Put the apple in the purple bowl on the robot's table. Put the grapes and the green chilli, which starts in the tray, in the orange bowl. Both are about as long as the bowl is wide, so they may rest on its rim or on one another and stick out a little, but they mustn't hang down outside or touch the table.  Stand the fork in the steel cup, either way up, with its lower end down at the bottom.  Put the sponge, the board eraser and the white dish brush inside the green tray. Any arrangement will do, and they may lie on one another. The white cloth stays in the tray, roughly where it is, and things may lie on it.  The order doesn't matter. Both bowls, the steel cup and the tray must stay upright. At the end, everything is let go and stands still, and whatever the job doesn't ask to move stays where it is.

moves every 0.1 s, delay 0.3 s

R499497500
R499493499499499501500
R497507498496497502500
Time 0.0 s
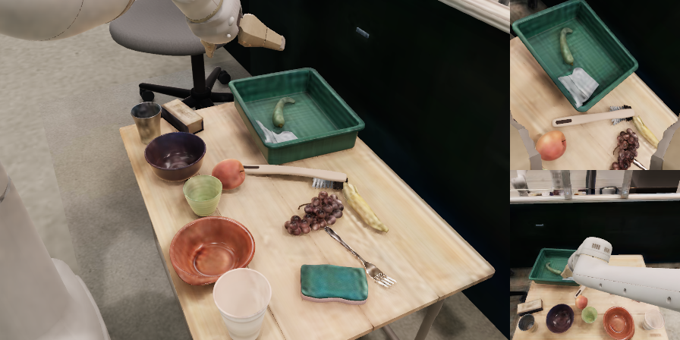C540 R491599460543576548411527537139e433513341

R495523497495497503500
R491544496490494507485
R489555494486491509485
R489560495484490511476
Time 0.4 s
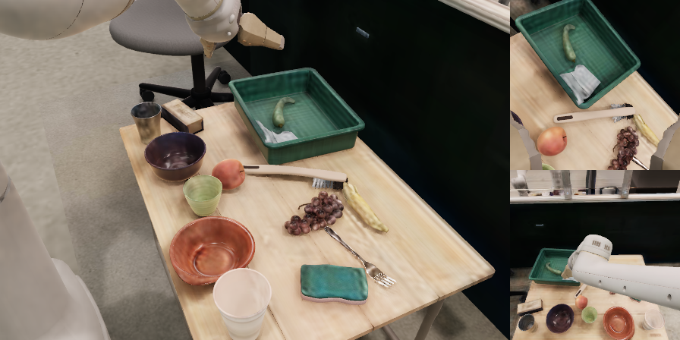C540 R490600460540579547410526534139e435514341

R489560495482490512483
R489560496481490513476
R488560495481491512484
R489559495483493510492
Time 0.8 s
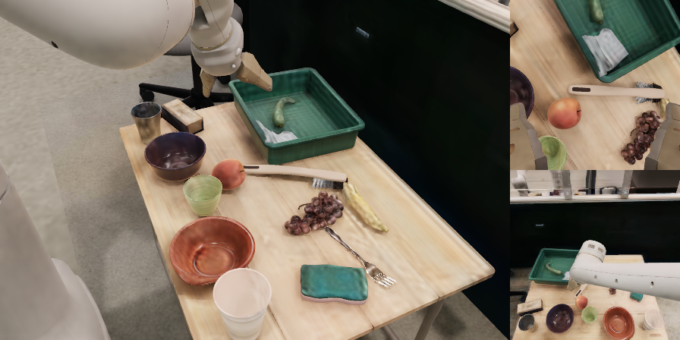C540 R485622457524592533403519517115e449522348

R489558496484493509500
R491547496489495507500
R492537497493497504500
R498519497496499501500
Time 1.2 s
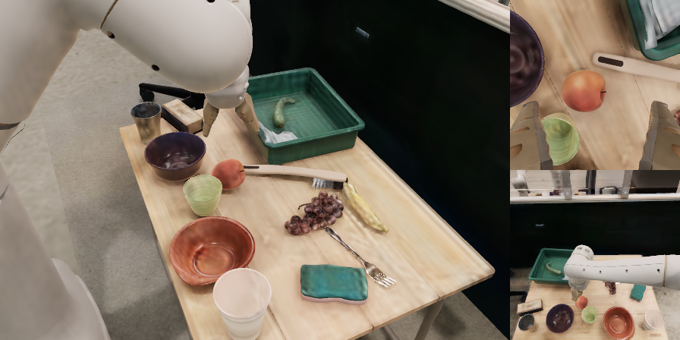C540 R481646454505599509400505501096e465534363

R499506500
hold
hold
hold
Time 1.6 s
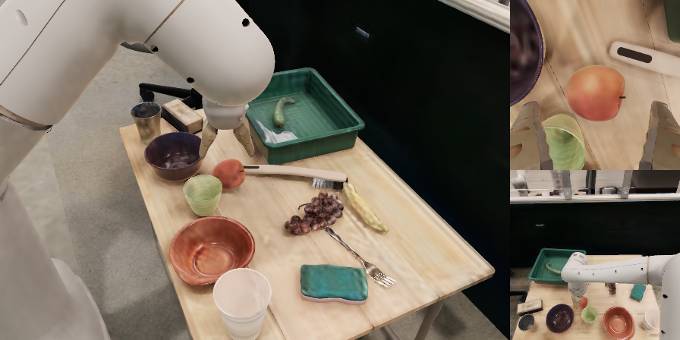C540 R478658453500600500400500497096e472541371

R501511501
R501523502
R499530502
R498531500
R498524499
R498518499
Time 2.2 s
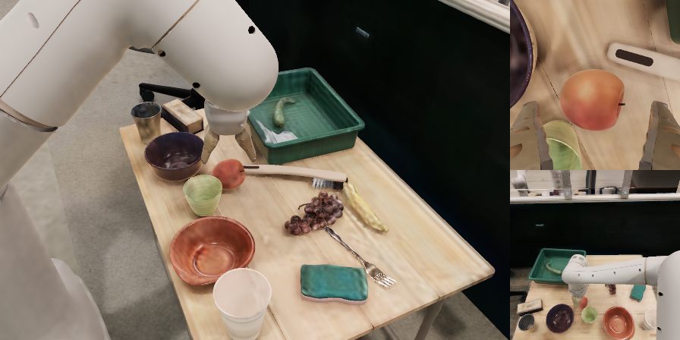C540 R479664454501600500400501497096e474544373

R499509500500500501460
R498504500500500501460
R500500500500500500460
R500501500500500500460
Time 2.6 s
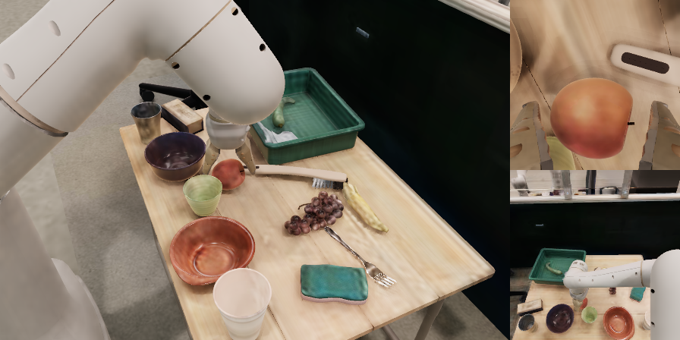C540 R479673454500600500400500497089e477549375

R500501500500500500460
R500500500500500500460
R499488500
R499476500
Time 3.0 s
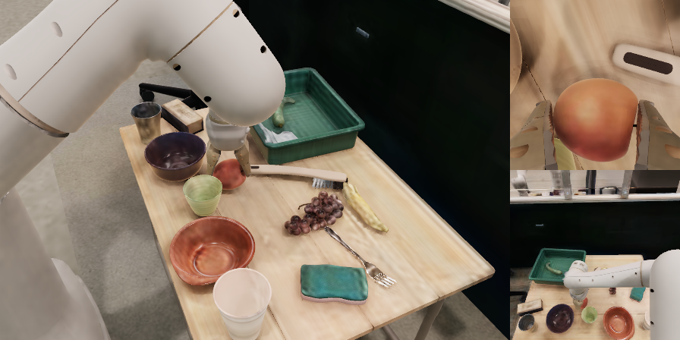C540 R479673454500600500400500497074e477549375

R491458505
R483448509
R463457517
R448472522
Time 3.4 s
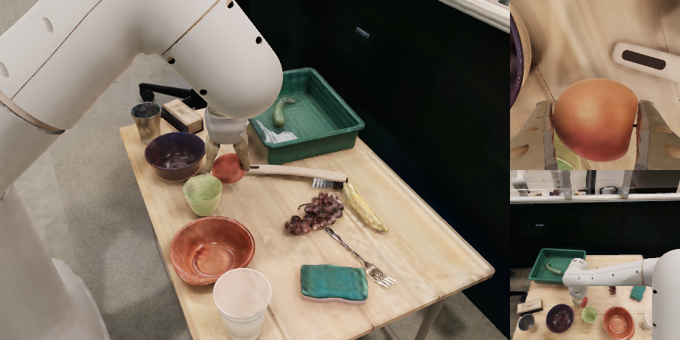C540 R478666454500600499400500498074e475546375

R438493526
R439507526
R456520518
R474527510
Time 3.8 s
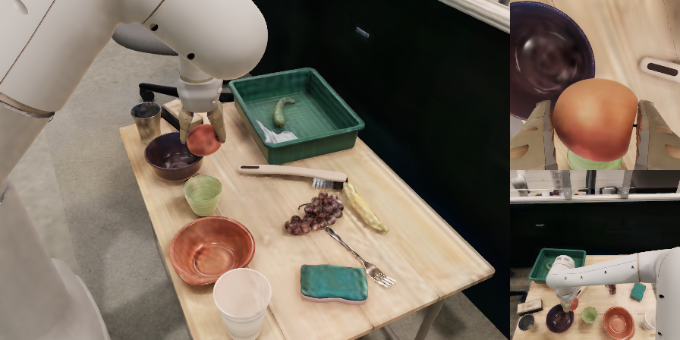C540 R462652461500600500400500499074e470538378

R489518503
R496507500
hold
hold
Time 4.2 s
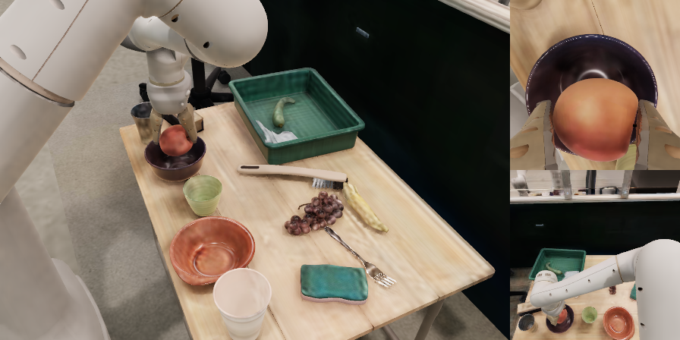C540 R447659468500600500400500498074e472541389

hold
R499513501
R499526501
R498527499
R498521499
R499511499500500500514
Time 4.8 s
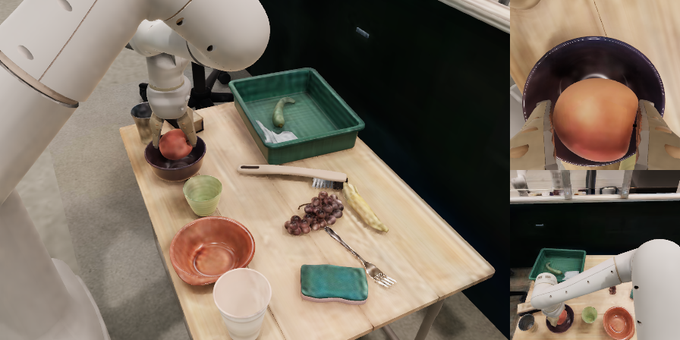C540 R447663468500600500400500498074e474543391

R499504499500500500514
R500500500500500500513
hold
hold
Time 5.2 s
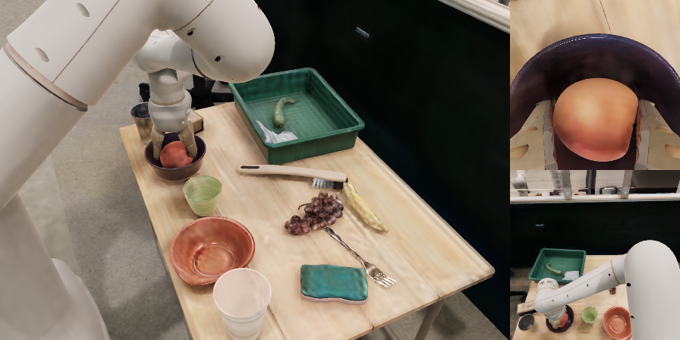C540 R446670468500600500400500498080e476547394

hold
R501486501
R502471502
R518461516
R532460528501501500500
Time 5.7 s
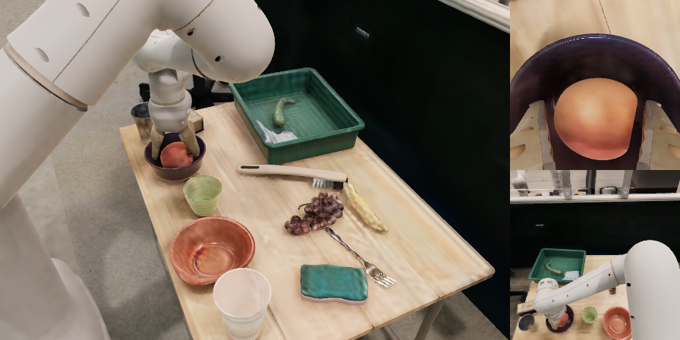C540 R446670468500600500400500497086e475547394

R544470539501503500493
R550481544501502499493
R551491545500502500490
R552495546500503500494
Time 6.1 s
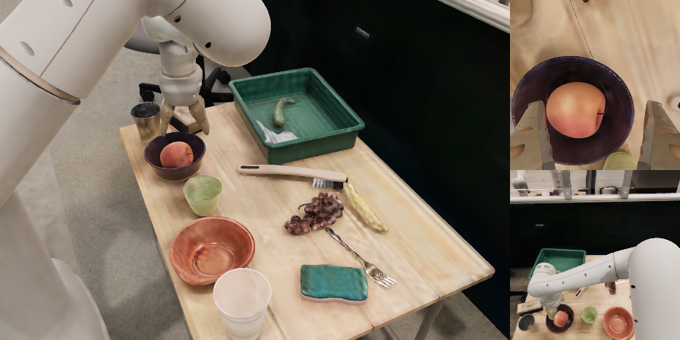C540 R455656476500600500400500498086e473542393

R553500547500503500492
R553502546500502500494
R552506546500502500495
R552508546500503500500
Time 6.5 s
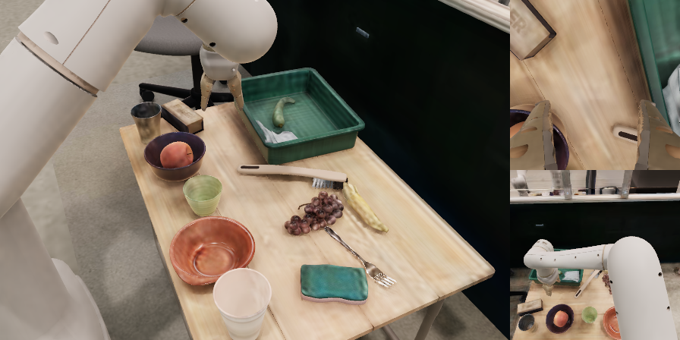C540 R477651494500600500400500501075e475547405

R549517543
R546524541
R531530527500502500500e493532541
R517531516e495523527
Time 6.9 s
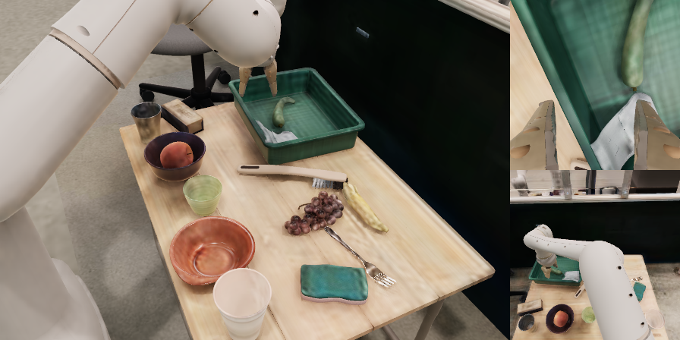C540 R499654513500600500400500503070e476559424

R511517504
R503506501
hold
hold
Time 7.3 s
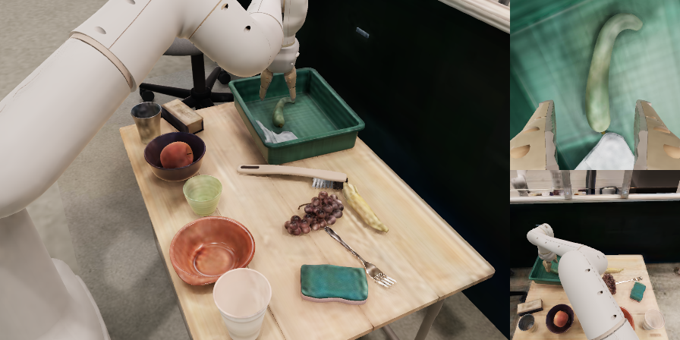C540 R510664523500600501400500505070e474570438

hold
R500511500
R501522500
R501529499
R501529499
R499523499
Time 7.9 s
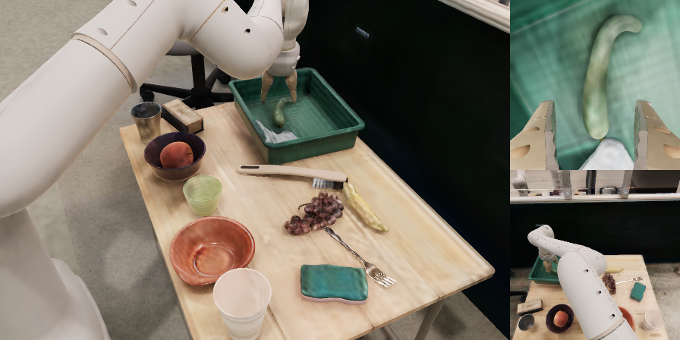C540 R511667523500600501400500505070e474572439

R499517499
R500508500500500500460
R500504500499500500460
R500501500500500500460
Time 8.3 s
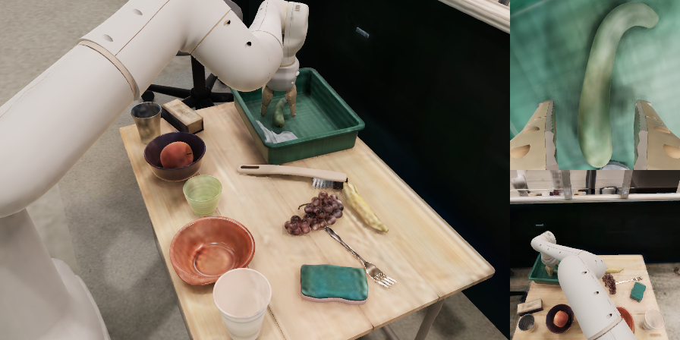C540 R511677523500600501400500505070e474578440

R499501500500500500462
R500501499500500500470
R500501499500500500471
R500501499500500500471
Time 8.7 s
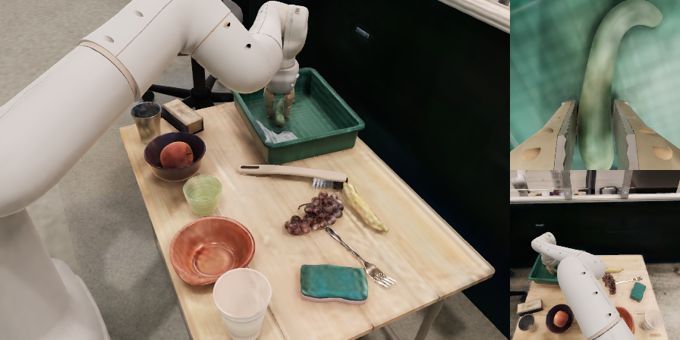C540 R511679523500600500400500505030e474579441

R499488498
R499475498500499500490
R497457487502496500490
R492449475504492500490
R490452457505490500490
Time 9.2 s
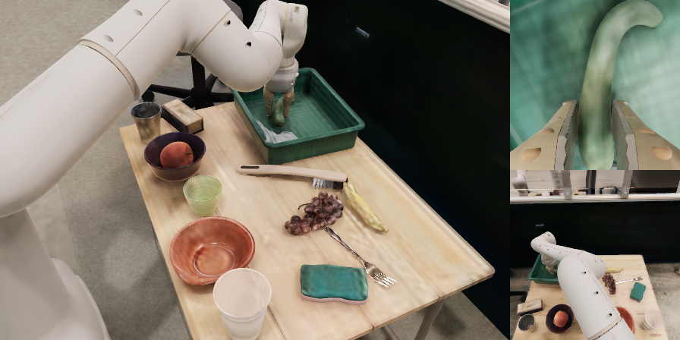C540 R511676523500600500400500504029e475576438

R484462446506489501490
R482473437506488501490
R480478436506486501490
R479485435506485501490
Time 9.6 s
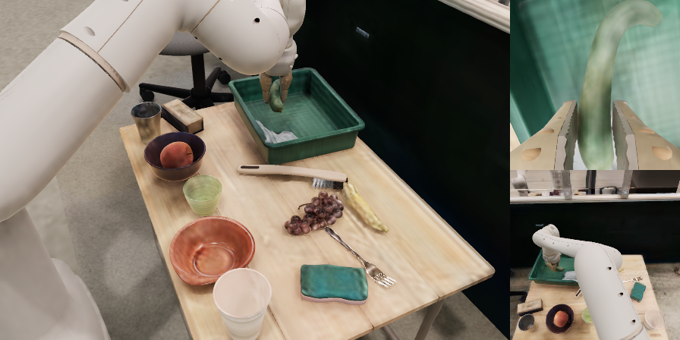C540 R506658510499600506400500492029e477560421

R479489434507485502490
R479493433507485503490
R479495434507485503490
R479497435507485503490
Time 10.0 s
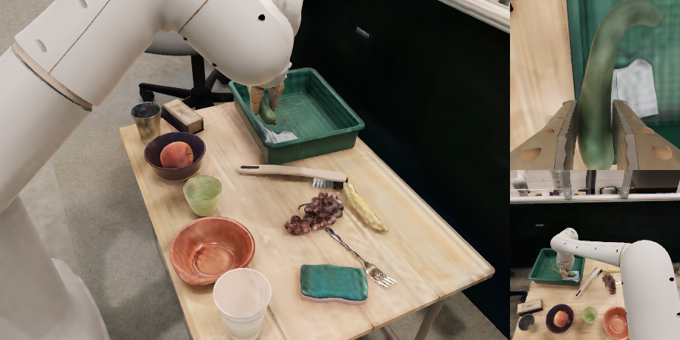C540 R498650484495599515404500471029e477547389

R479498434507485504490
R479499434506485504490
R479500434506485504490
R478502434505486505490
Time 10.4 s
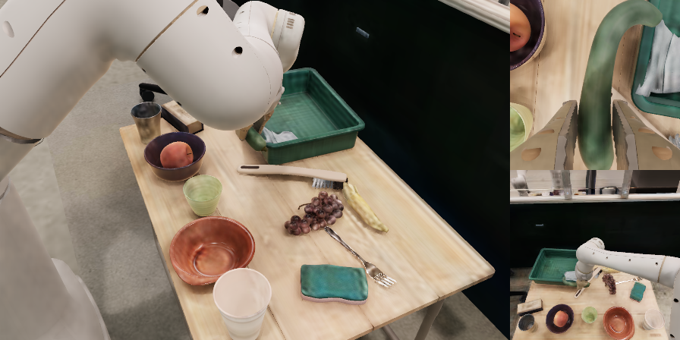C540 R490649457486596523414500449029e471543360

R479504433504487505490
R478507435504487505490
R478509435504488505490
R479515437503490505490
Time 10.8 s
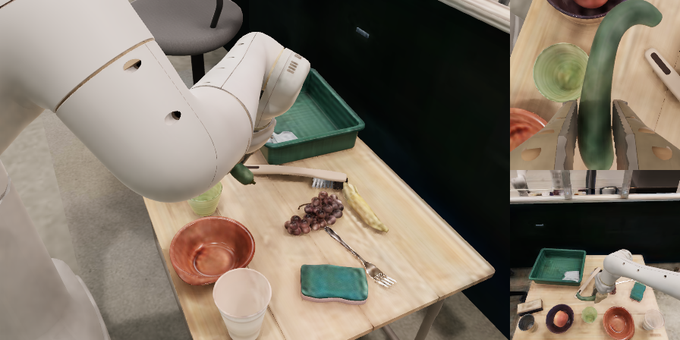C540 R481649429475593526428500431029e460543336

R480519440503492504490
R485524457502494503490
R490527472501496503490
R495517488
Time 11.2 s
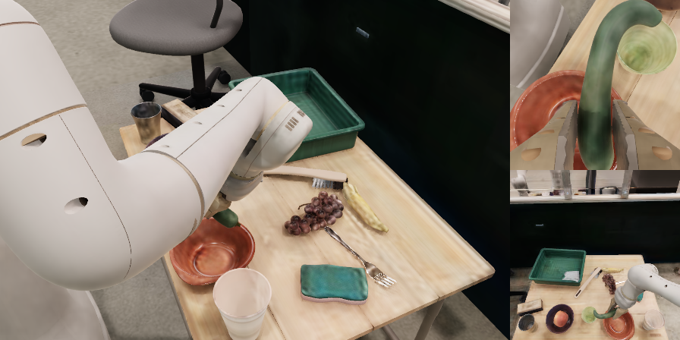C540 R472654403464590526442500419029e450547320

R498506495
hold
hold
hold
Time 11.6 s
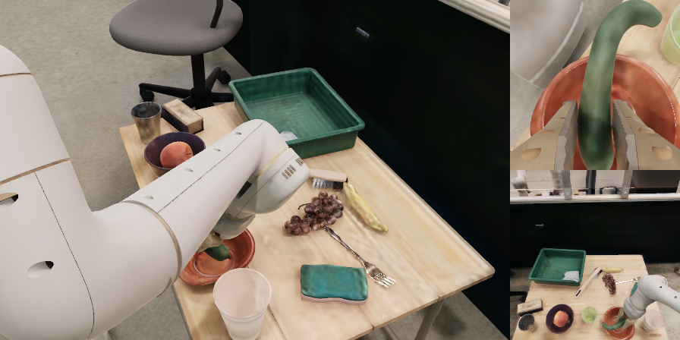C540 R469662394460588526446500416029e447551314

R501508498497500496490
R502515497495500493490
R500518498495500493490
R500519498496500494490
R500516499498500497490
R499513500
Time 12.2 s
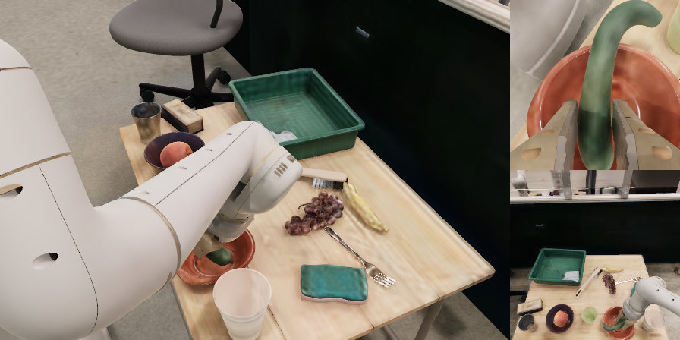C540 R470666393466592522446500416029e448551314

R499508500500500500518
R499503500500500500518
R500501501500500500516
hold
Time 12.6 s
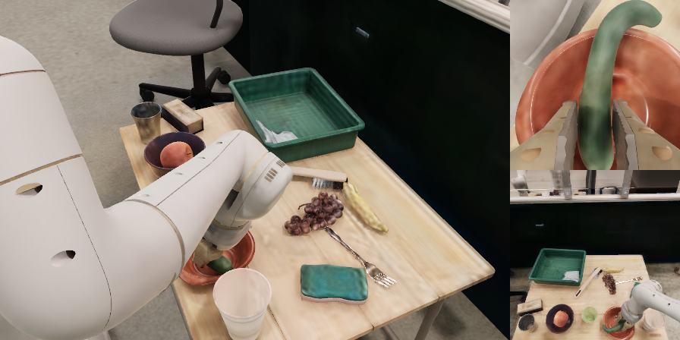C540 R470672392470593520446500416030e449551315

hold
hold
hold
hold
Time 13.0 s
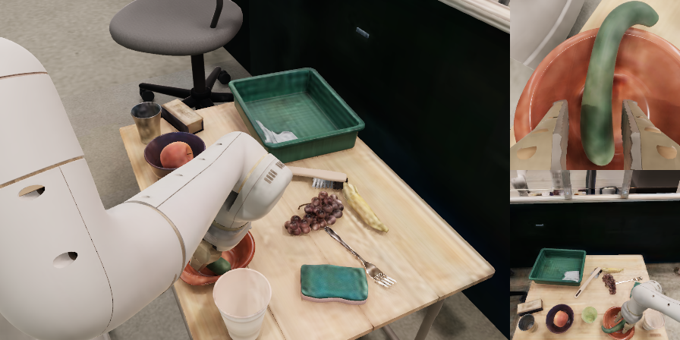C540 R470672392470593520446500416046e449551315

R501487502
R503473504500499500500
R518468520499497497500
R530471534498496495500
R538478549498494493505
R543485552498494492505
R544492553498493492506
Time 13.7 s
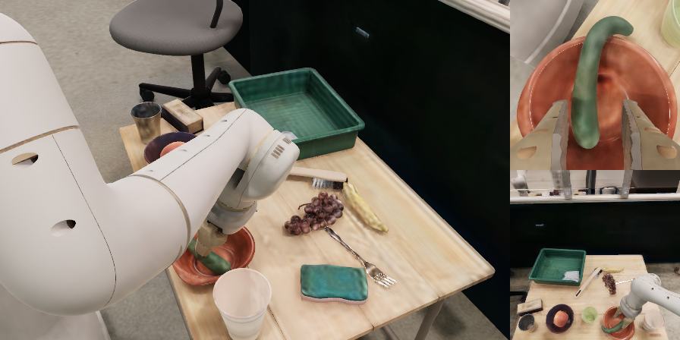C540 R474663397471594517447500415046e451547320

R544496553498493491500
R543499553498492491505
R544500553498492491500
R544503553499493492500
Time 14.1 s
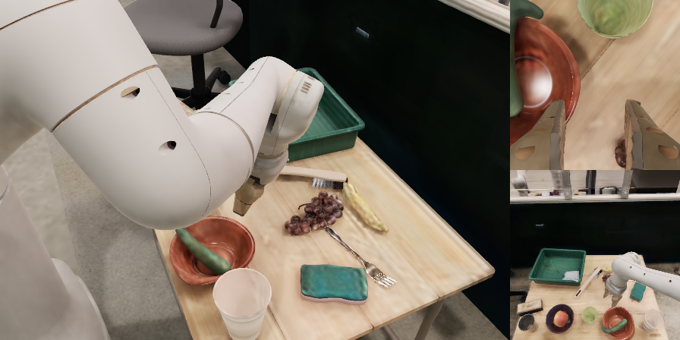C540 R492658418481597512456503410052e463547338

R543505553499493492500
R541509550499493493500
R540512550499494494500
R530519536499496495500
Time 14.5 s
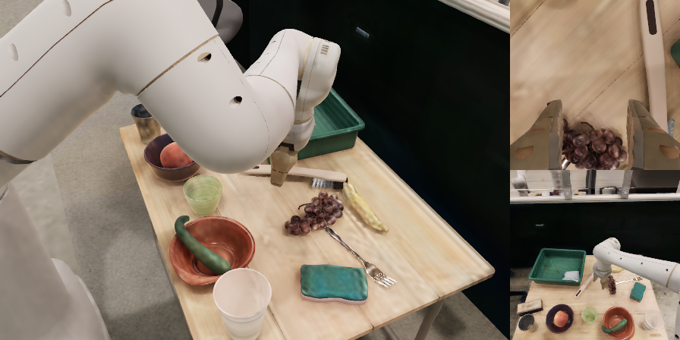C540 R511658440493599508466506406056e474551359

R518523524500498497500
R509515509
R502504502
hold
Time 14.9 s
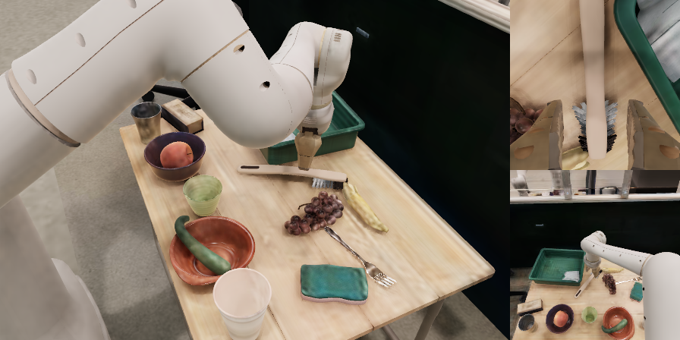C540 R526664457501600507474507404056e481558377

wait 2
R501513499
R501528497
R499531496
R499525498
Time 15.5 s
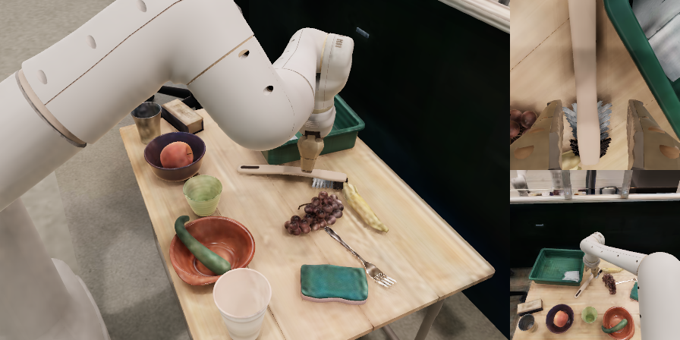C540 R527667459502600507474508404056e483561379

R500513500499500500460
R499505500499500500460
R500500501500500500460
R500500500500500500472
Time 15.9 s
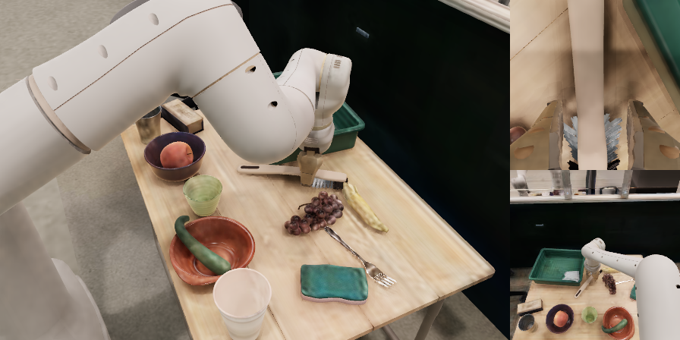C540 R527677458501600507474507404050e484565380

R500500500500500500472
R500500500500500500472
R491493499
R482486498
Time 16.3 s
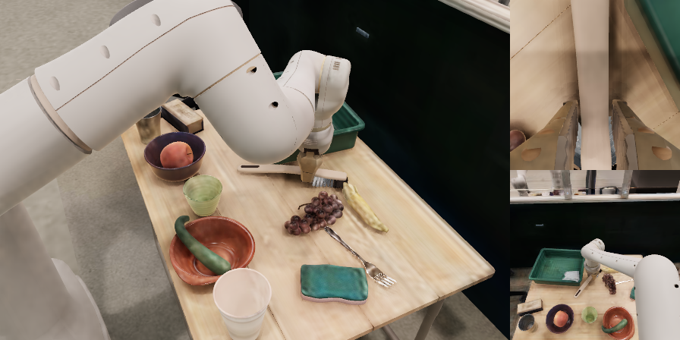C540 R527678458501600507474507404028e484565380

R473476497
R467471497
R478463501500502500490
R491459505500505500490
R505457523501510499490
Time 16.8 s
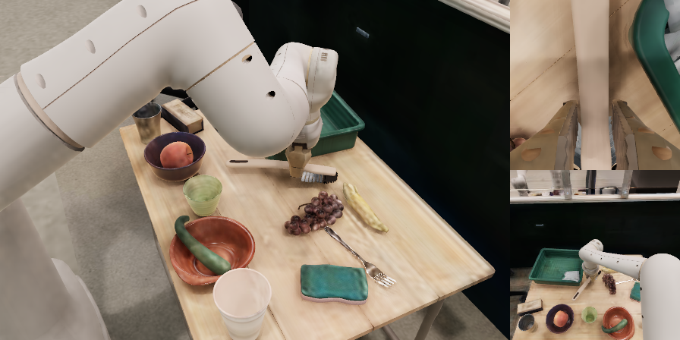C540 R518672457501600506474507404028e482560377

R513457540501514500490
R518469554501516500490
R522481557500517500490
R521493559500518500490
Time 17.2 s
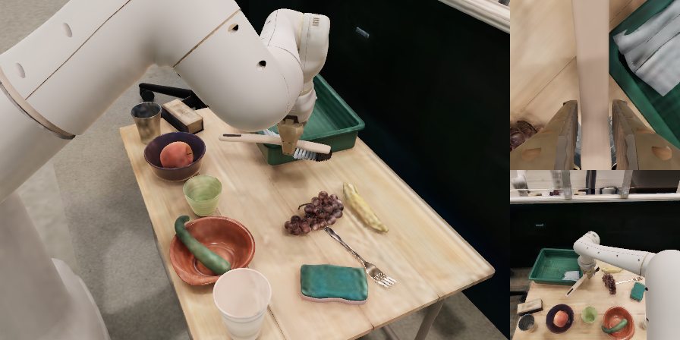C540 R516656462502600506463507407028e479552379

R522499561500519500490
R522508560500519500490
R522514560500518500490
R519527550500516500490e492537566
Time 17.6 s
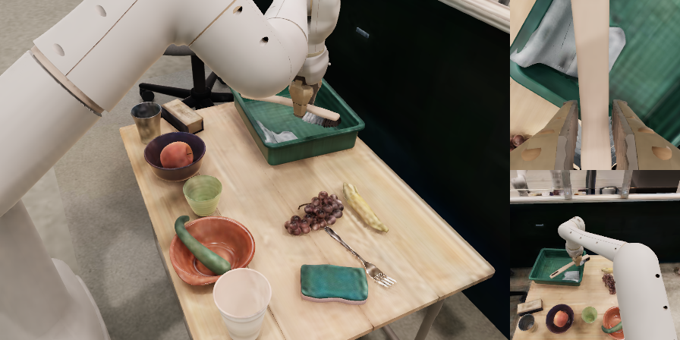C540 R525648485504600506440507420028e480556401

R515537543500514500490e490543560
R511537524499510499490
R504534512499506500490
R503518503500503500490
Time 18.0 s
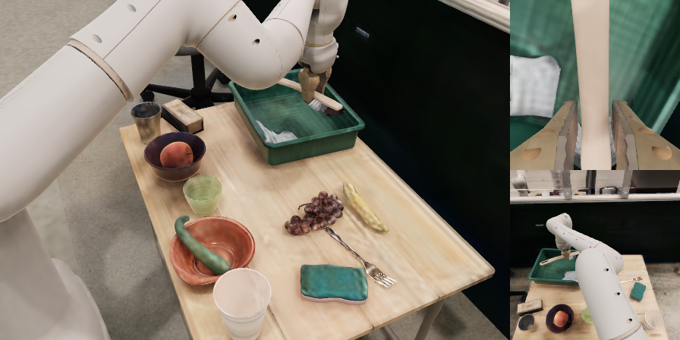C540 R534656508505600505422507438028e479570427

R500506501
hold
hold
hold
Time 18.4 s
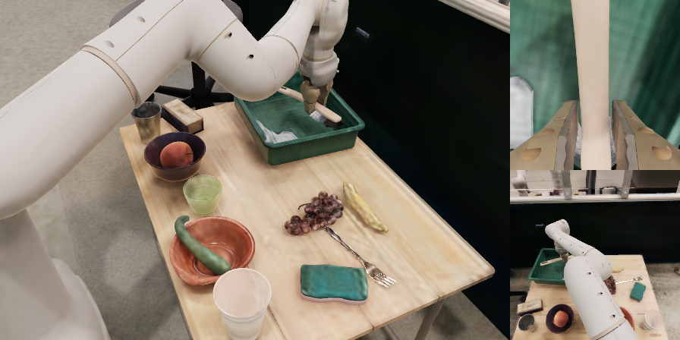C540 R535667512506600504418507444028e477580436

hold
R501512500
R501525499
R499528498
R499522498
R500512499500500500518
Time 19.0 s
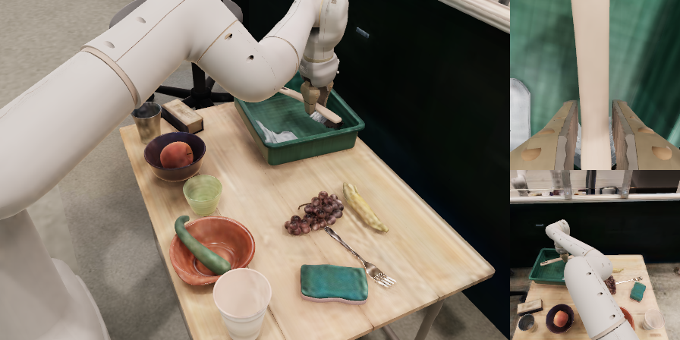C540 R536669513506600505417508444028e477581436

R500505499500500500518
R500501500500500500515
hold
hold
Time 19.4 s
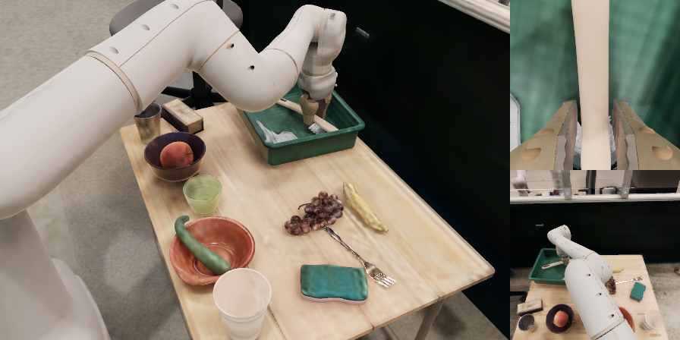C540 R536676512506600504417507444036e478585436

hold
R499487500
R498475500
R485461502500499501505
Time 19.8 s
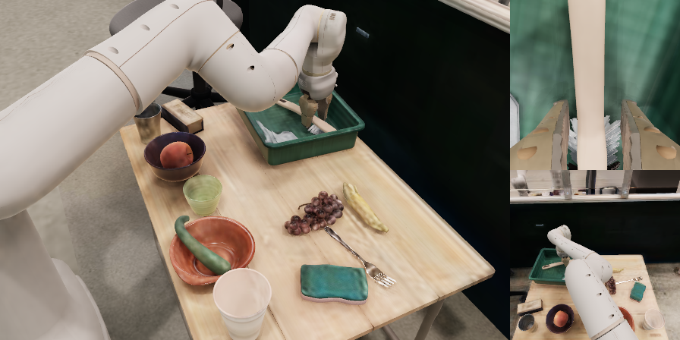C540 R536676512506600504417508444045e478584436

R471456501499499502505
R455462503499498502512
R445472503499498502510
R437483503498497502514e492460490
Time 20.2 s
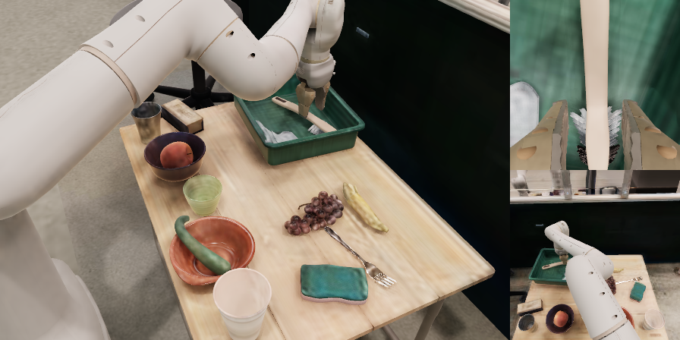C540 R531666512505600504417506444048e477577434

R436488503498497502510e491464495
R436493503498496502514
R434496504498496503510
R434498505498497503514
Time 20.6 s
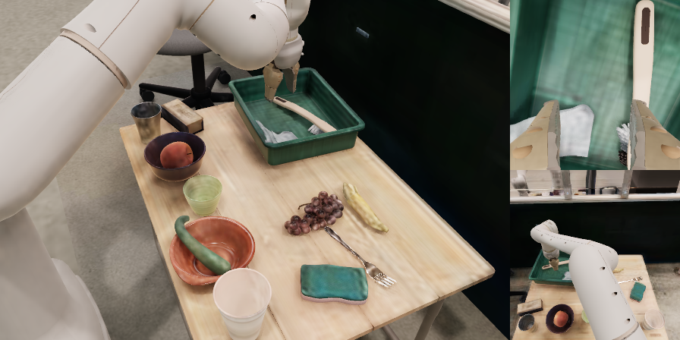C540 R509655514502600502418502442064e475561429

R434500505498497502510
R434501504498496502505
R433501505499496502500
R436503505499497502500
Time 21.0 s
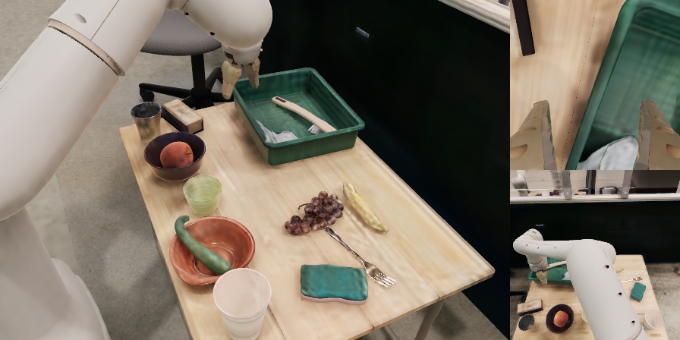C540 R482654515498600499420498440081e472553429

R439505504499497502500
R452509503
R465511502e492499514
R483507500
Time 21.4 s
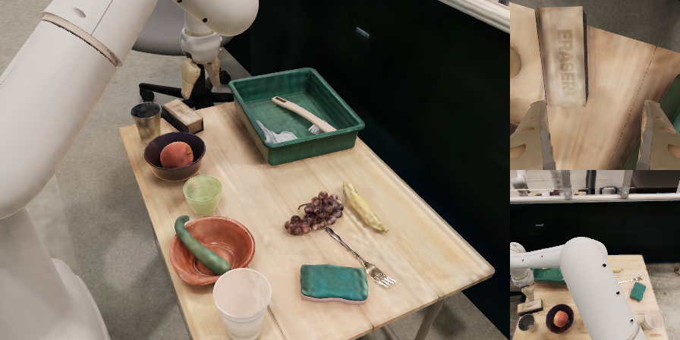C540 R456655517495600497422494437084e468550433

R495502499
hold
hold
hold
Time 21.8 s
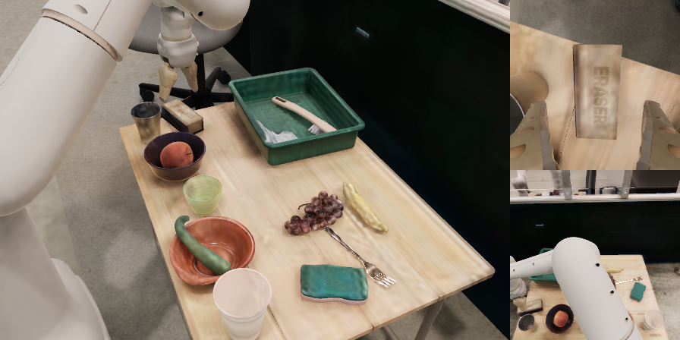C540 R444658518494600497423494436084e466550437

hold
R500513500
R500525500
R499535499
R499535499
R499528499
R500520499
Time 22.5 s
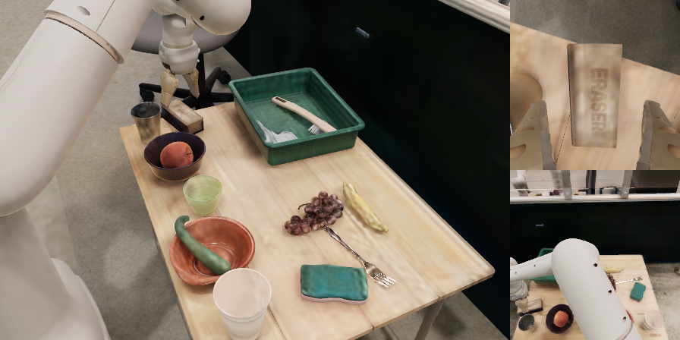C540 R444664518495600497423494436084e466552438

R500510500499500500460
R500504500499500500460
R500501500499500500460
R500501499500500500460
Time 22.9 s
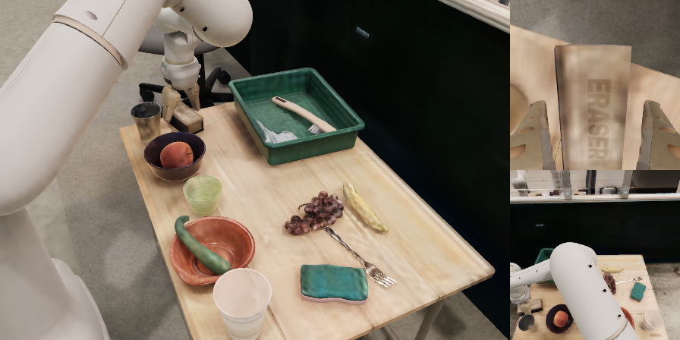C540 R444674518495600496423494436077e467557441

R500501500500500500460
R500501500500500500460
R501489500500501500490
R501476500500503500490
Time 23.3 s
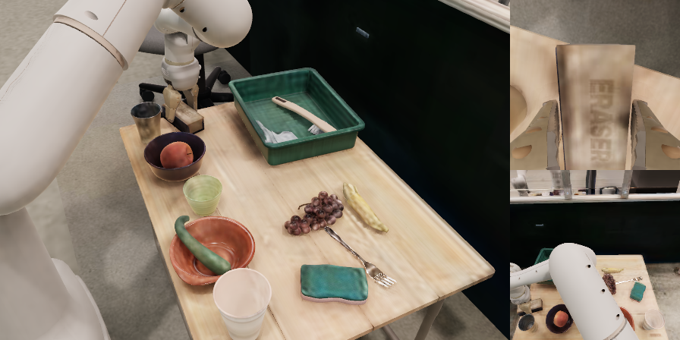C540 R444675518495600496423493436063e467558441

R510458502500513500490
R518449504500520500490
R534454508501526500490
R544464509501529500490
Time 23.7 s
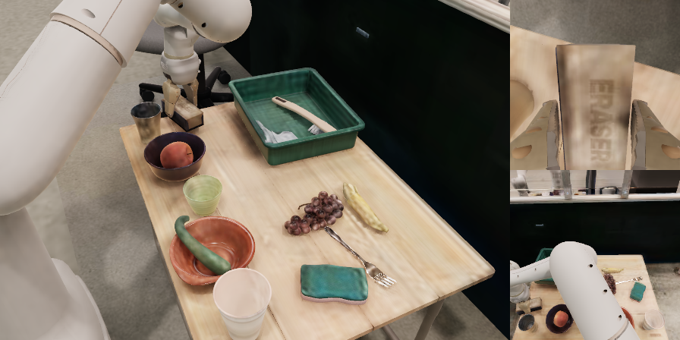C540 R445668518494600496420493440063e467555439

R553478508500531500490
R553485510500532500490
R554495509500532500490
R554499509500532500490
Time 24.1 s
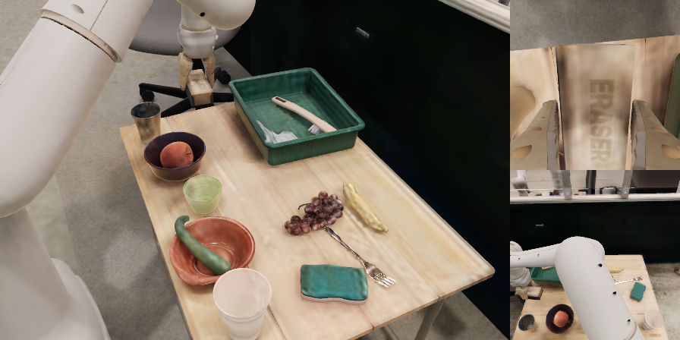C540 R458651521493600498403493475063e467549434

R556503508500532500490
R557504510500531500490
R555509510499528500490
R555514511499526500490
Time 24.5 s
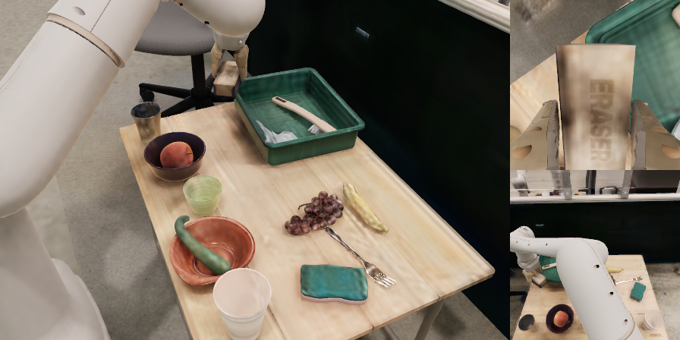C540 R480648525493600502403493523063e469553435

R541522508500519500490
R527526505500513499490
R512516502500506500490
R503506501
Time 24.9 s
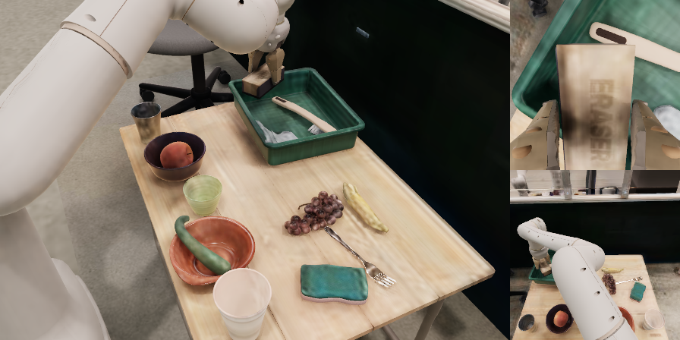C540 R502652530494600504419493559063e471563440

hold
hold
hold
R501512499
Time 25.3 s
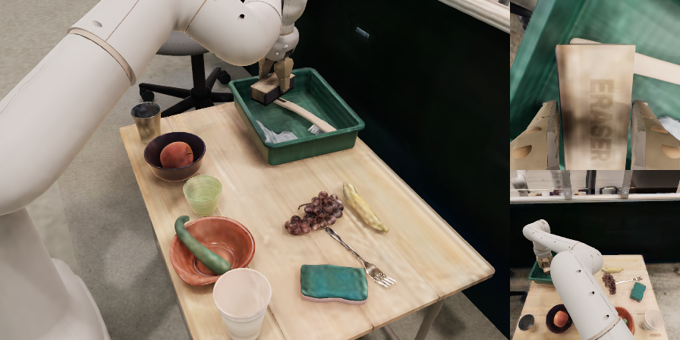C540 R507658531495600505425493565063e471569443

R501524499
R501526498
R500520498
R501510499500500500518
R501504499500500500518
R501501499500500500515
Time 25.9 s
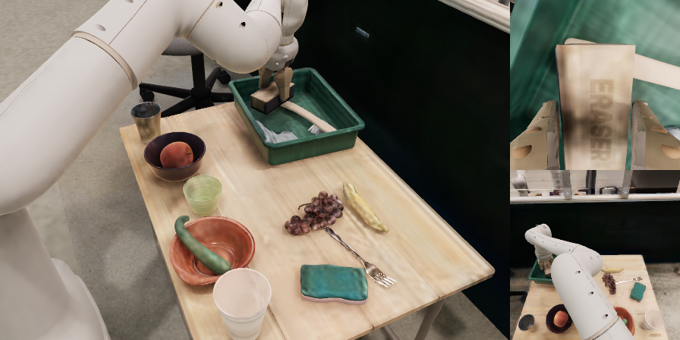C540 R507665531495600505424493565063e472572443

hold
hold
hold
hold
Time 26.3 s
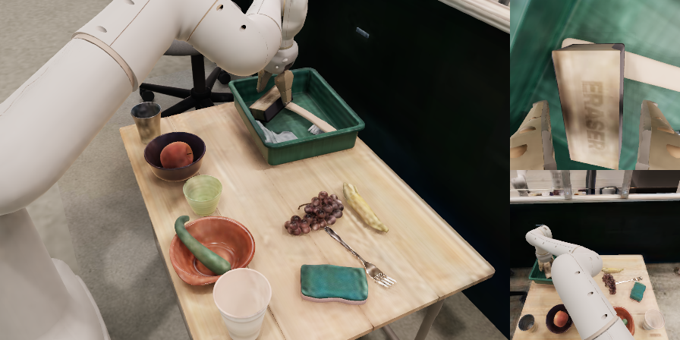C540 R507667531495600505424493565080e472573443

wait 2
R500487497
R500474494
R503469475500502499500
R504474455
R507480440499502499500
R505486435499503499500
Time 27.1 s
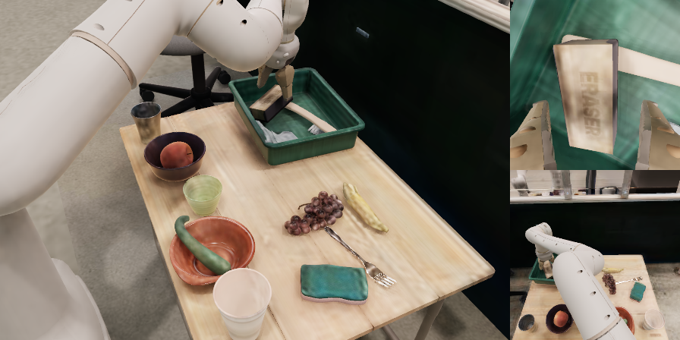C540 R507661528495600505425493565080e473569439

R505492432499503500505
R506494432499503499505
R505496432499504499505
R505496432500504499500
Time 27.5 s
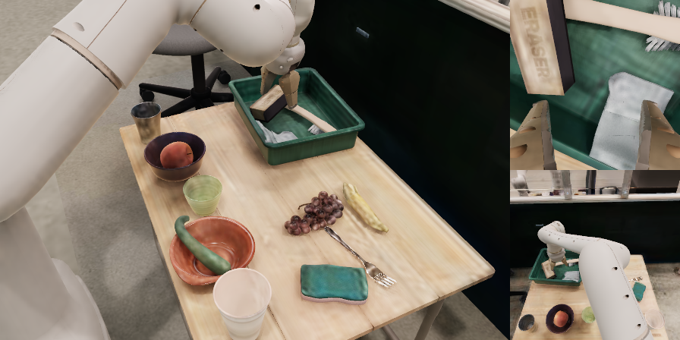C540 R509655503496600504427495568081e477555417

R506498431499504499500
R506499431499504499500
R505501432499503499500
R506502431499503499500
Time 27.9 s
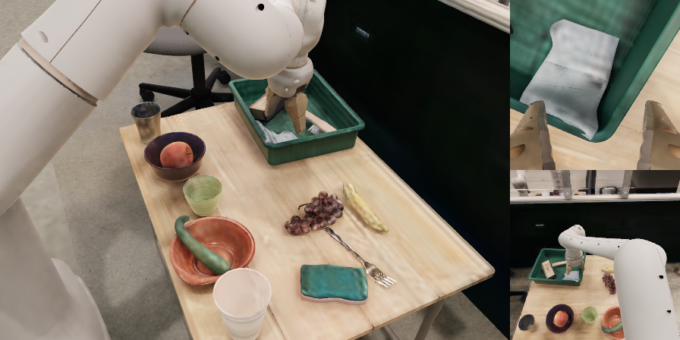C540 R512653475498600503430496572086e477546393

R505505433499503499500
R505507432499503499500
R505514436499503499500
R505520439499503499500
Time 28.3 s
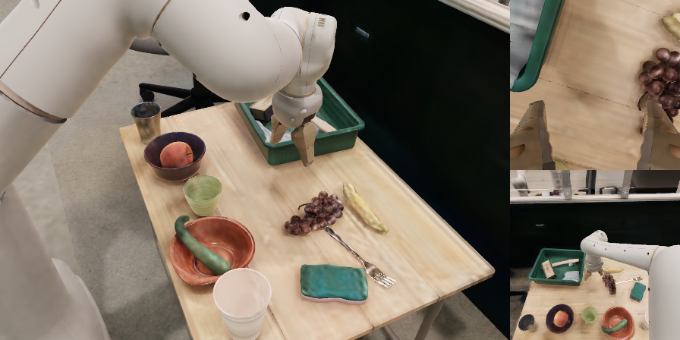C540 R514655447499600501434498575086e474541372

R503525457
R501528472
R499518489
R500506494
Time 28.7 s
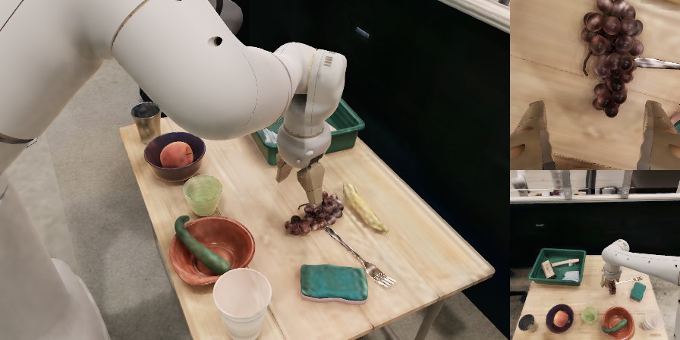C540 R516661423500600501436500577086e470540357

hold
hold
R501510499
R501520499
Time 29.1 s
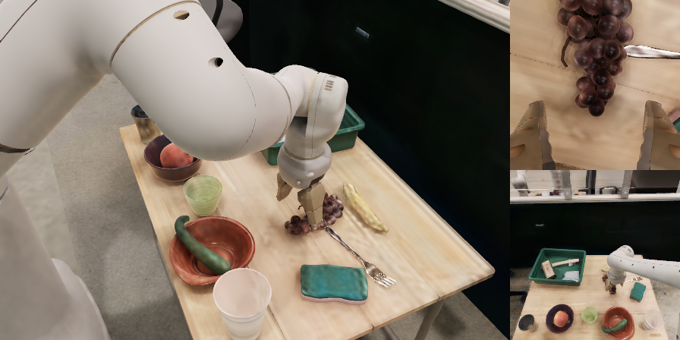C540 R516667418500600500437500577086e470543354

R499525499
R499525501
R498520500
R498515500
R500508500500501500460
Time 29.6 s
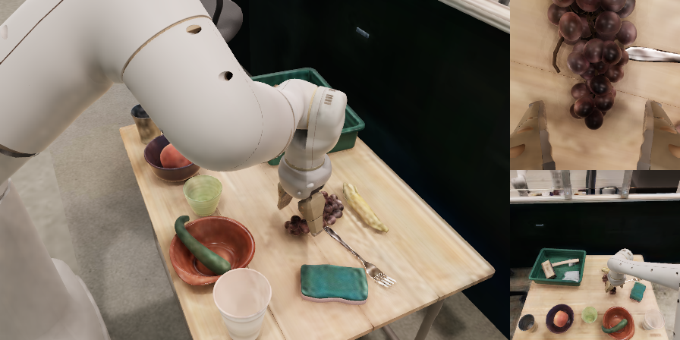C540 R516674418500600500437500577086e472546355

R499504501500501500460
R500500501500500500460
R500500501500500500460
R499500501500500500460
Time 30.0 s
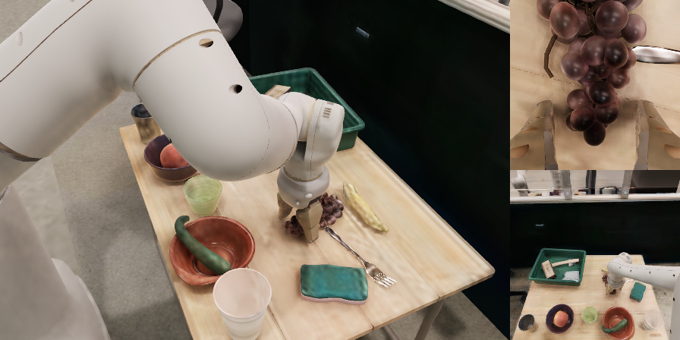C540 R516679417500600500437500578064e474549355

R499500500500500500460
R499500500500500500460
R499500500500500500460
R499488500499498500490
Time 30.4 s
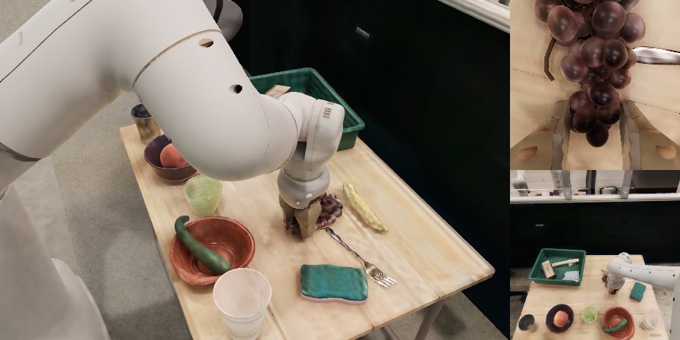C540 R516679418500600501437500578043e474549355

R499476500499495501490
R496462497499485501490
R493455492499477501490
R486459482499472501490
R480467476498469501490
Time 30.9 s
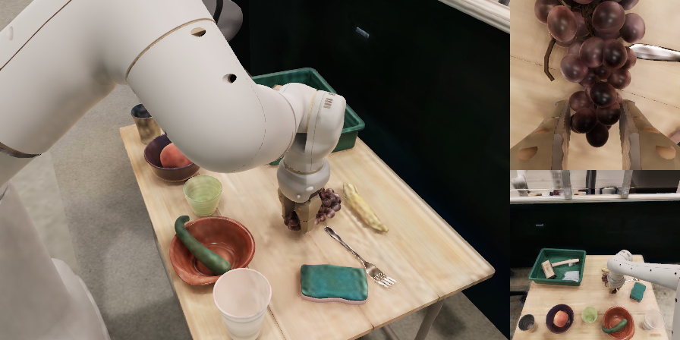C540 R515673417499600499431500573042e472545354

R475479471497468501490
R474486471497467501490
R472493467497468500490
R471496467497468500490
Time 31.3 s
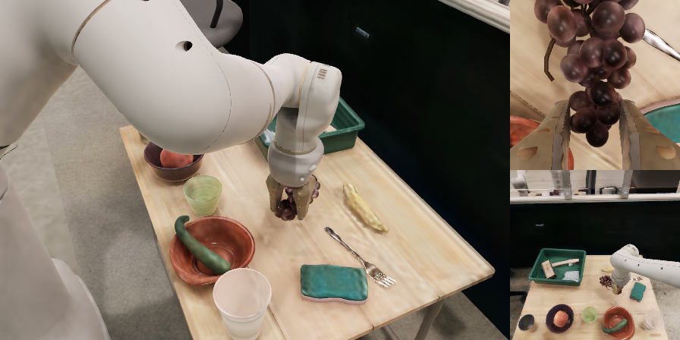C540 R509658409498600496407500537042e463536348

R469498465497469500490
R469499465497471499490
R473499468498478499490
R477499474499485499490
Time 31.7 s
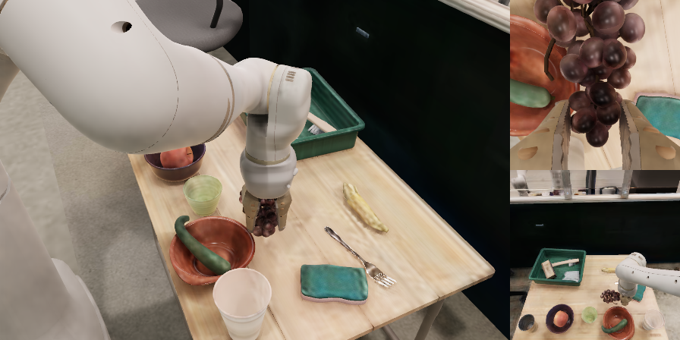C540 R497656395501600491401500488042e454529339

R488499486499493499490
R497499496
R500499502
R500499502
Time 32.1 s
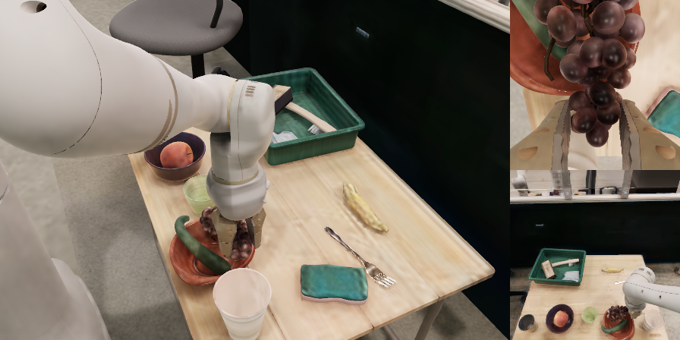C540 R487656383505599489408500460042e444524332

R500499502
hold
hold
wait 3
R497507503504500502490
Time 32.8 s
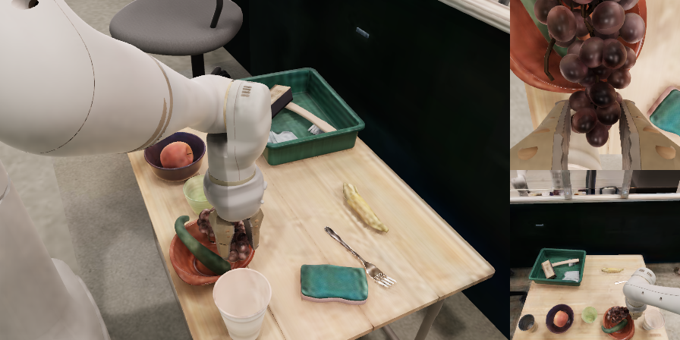C540 R486656382505599489409500460042e443524332

R494515506508500504490
R493520504508500504490
R494520503507500503490
R497518501504500502490
R499515499
R500508499500501500519
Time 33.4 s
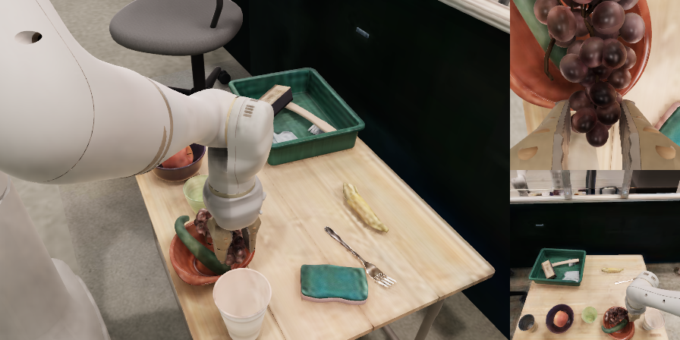C540 R484661385501600498409500459042e444527329

R500504499500501500519
R500502499500500500516
R500502499
hold
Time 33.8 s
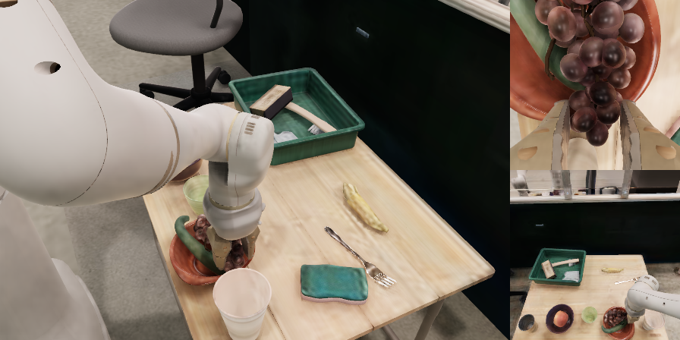C540 R484666385500600500409500460050e446530328

R500501498
R500501498
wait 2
R500488499500499500500
R501474499500497500500
R517462499500489500509
R530459499500482500509
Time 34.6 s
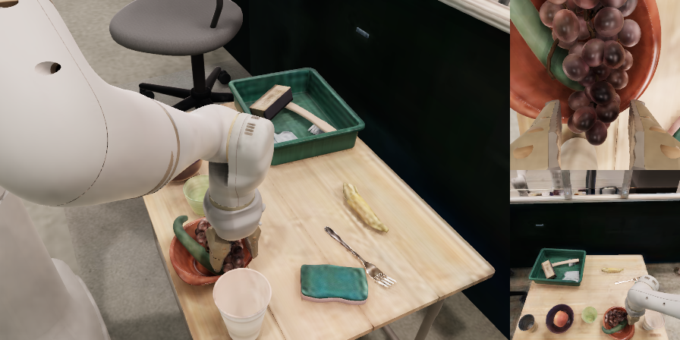C540 R484665385500600500409500459059e446530328

R545470498500478499522
R552481498500475499518
R553494498500474500526
R553500497501473500518
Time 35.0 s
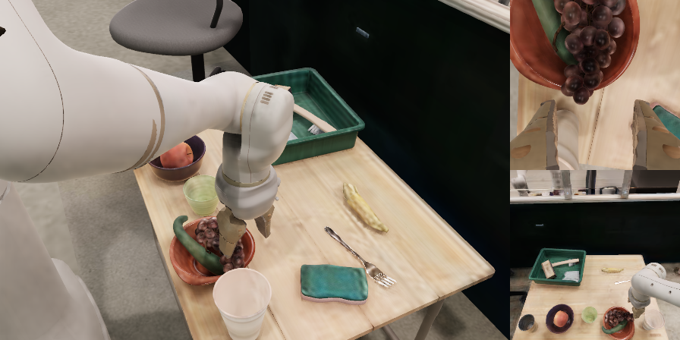C540 R492651384499600500419499441071e443526328

R551511497500473500523
R550519497500474500515
R539534499500475500509
R530544498500478500500
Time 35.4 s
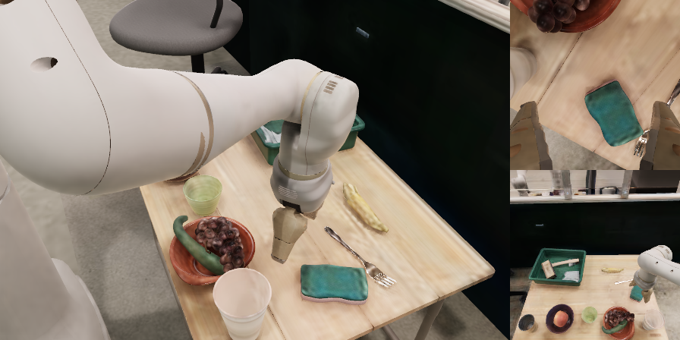C540 R514649382500600500450500413102e451532331

R516542499500484501500
R507535500500490500500
R502519500500495500500
R500506500
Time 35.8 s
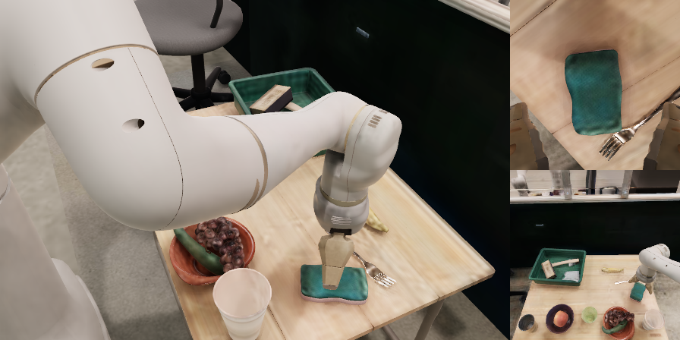C540 R529662382500600500484500401114e462543335

hold
hold
hold
R500512500
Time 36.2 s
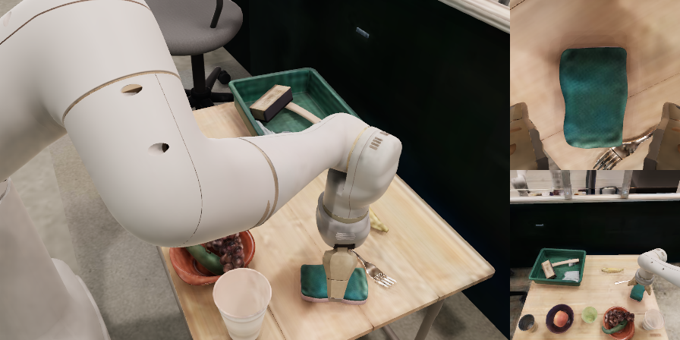C540 R530669381500600500490500400114e466549336

R500525500
R499527500
R499521500
R500511500500501500460
R500504500500501500460
R501500500500500500460
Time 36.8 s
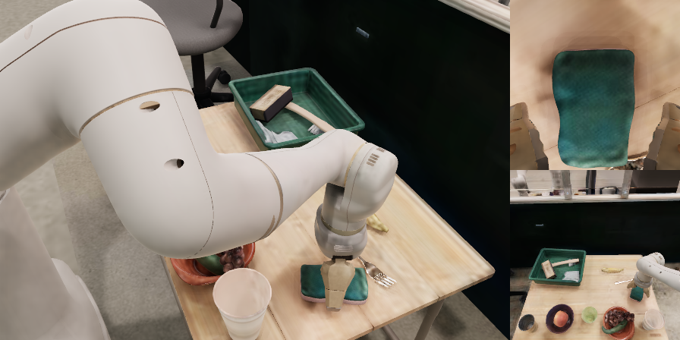C540 R530677381500600500491500400114e468552337

R501500500500500500460
R501500500500500500460
R500501500500500500460
R500501500500500500460
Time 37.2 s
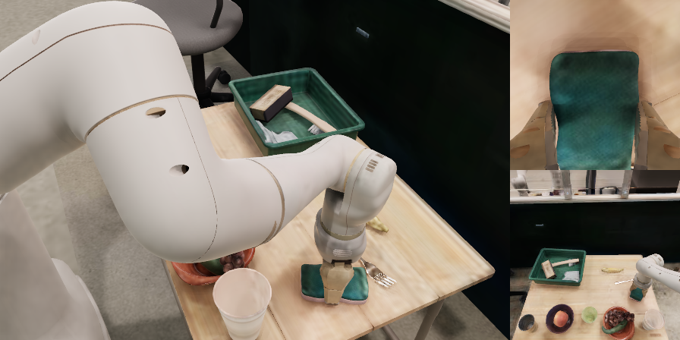C540 R530679381500600500490500400069e469553337

R500501500500500500460
R500488501
R500475501499501500490
R500457513499503499490
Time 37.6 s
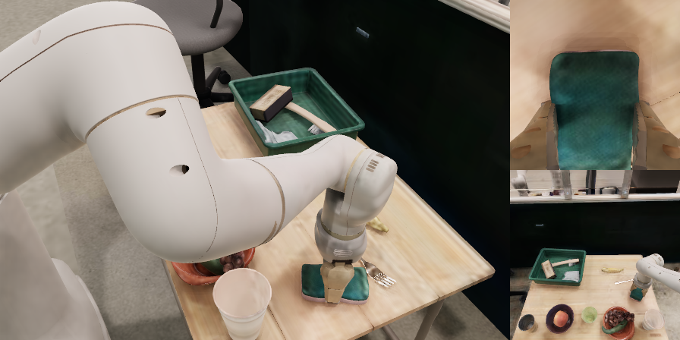C540 R530679381500600500490500401066e468553337

R498448524499504499490
R496451543498505498490
R495459554497506498490
R493471566497506499490
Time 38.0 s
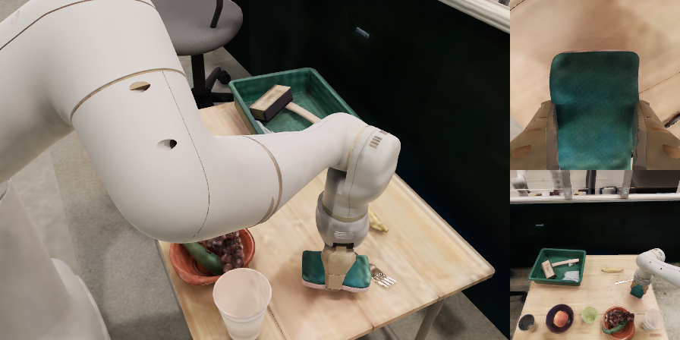C540 R530667384499600499487499401066e467547339

R494478568497507499490
R492485570497508499490
R493488570497508499490
R493493570497508499490
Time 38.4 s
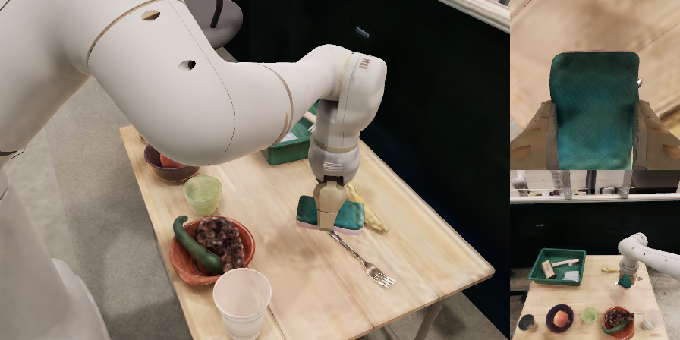C540 R528653405501600494476494403066e468540352

R493498569496509500490
R492500569496509500490
R492501570496509500490
R493503569496509500490
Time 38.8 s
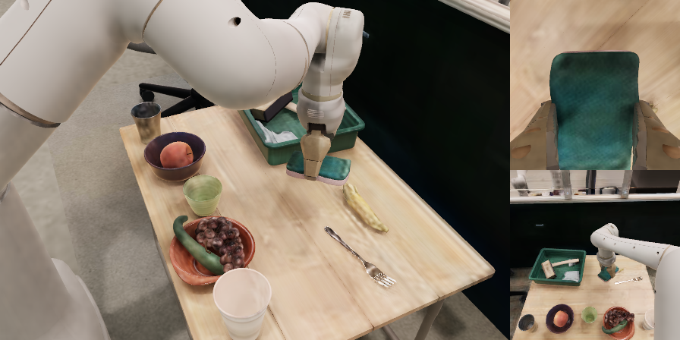C540 R525648434501599489463490408066e474541373

R493505569497508500490e500514571
R492508568497508500490e496515573
R495508568496508499490
R494516564497506500490
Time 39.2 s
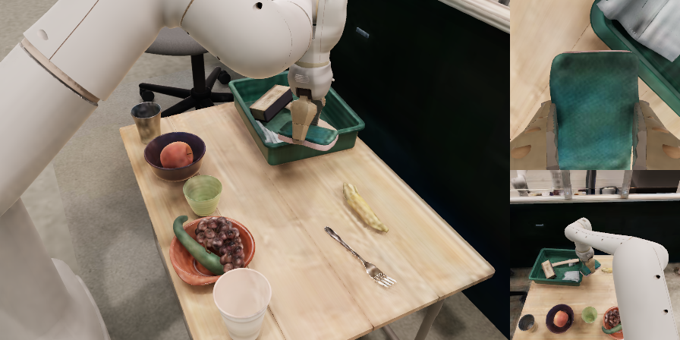C540 R522649462498599483451484414066e478548399

R494521562498506500490
R496526542498505500490e489530551
R497529526499503500490e490522536
R503516507
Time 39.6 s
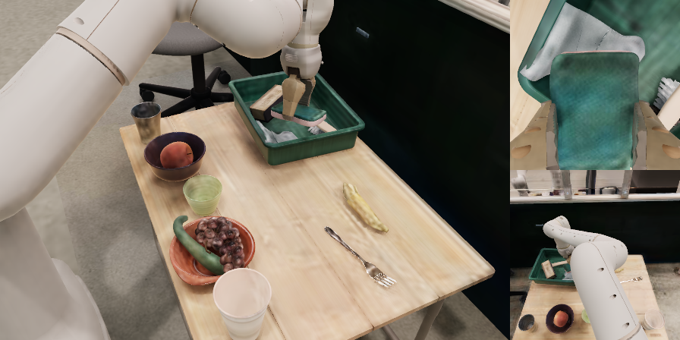C540 R520653490496598479442481421066e476558427

R501505502
hold
hold
hold
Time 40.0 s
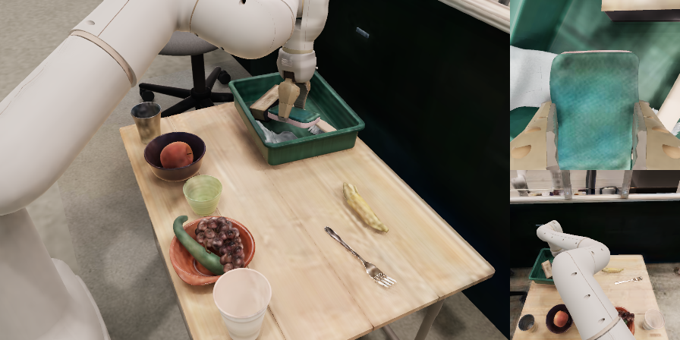C540 R519662499495597478439480423066e473567440

hold
R501513502
R501525504
R500528502
R500522501
R501511500500499500516e496500509
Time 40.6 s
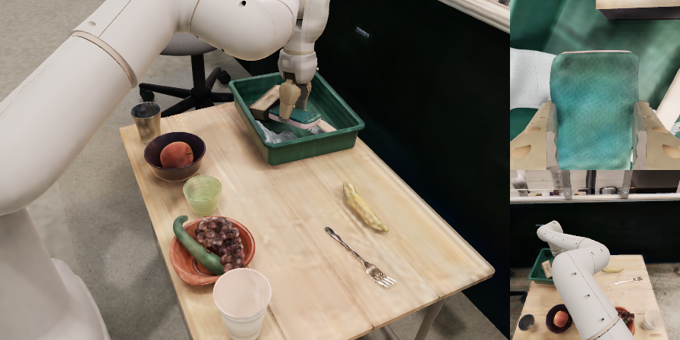C540 R519664500496597478439480423066e473568441

R500504500499499500516e494495509
R503499498499500499514
hold
hold
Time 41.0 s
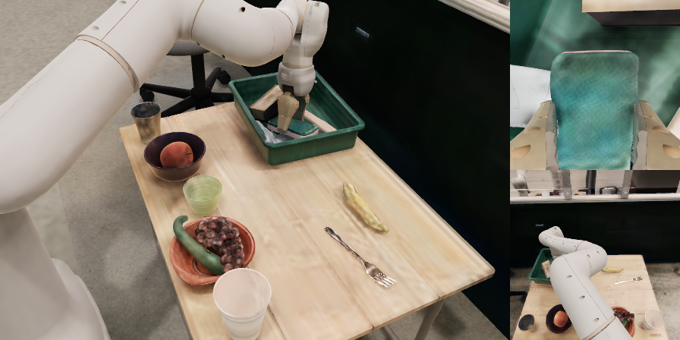C540 R519672500495597478439480423073e473572443

hold
hold
hold
hold
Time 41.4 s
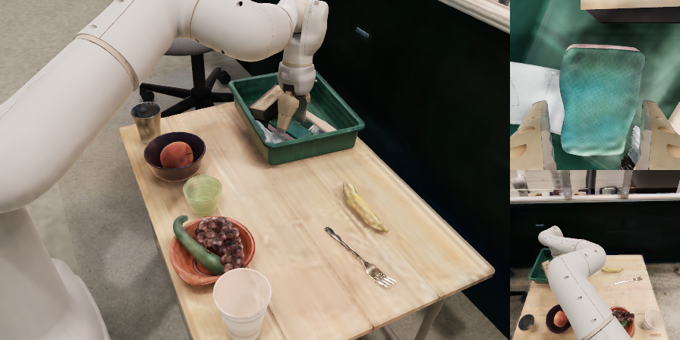C540 R519672500495597478439480423081e472571444

hold
R500486499
R500471497499500499500
R506460479499502495495
R511458461498504493495
R515466443497505491488e497444462
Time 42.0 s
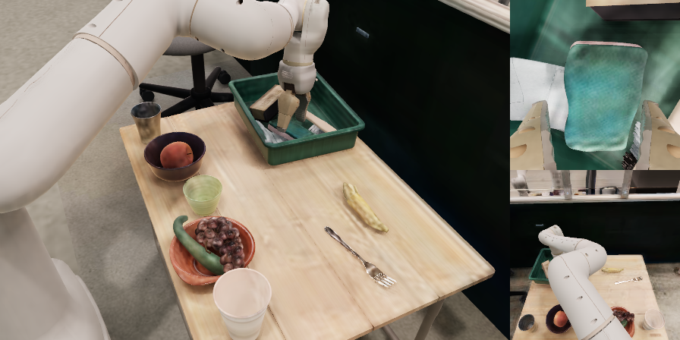C540 R519668499495597477439479423081e472568443

R515478437496505490490e496449461
R517486429494505489485
R518491429495505488490
R515495431494505488485
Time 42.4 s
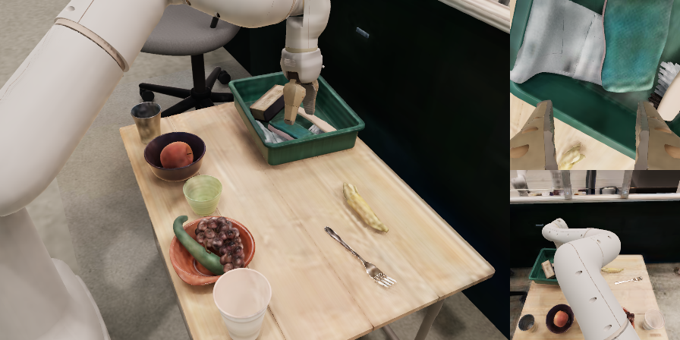C540 R523654483505597474433484428071e471549431

R515497431494506489490
R515501432493505489486
R517502430493505489490
R516508431493505490494e503495473
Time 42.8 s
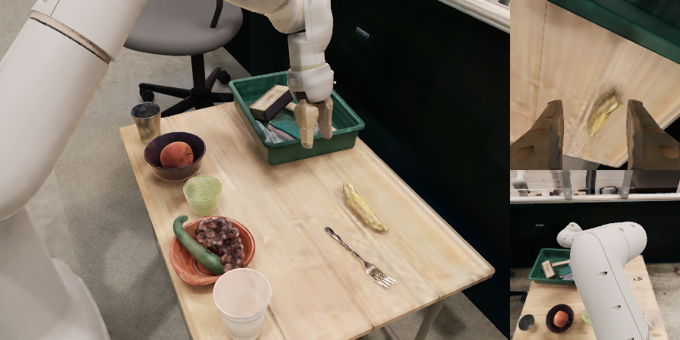C540 R530651454519592465425491434053e470536416

R517511430493505490500e505500474
R513523437494504492500
R511532443494503494500
R507536461495502496500
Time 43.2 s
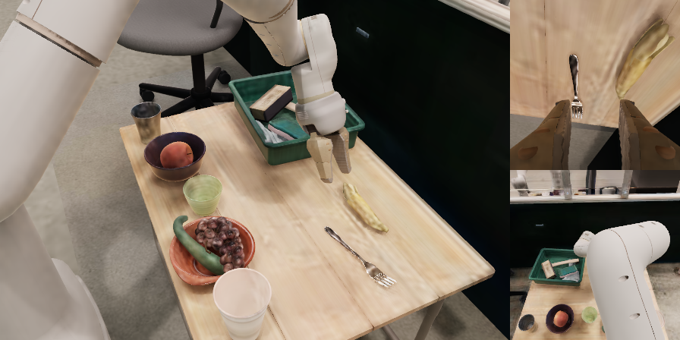C540 R538653425530584455419497441041e470532405

R503535479496501497500
R501521493
R500506497
hold
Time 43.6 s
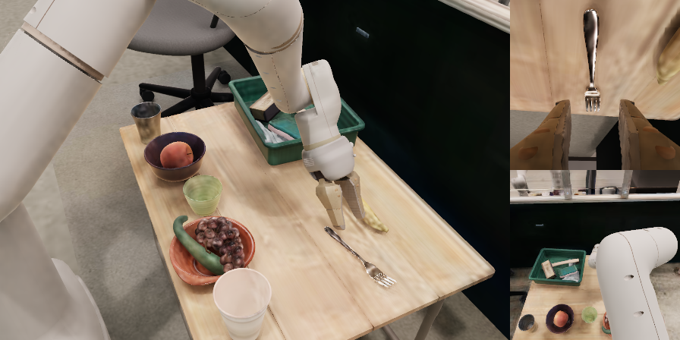C540 R541665406536578448417501444041e474537402

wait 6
R500514501
R500527501
R498529500
R499522499
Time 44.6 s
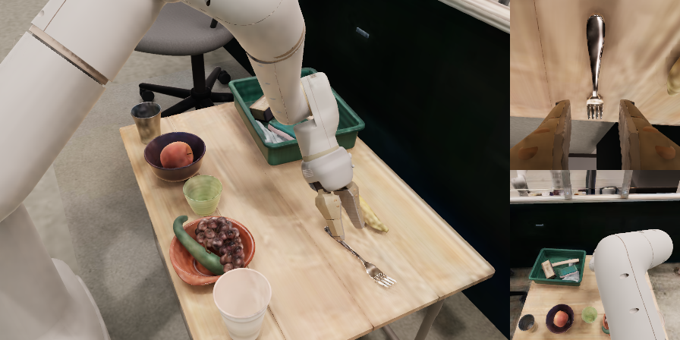C540 R542669405536577447417501444041e475540404

R500512500500501500460
R500505500500501500460
R500501500500500500473
R499501499500500500492
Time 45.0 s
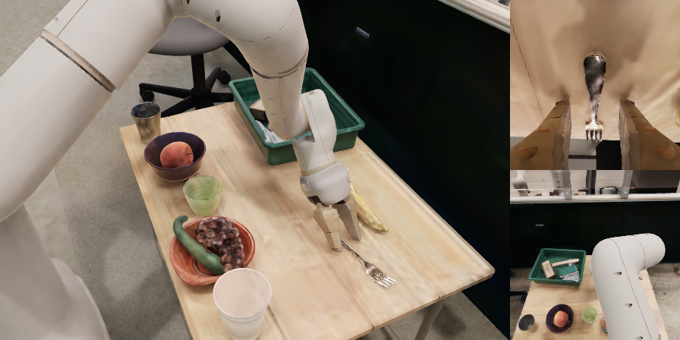C540 R542679405536577447417500444034e478546406

R499501499500500501493
R499501499500500501493
R498488500
R498474500
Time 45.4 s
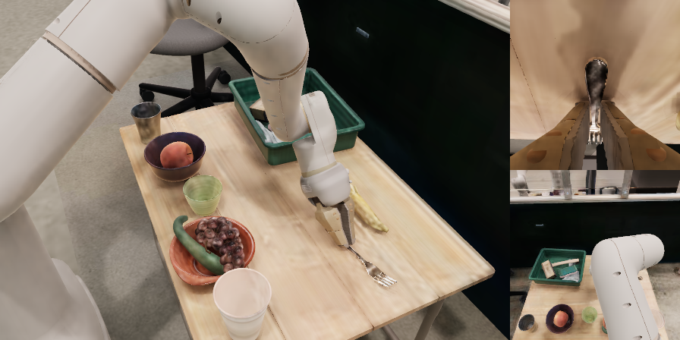C540 R542679405536577447417501444007e478546407

R485471512503500501494
R471476523505499503494
R458477534507498506494
R451477541510498507500
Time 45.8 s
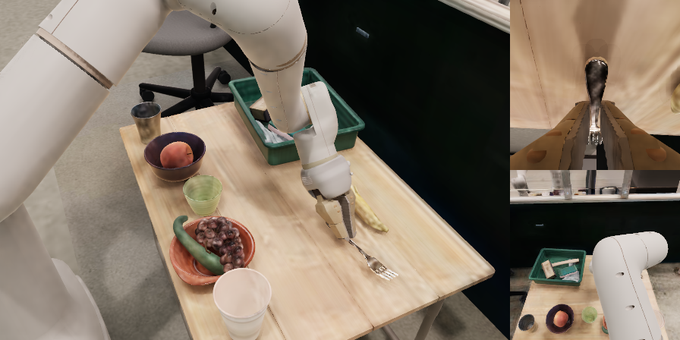C540 R540673406536577447417500444007e476542405

R448477543512497508500
R448477543512496509500
R500500500500500500500
R500500500500500500500
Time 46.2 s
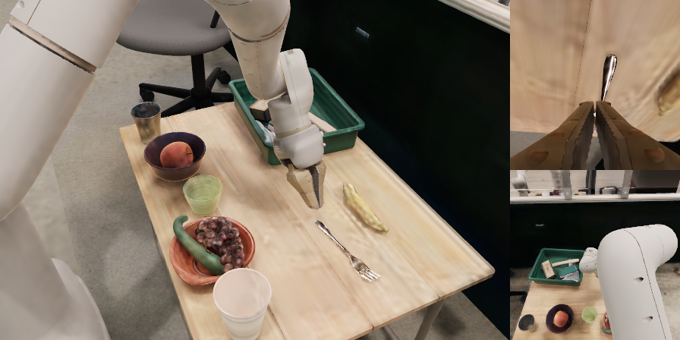C540 R523663420530586458418500443000e470531400

R488500504501500503500
R492494509
hold
hold
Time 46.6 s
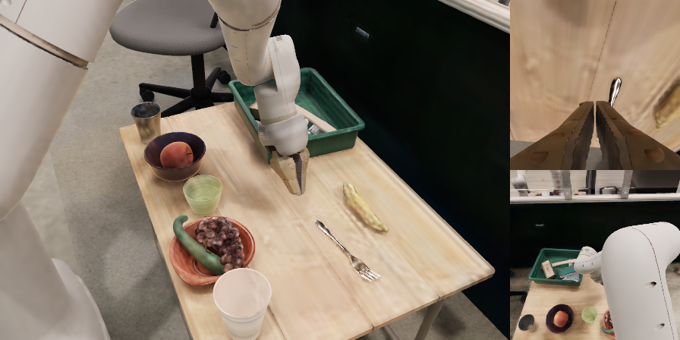C540 R516660425526589463419500441000e468527398

R502494496
R506487493
R522493481499504499514
R534502471498506498510
R541515462497507498537
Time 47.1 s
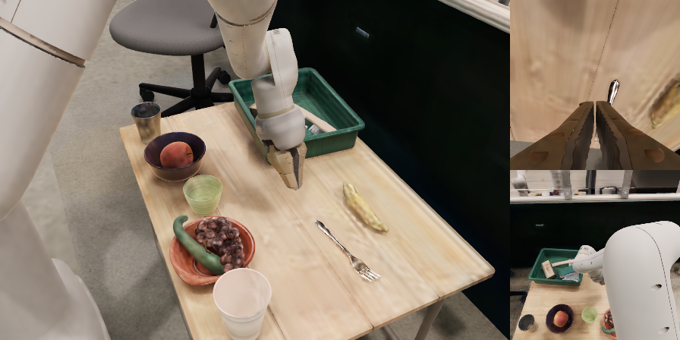C540 R516658426526590464420500440000e467526396

R545522460497508498530
R530529471497507499518
R516532484498504499500
R505521494
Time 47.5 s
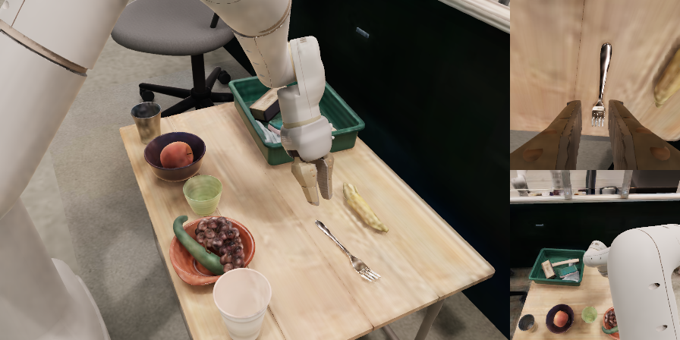C540 R530660415526588460415500447029e470529394

R501507496e504507497
R501500498
hold
hold
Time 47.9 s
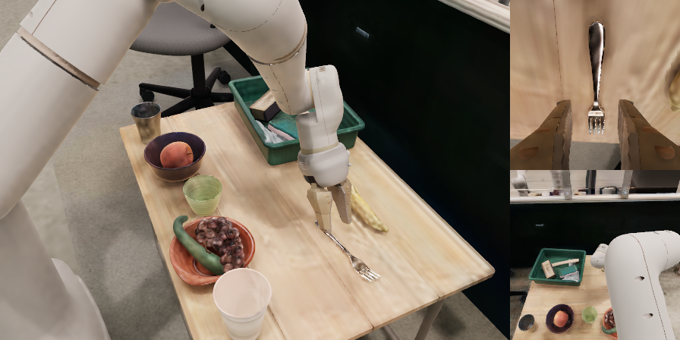C540 R536669409525587457413500450039e475537396

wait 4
R501515500
R502529501
R500530500
R500523500
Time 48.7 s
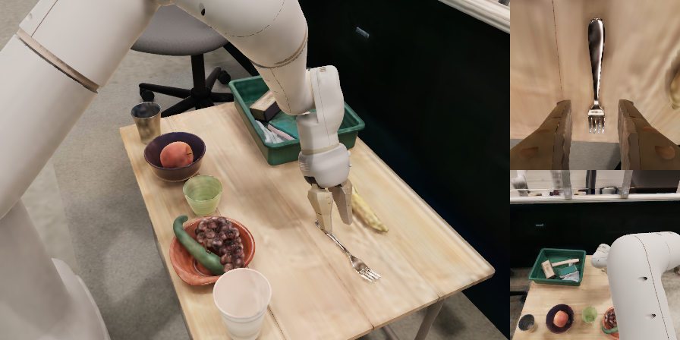C540 R536670409525587457413500451039e475538395

R501512500500500500461
R500505500500500500460
R499504501500500501474
R499502502501500500493
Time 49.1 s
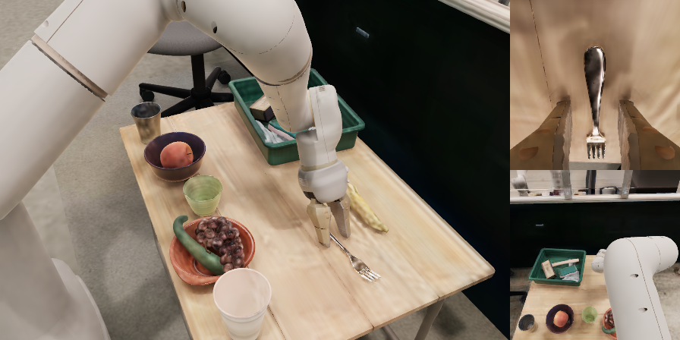C540 R536679409524587456413500451033e478544398

R499501501501500500493
R499501501500499500493
R499501501
R498501501
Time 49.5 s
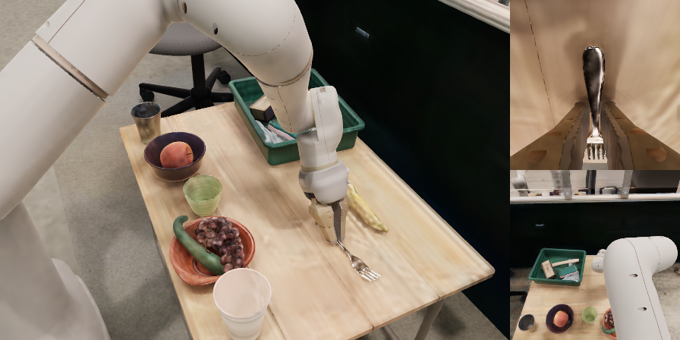C540 R536680408524587456412500452008e478545398

R498501501
R498501501
R499501501
R499501501
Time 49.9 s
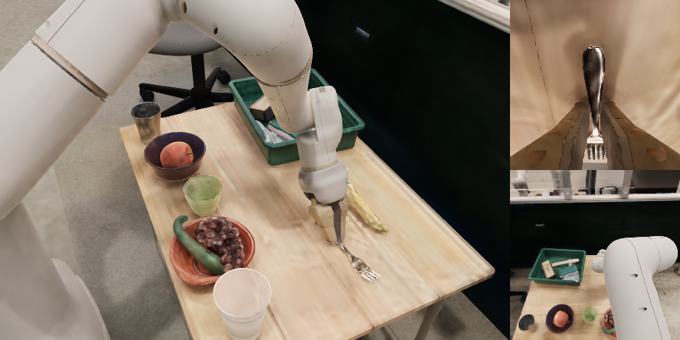C540 R536680408525586456413500451008e478544398

R499501501
R499501501
R499501501
R498486501
R498472502
R489467512503499501493
R476473521505498503493
R463474531508497504493
R456474537510496505493
R452474539512495507493
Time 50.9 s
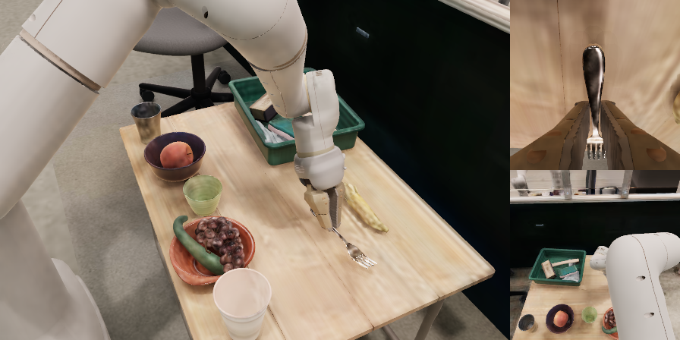C540 R532671412523588459413499450008e475538395

R452474539513494508493
R453473539514494509493
R453473539514494510493e488487473
R453474538515493511493e490491473
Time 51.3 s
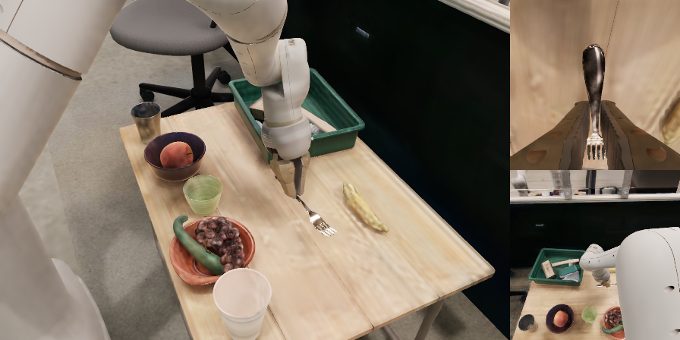C540 R513662427516595474417499445008e468528389

R453474539516493511493
R454474538515493512493
R453474538514493513493
R455474539514493513493
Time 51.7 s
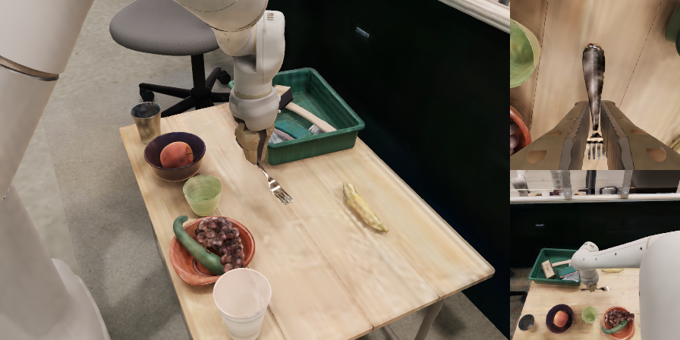C540 R492652444502600496423499436007e464523380

R454474539515493513493
R454475538514493514493
R453475538513493514493
R453475540512493514493
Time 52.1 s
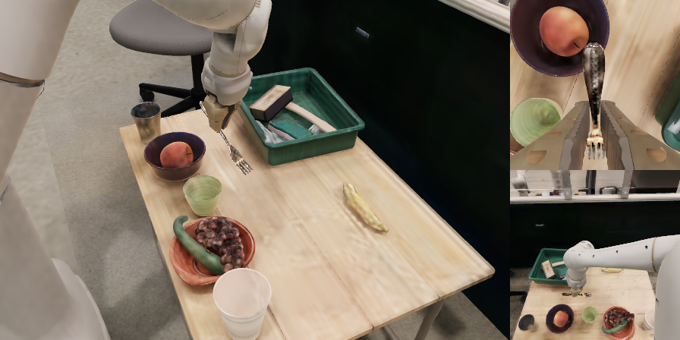C540 R472642461482597516431499428007e462523375

R453475539511494514493e513521503
R452475539510494514493e514523507
R451474539510494514493
R451474539509494512493
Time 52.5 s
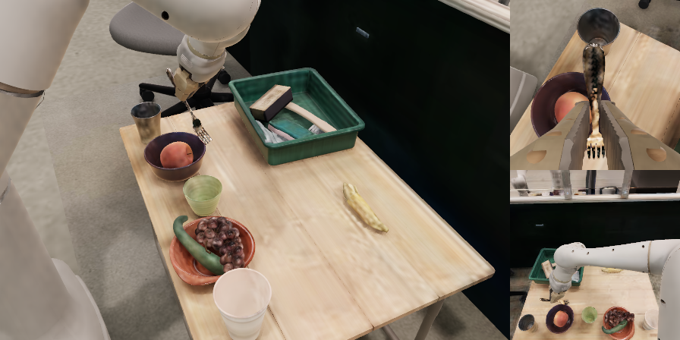C540 R451632477460587530439499421007e465527375

R451475539507495511493
R459480534505496508493
R466485528504497506493
R481502516502499503493
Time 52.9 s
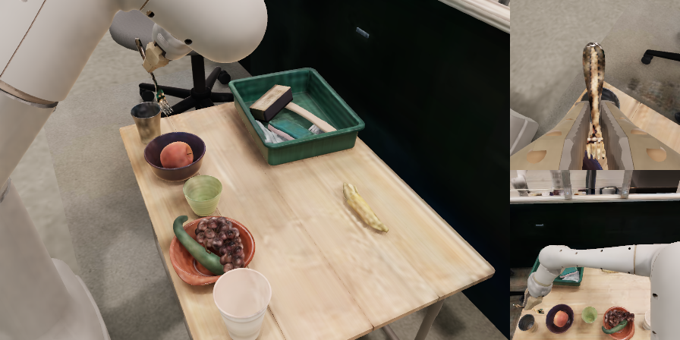C540 R431622493442573537446499416007e469535381

R493518507
R500516501e507513502
R501505500e504508499
R501498500
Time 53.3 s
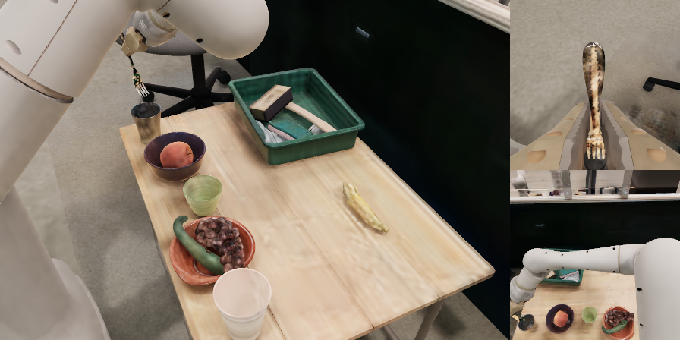C540 R419620503436567538449500414007e472539389

R502498500
R502499500
R502499500
R502499500
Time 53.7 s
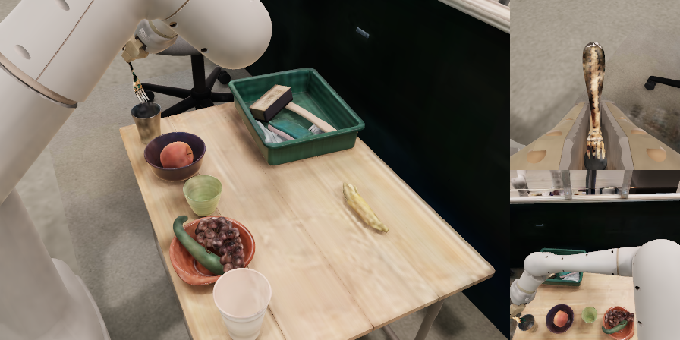C540 R419623503436567538449499414007e473542390

R502499500
R502499500
R502499500
R502499500
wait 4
R499513500
R498526500
R497543499
R497551499
R497547498
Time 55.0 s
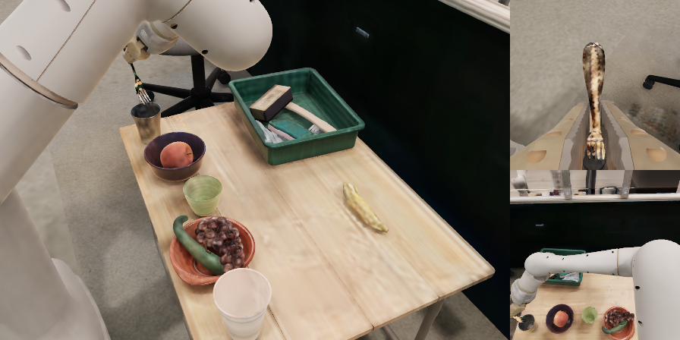C540 R419625503436567538448500414007e474543390

R497539499
R498527500e508521506
R498520499e506517503
R498509500500500501540
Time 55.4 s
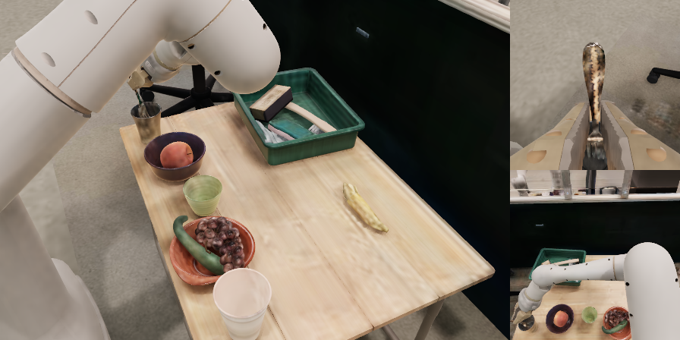C540 R419643503436567538448500414007e478552394

R499503500501500501540
R500501500501500500535
R500501500500500500516
R499501500500500500505
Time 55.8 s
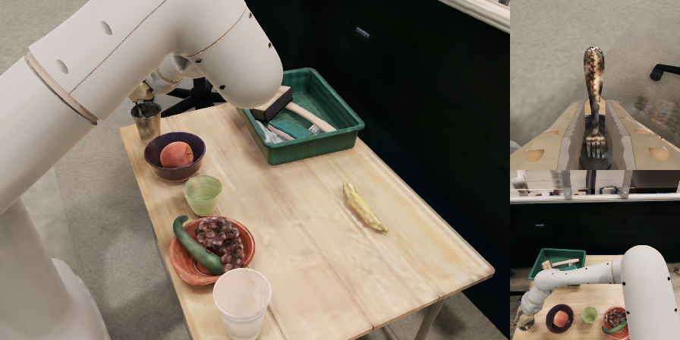C540 R418650503436567538449499414026e480557396

hold
hold
hold
hold
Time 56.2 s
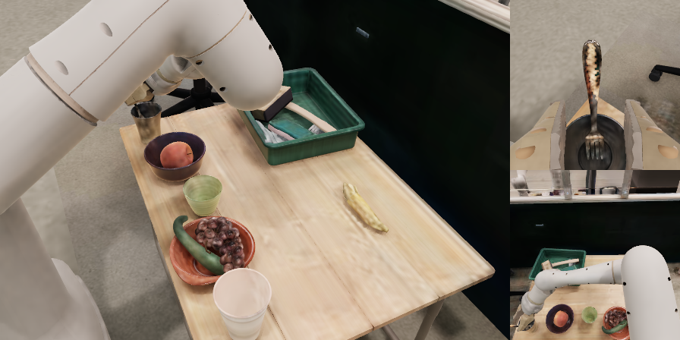C540 R419650503436566538449500414051e480557395

hold
R504493497
R509485495
R518470491500500500510
R522461488500500500510
R526457488501500500540
R526456487501500500540
R522464490501501500540
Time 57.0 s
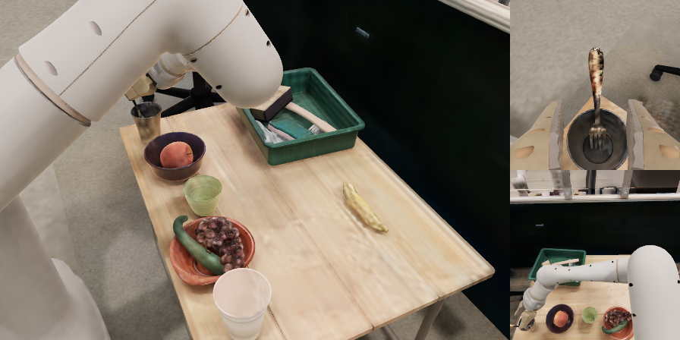C540 R423642500435567537449499414058e479554390

R517472493501501499540
R508485496500500500535
R503494499500500500519e500502496
R500499500500500500506
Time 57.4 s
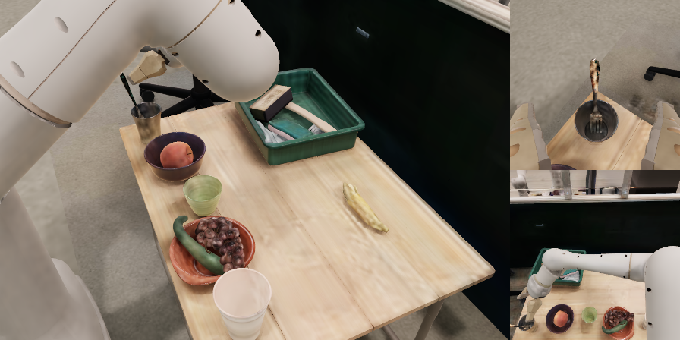C540 R432627495436566538449499414112e476547381

hold
hold
hold
hold
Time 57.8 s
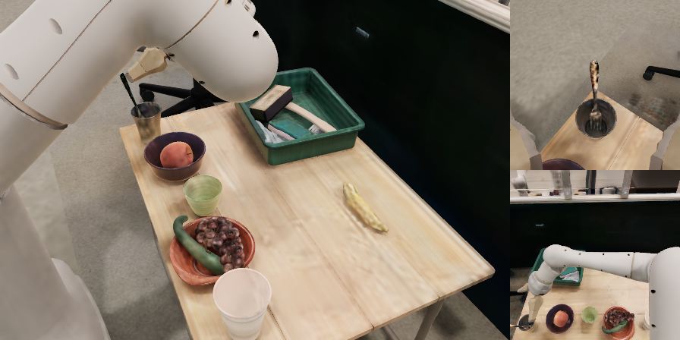C540 R433624494436567538449499414138e475546379

hold
hold
hold
hold
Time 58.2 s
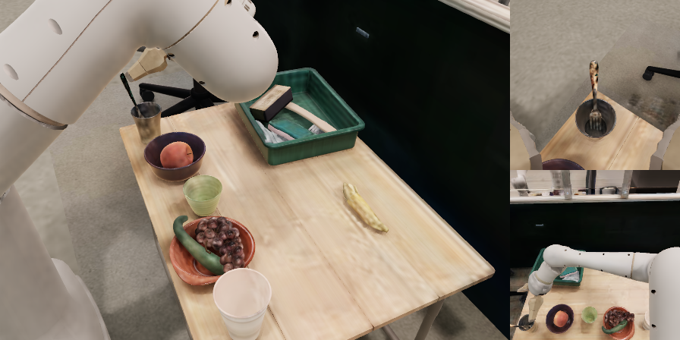C540 R433624494436567538449499414139e475546379

hold
hold
hold
hold
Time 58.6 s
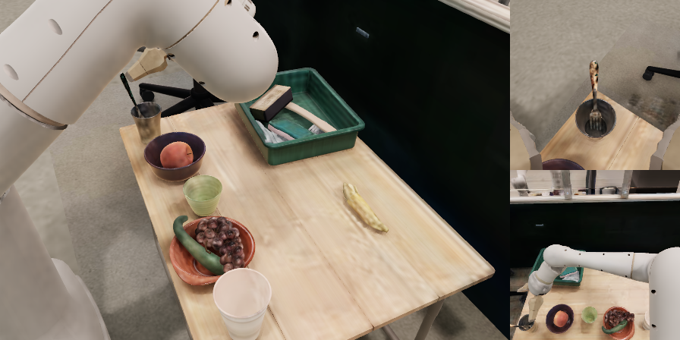C540 R433624494436567538449499414139e475546379

hold
hold
hold
hold
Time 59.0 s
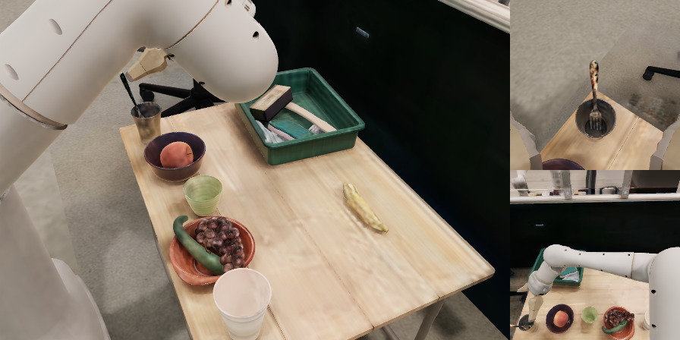C540 R433624494436567538449499414139e475546379

done
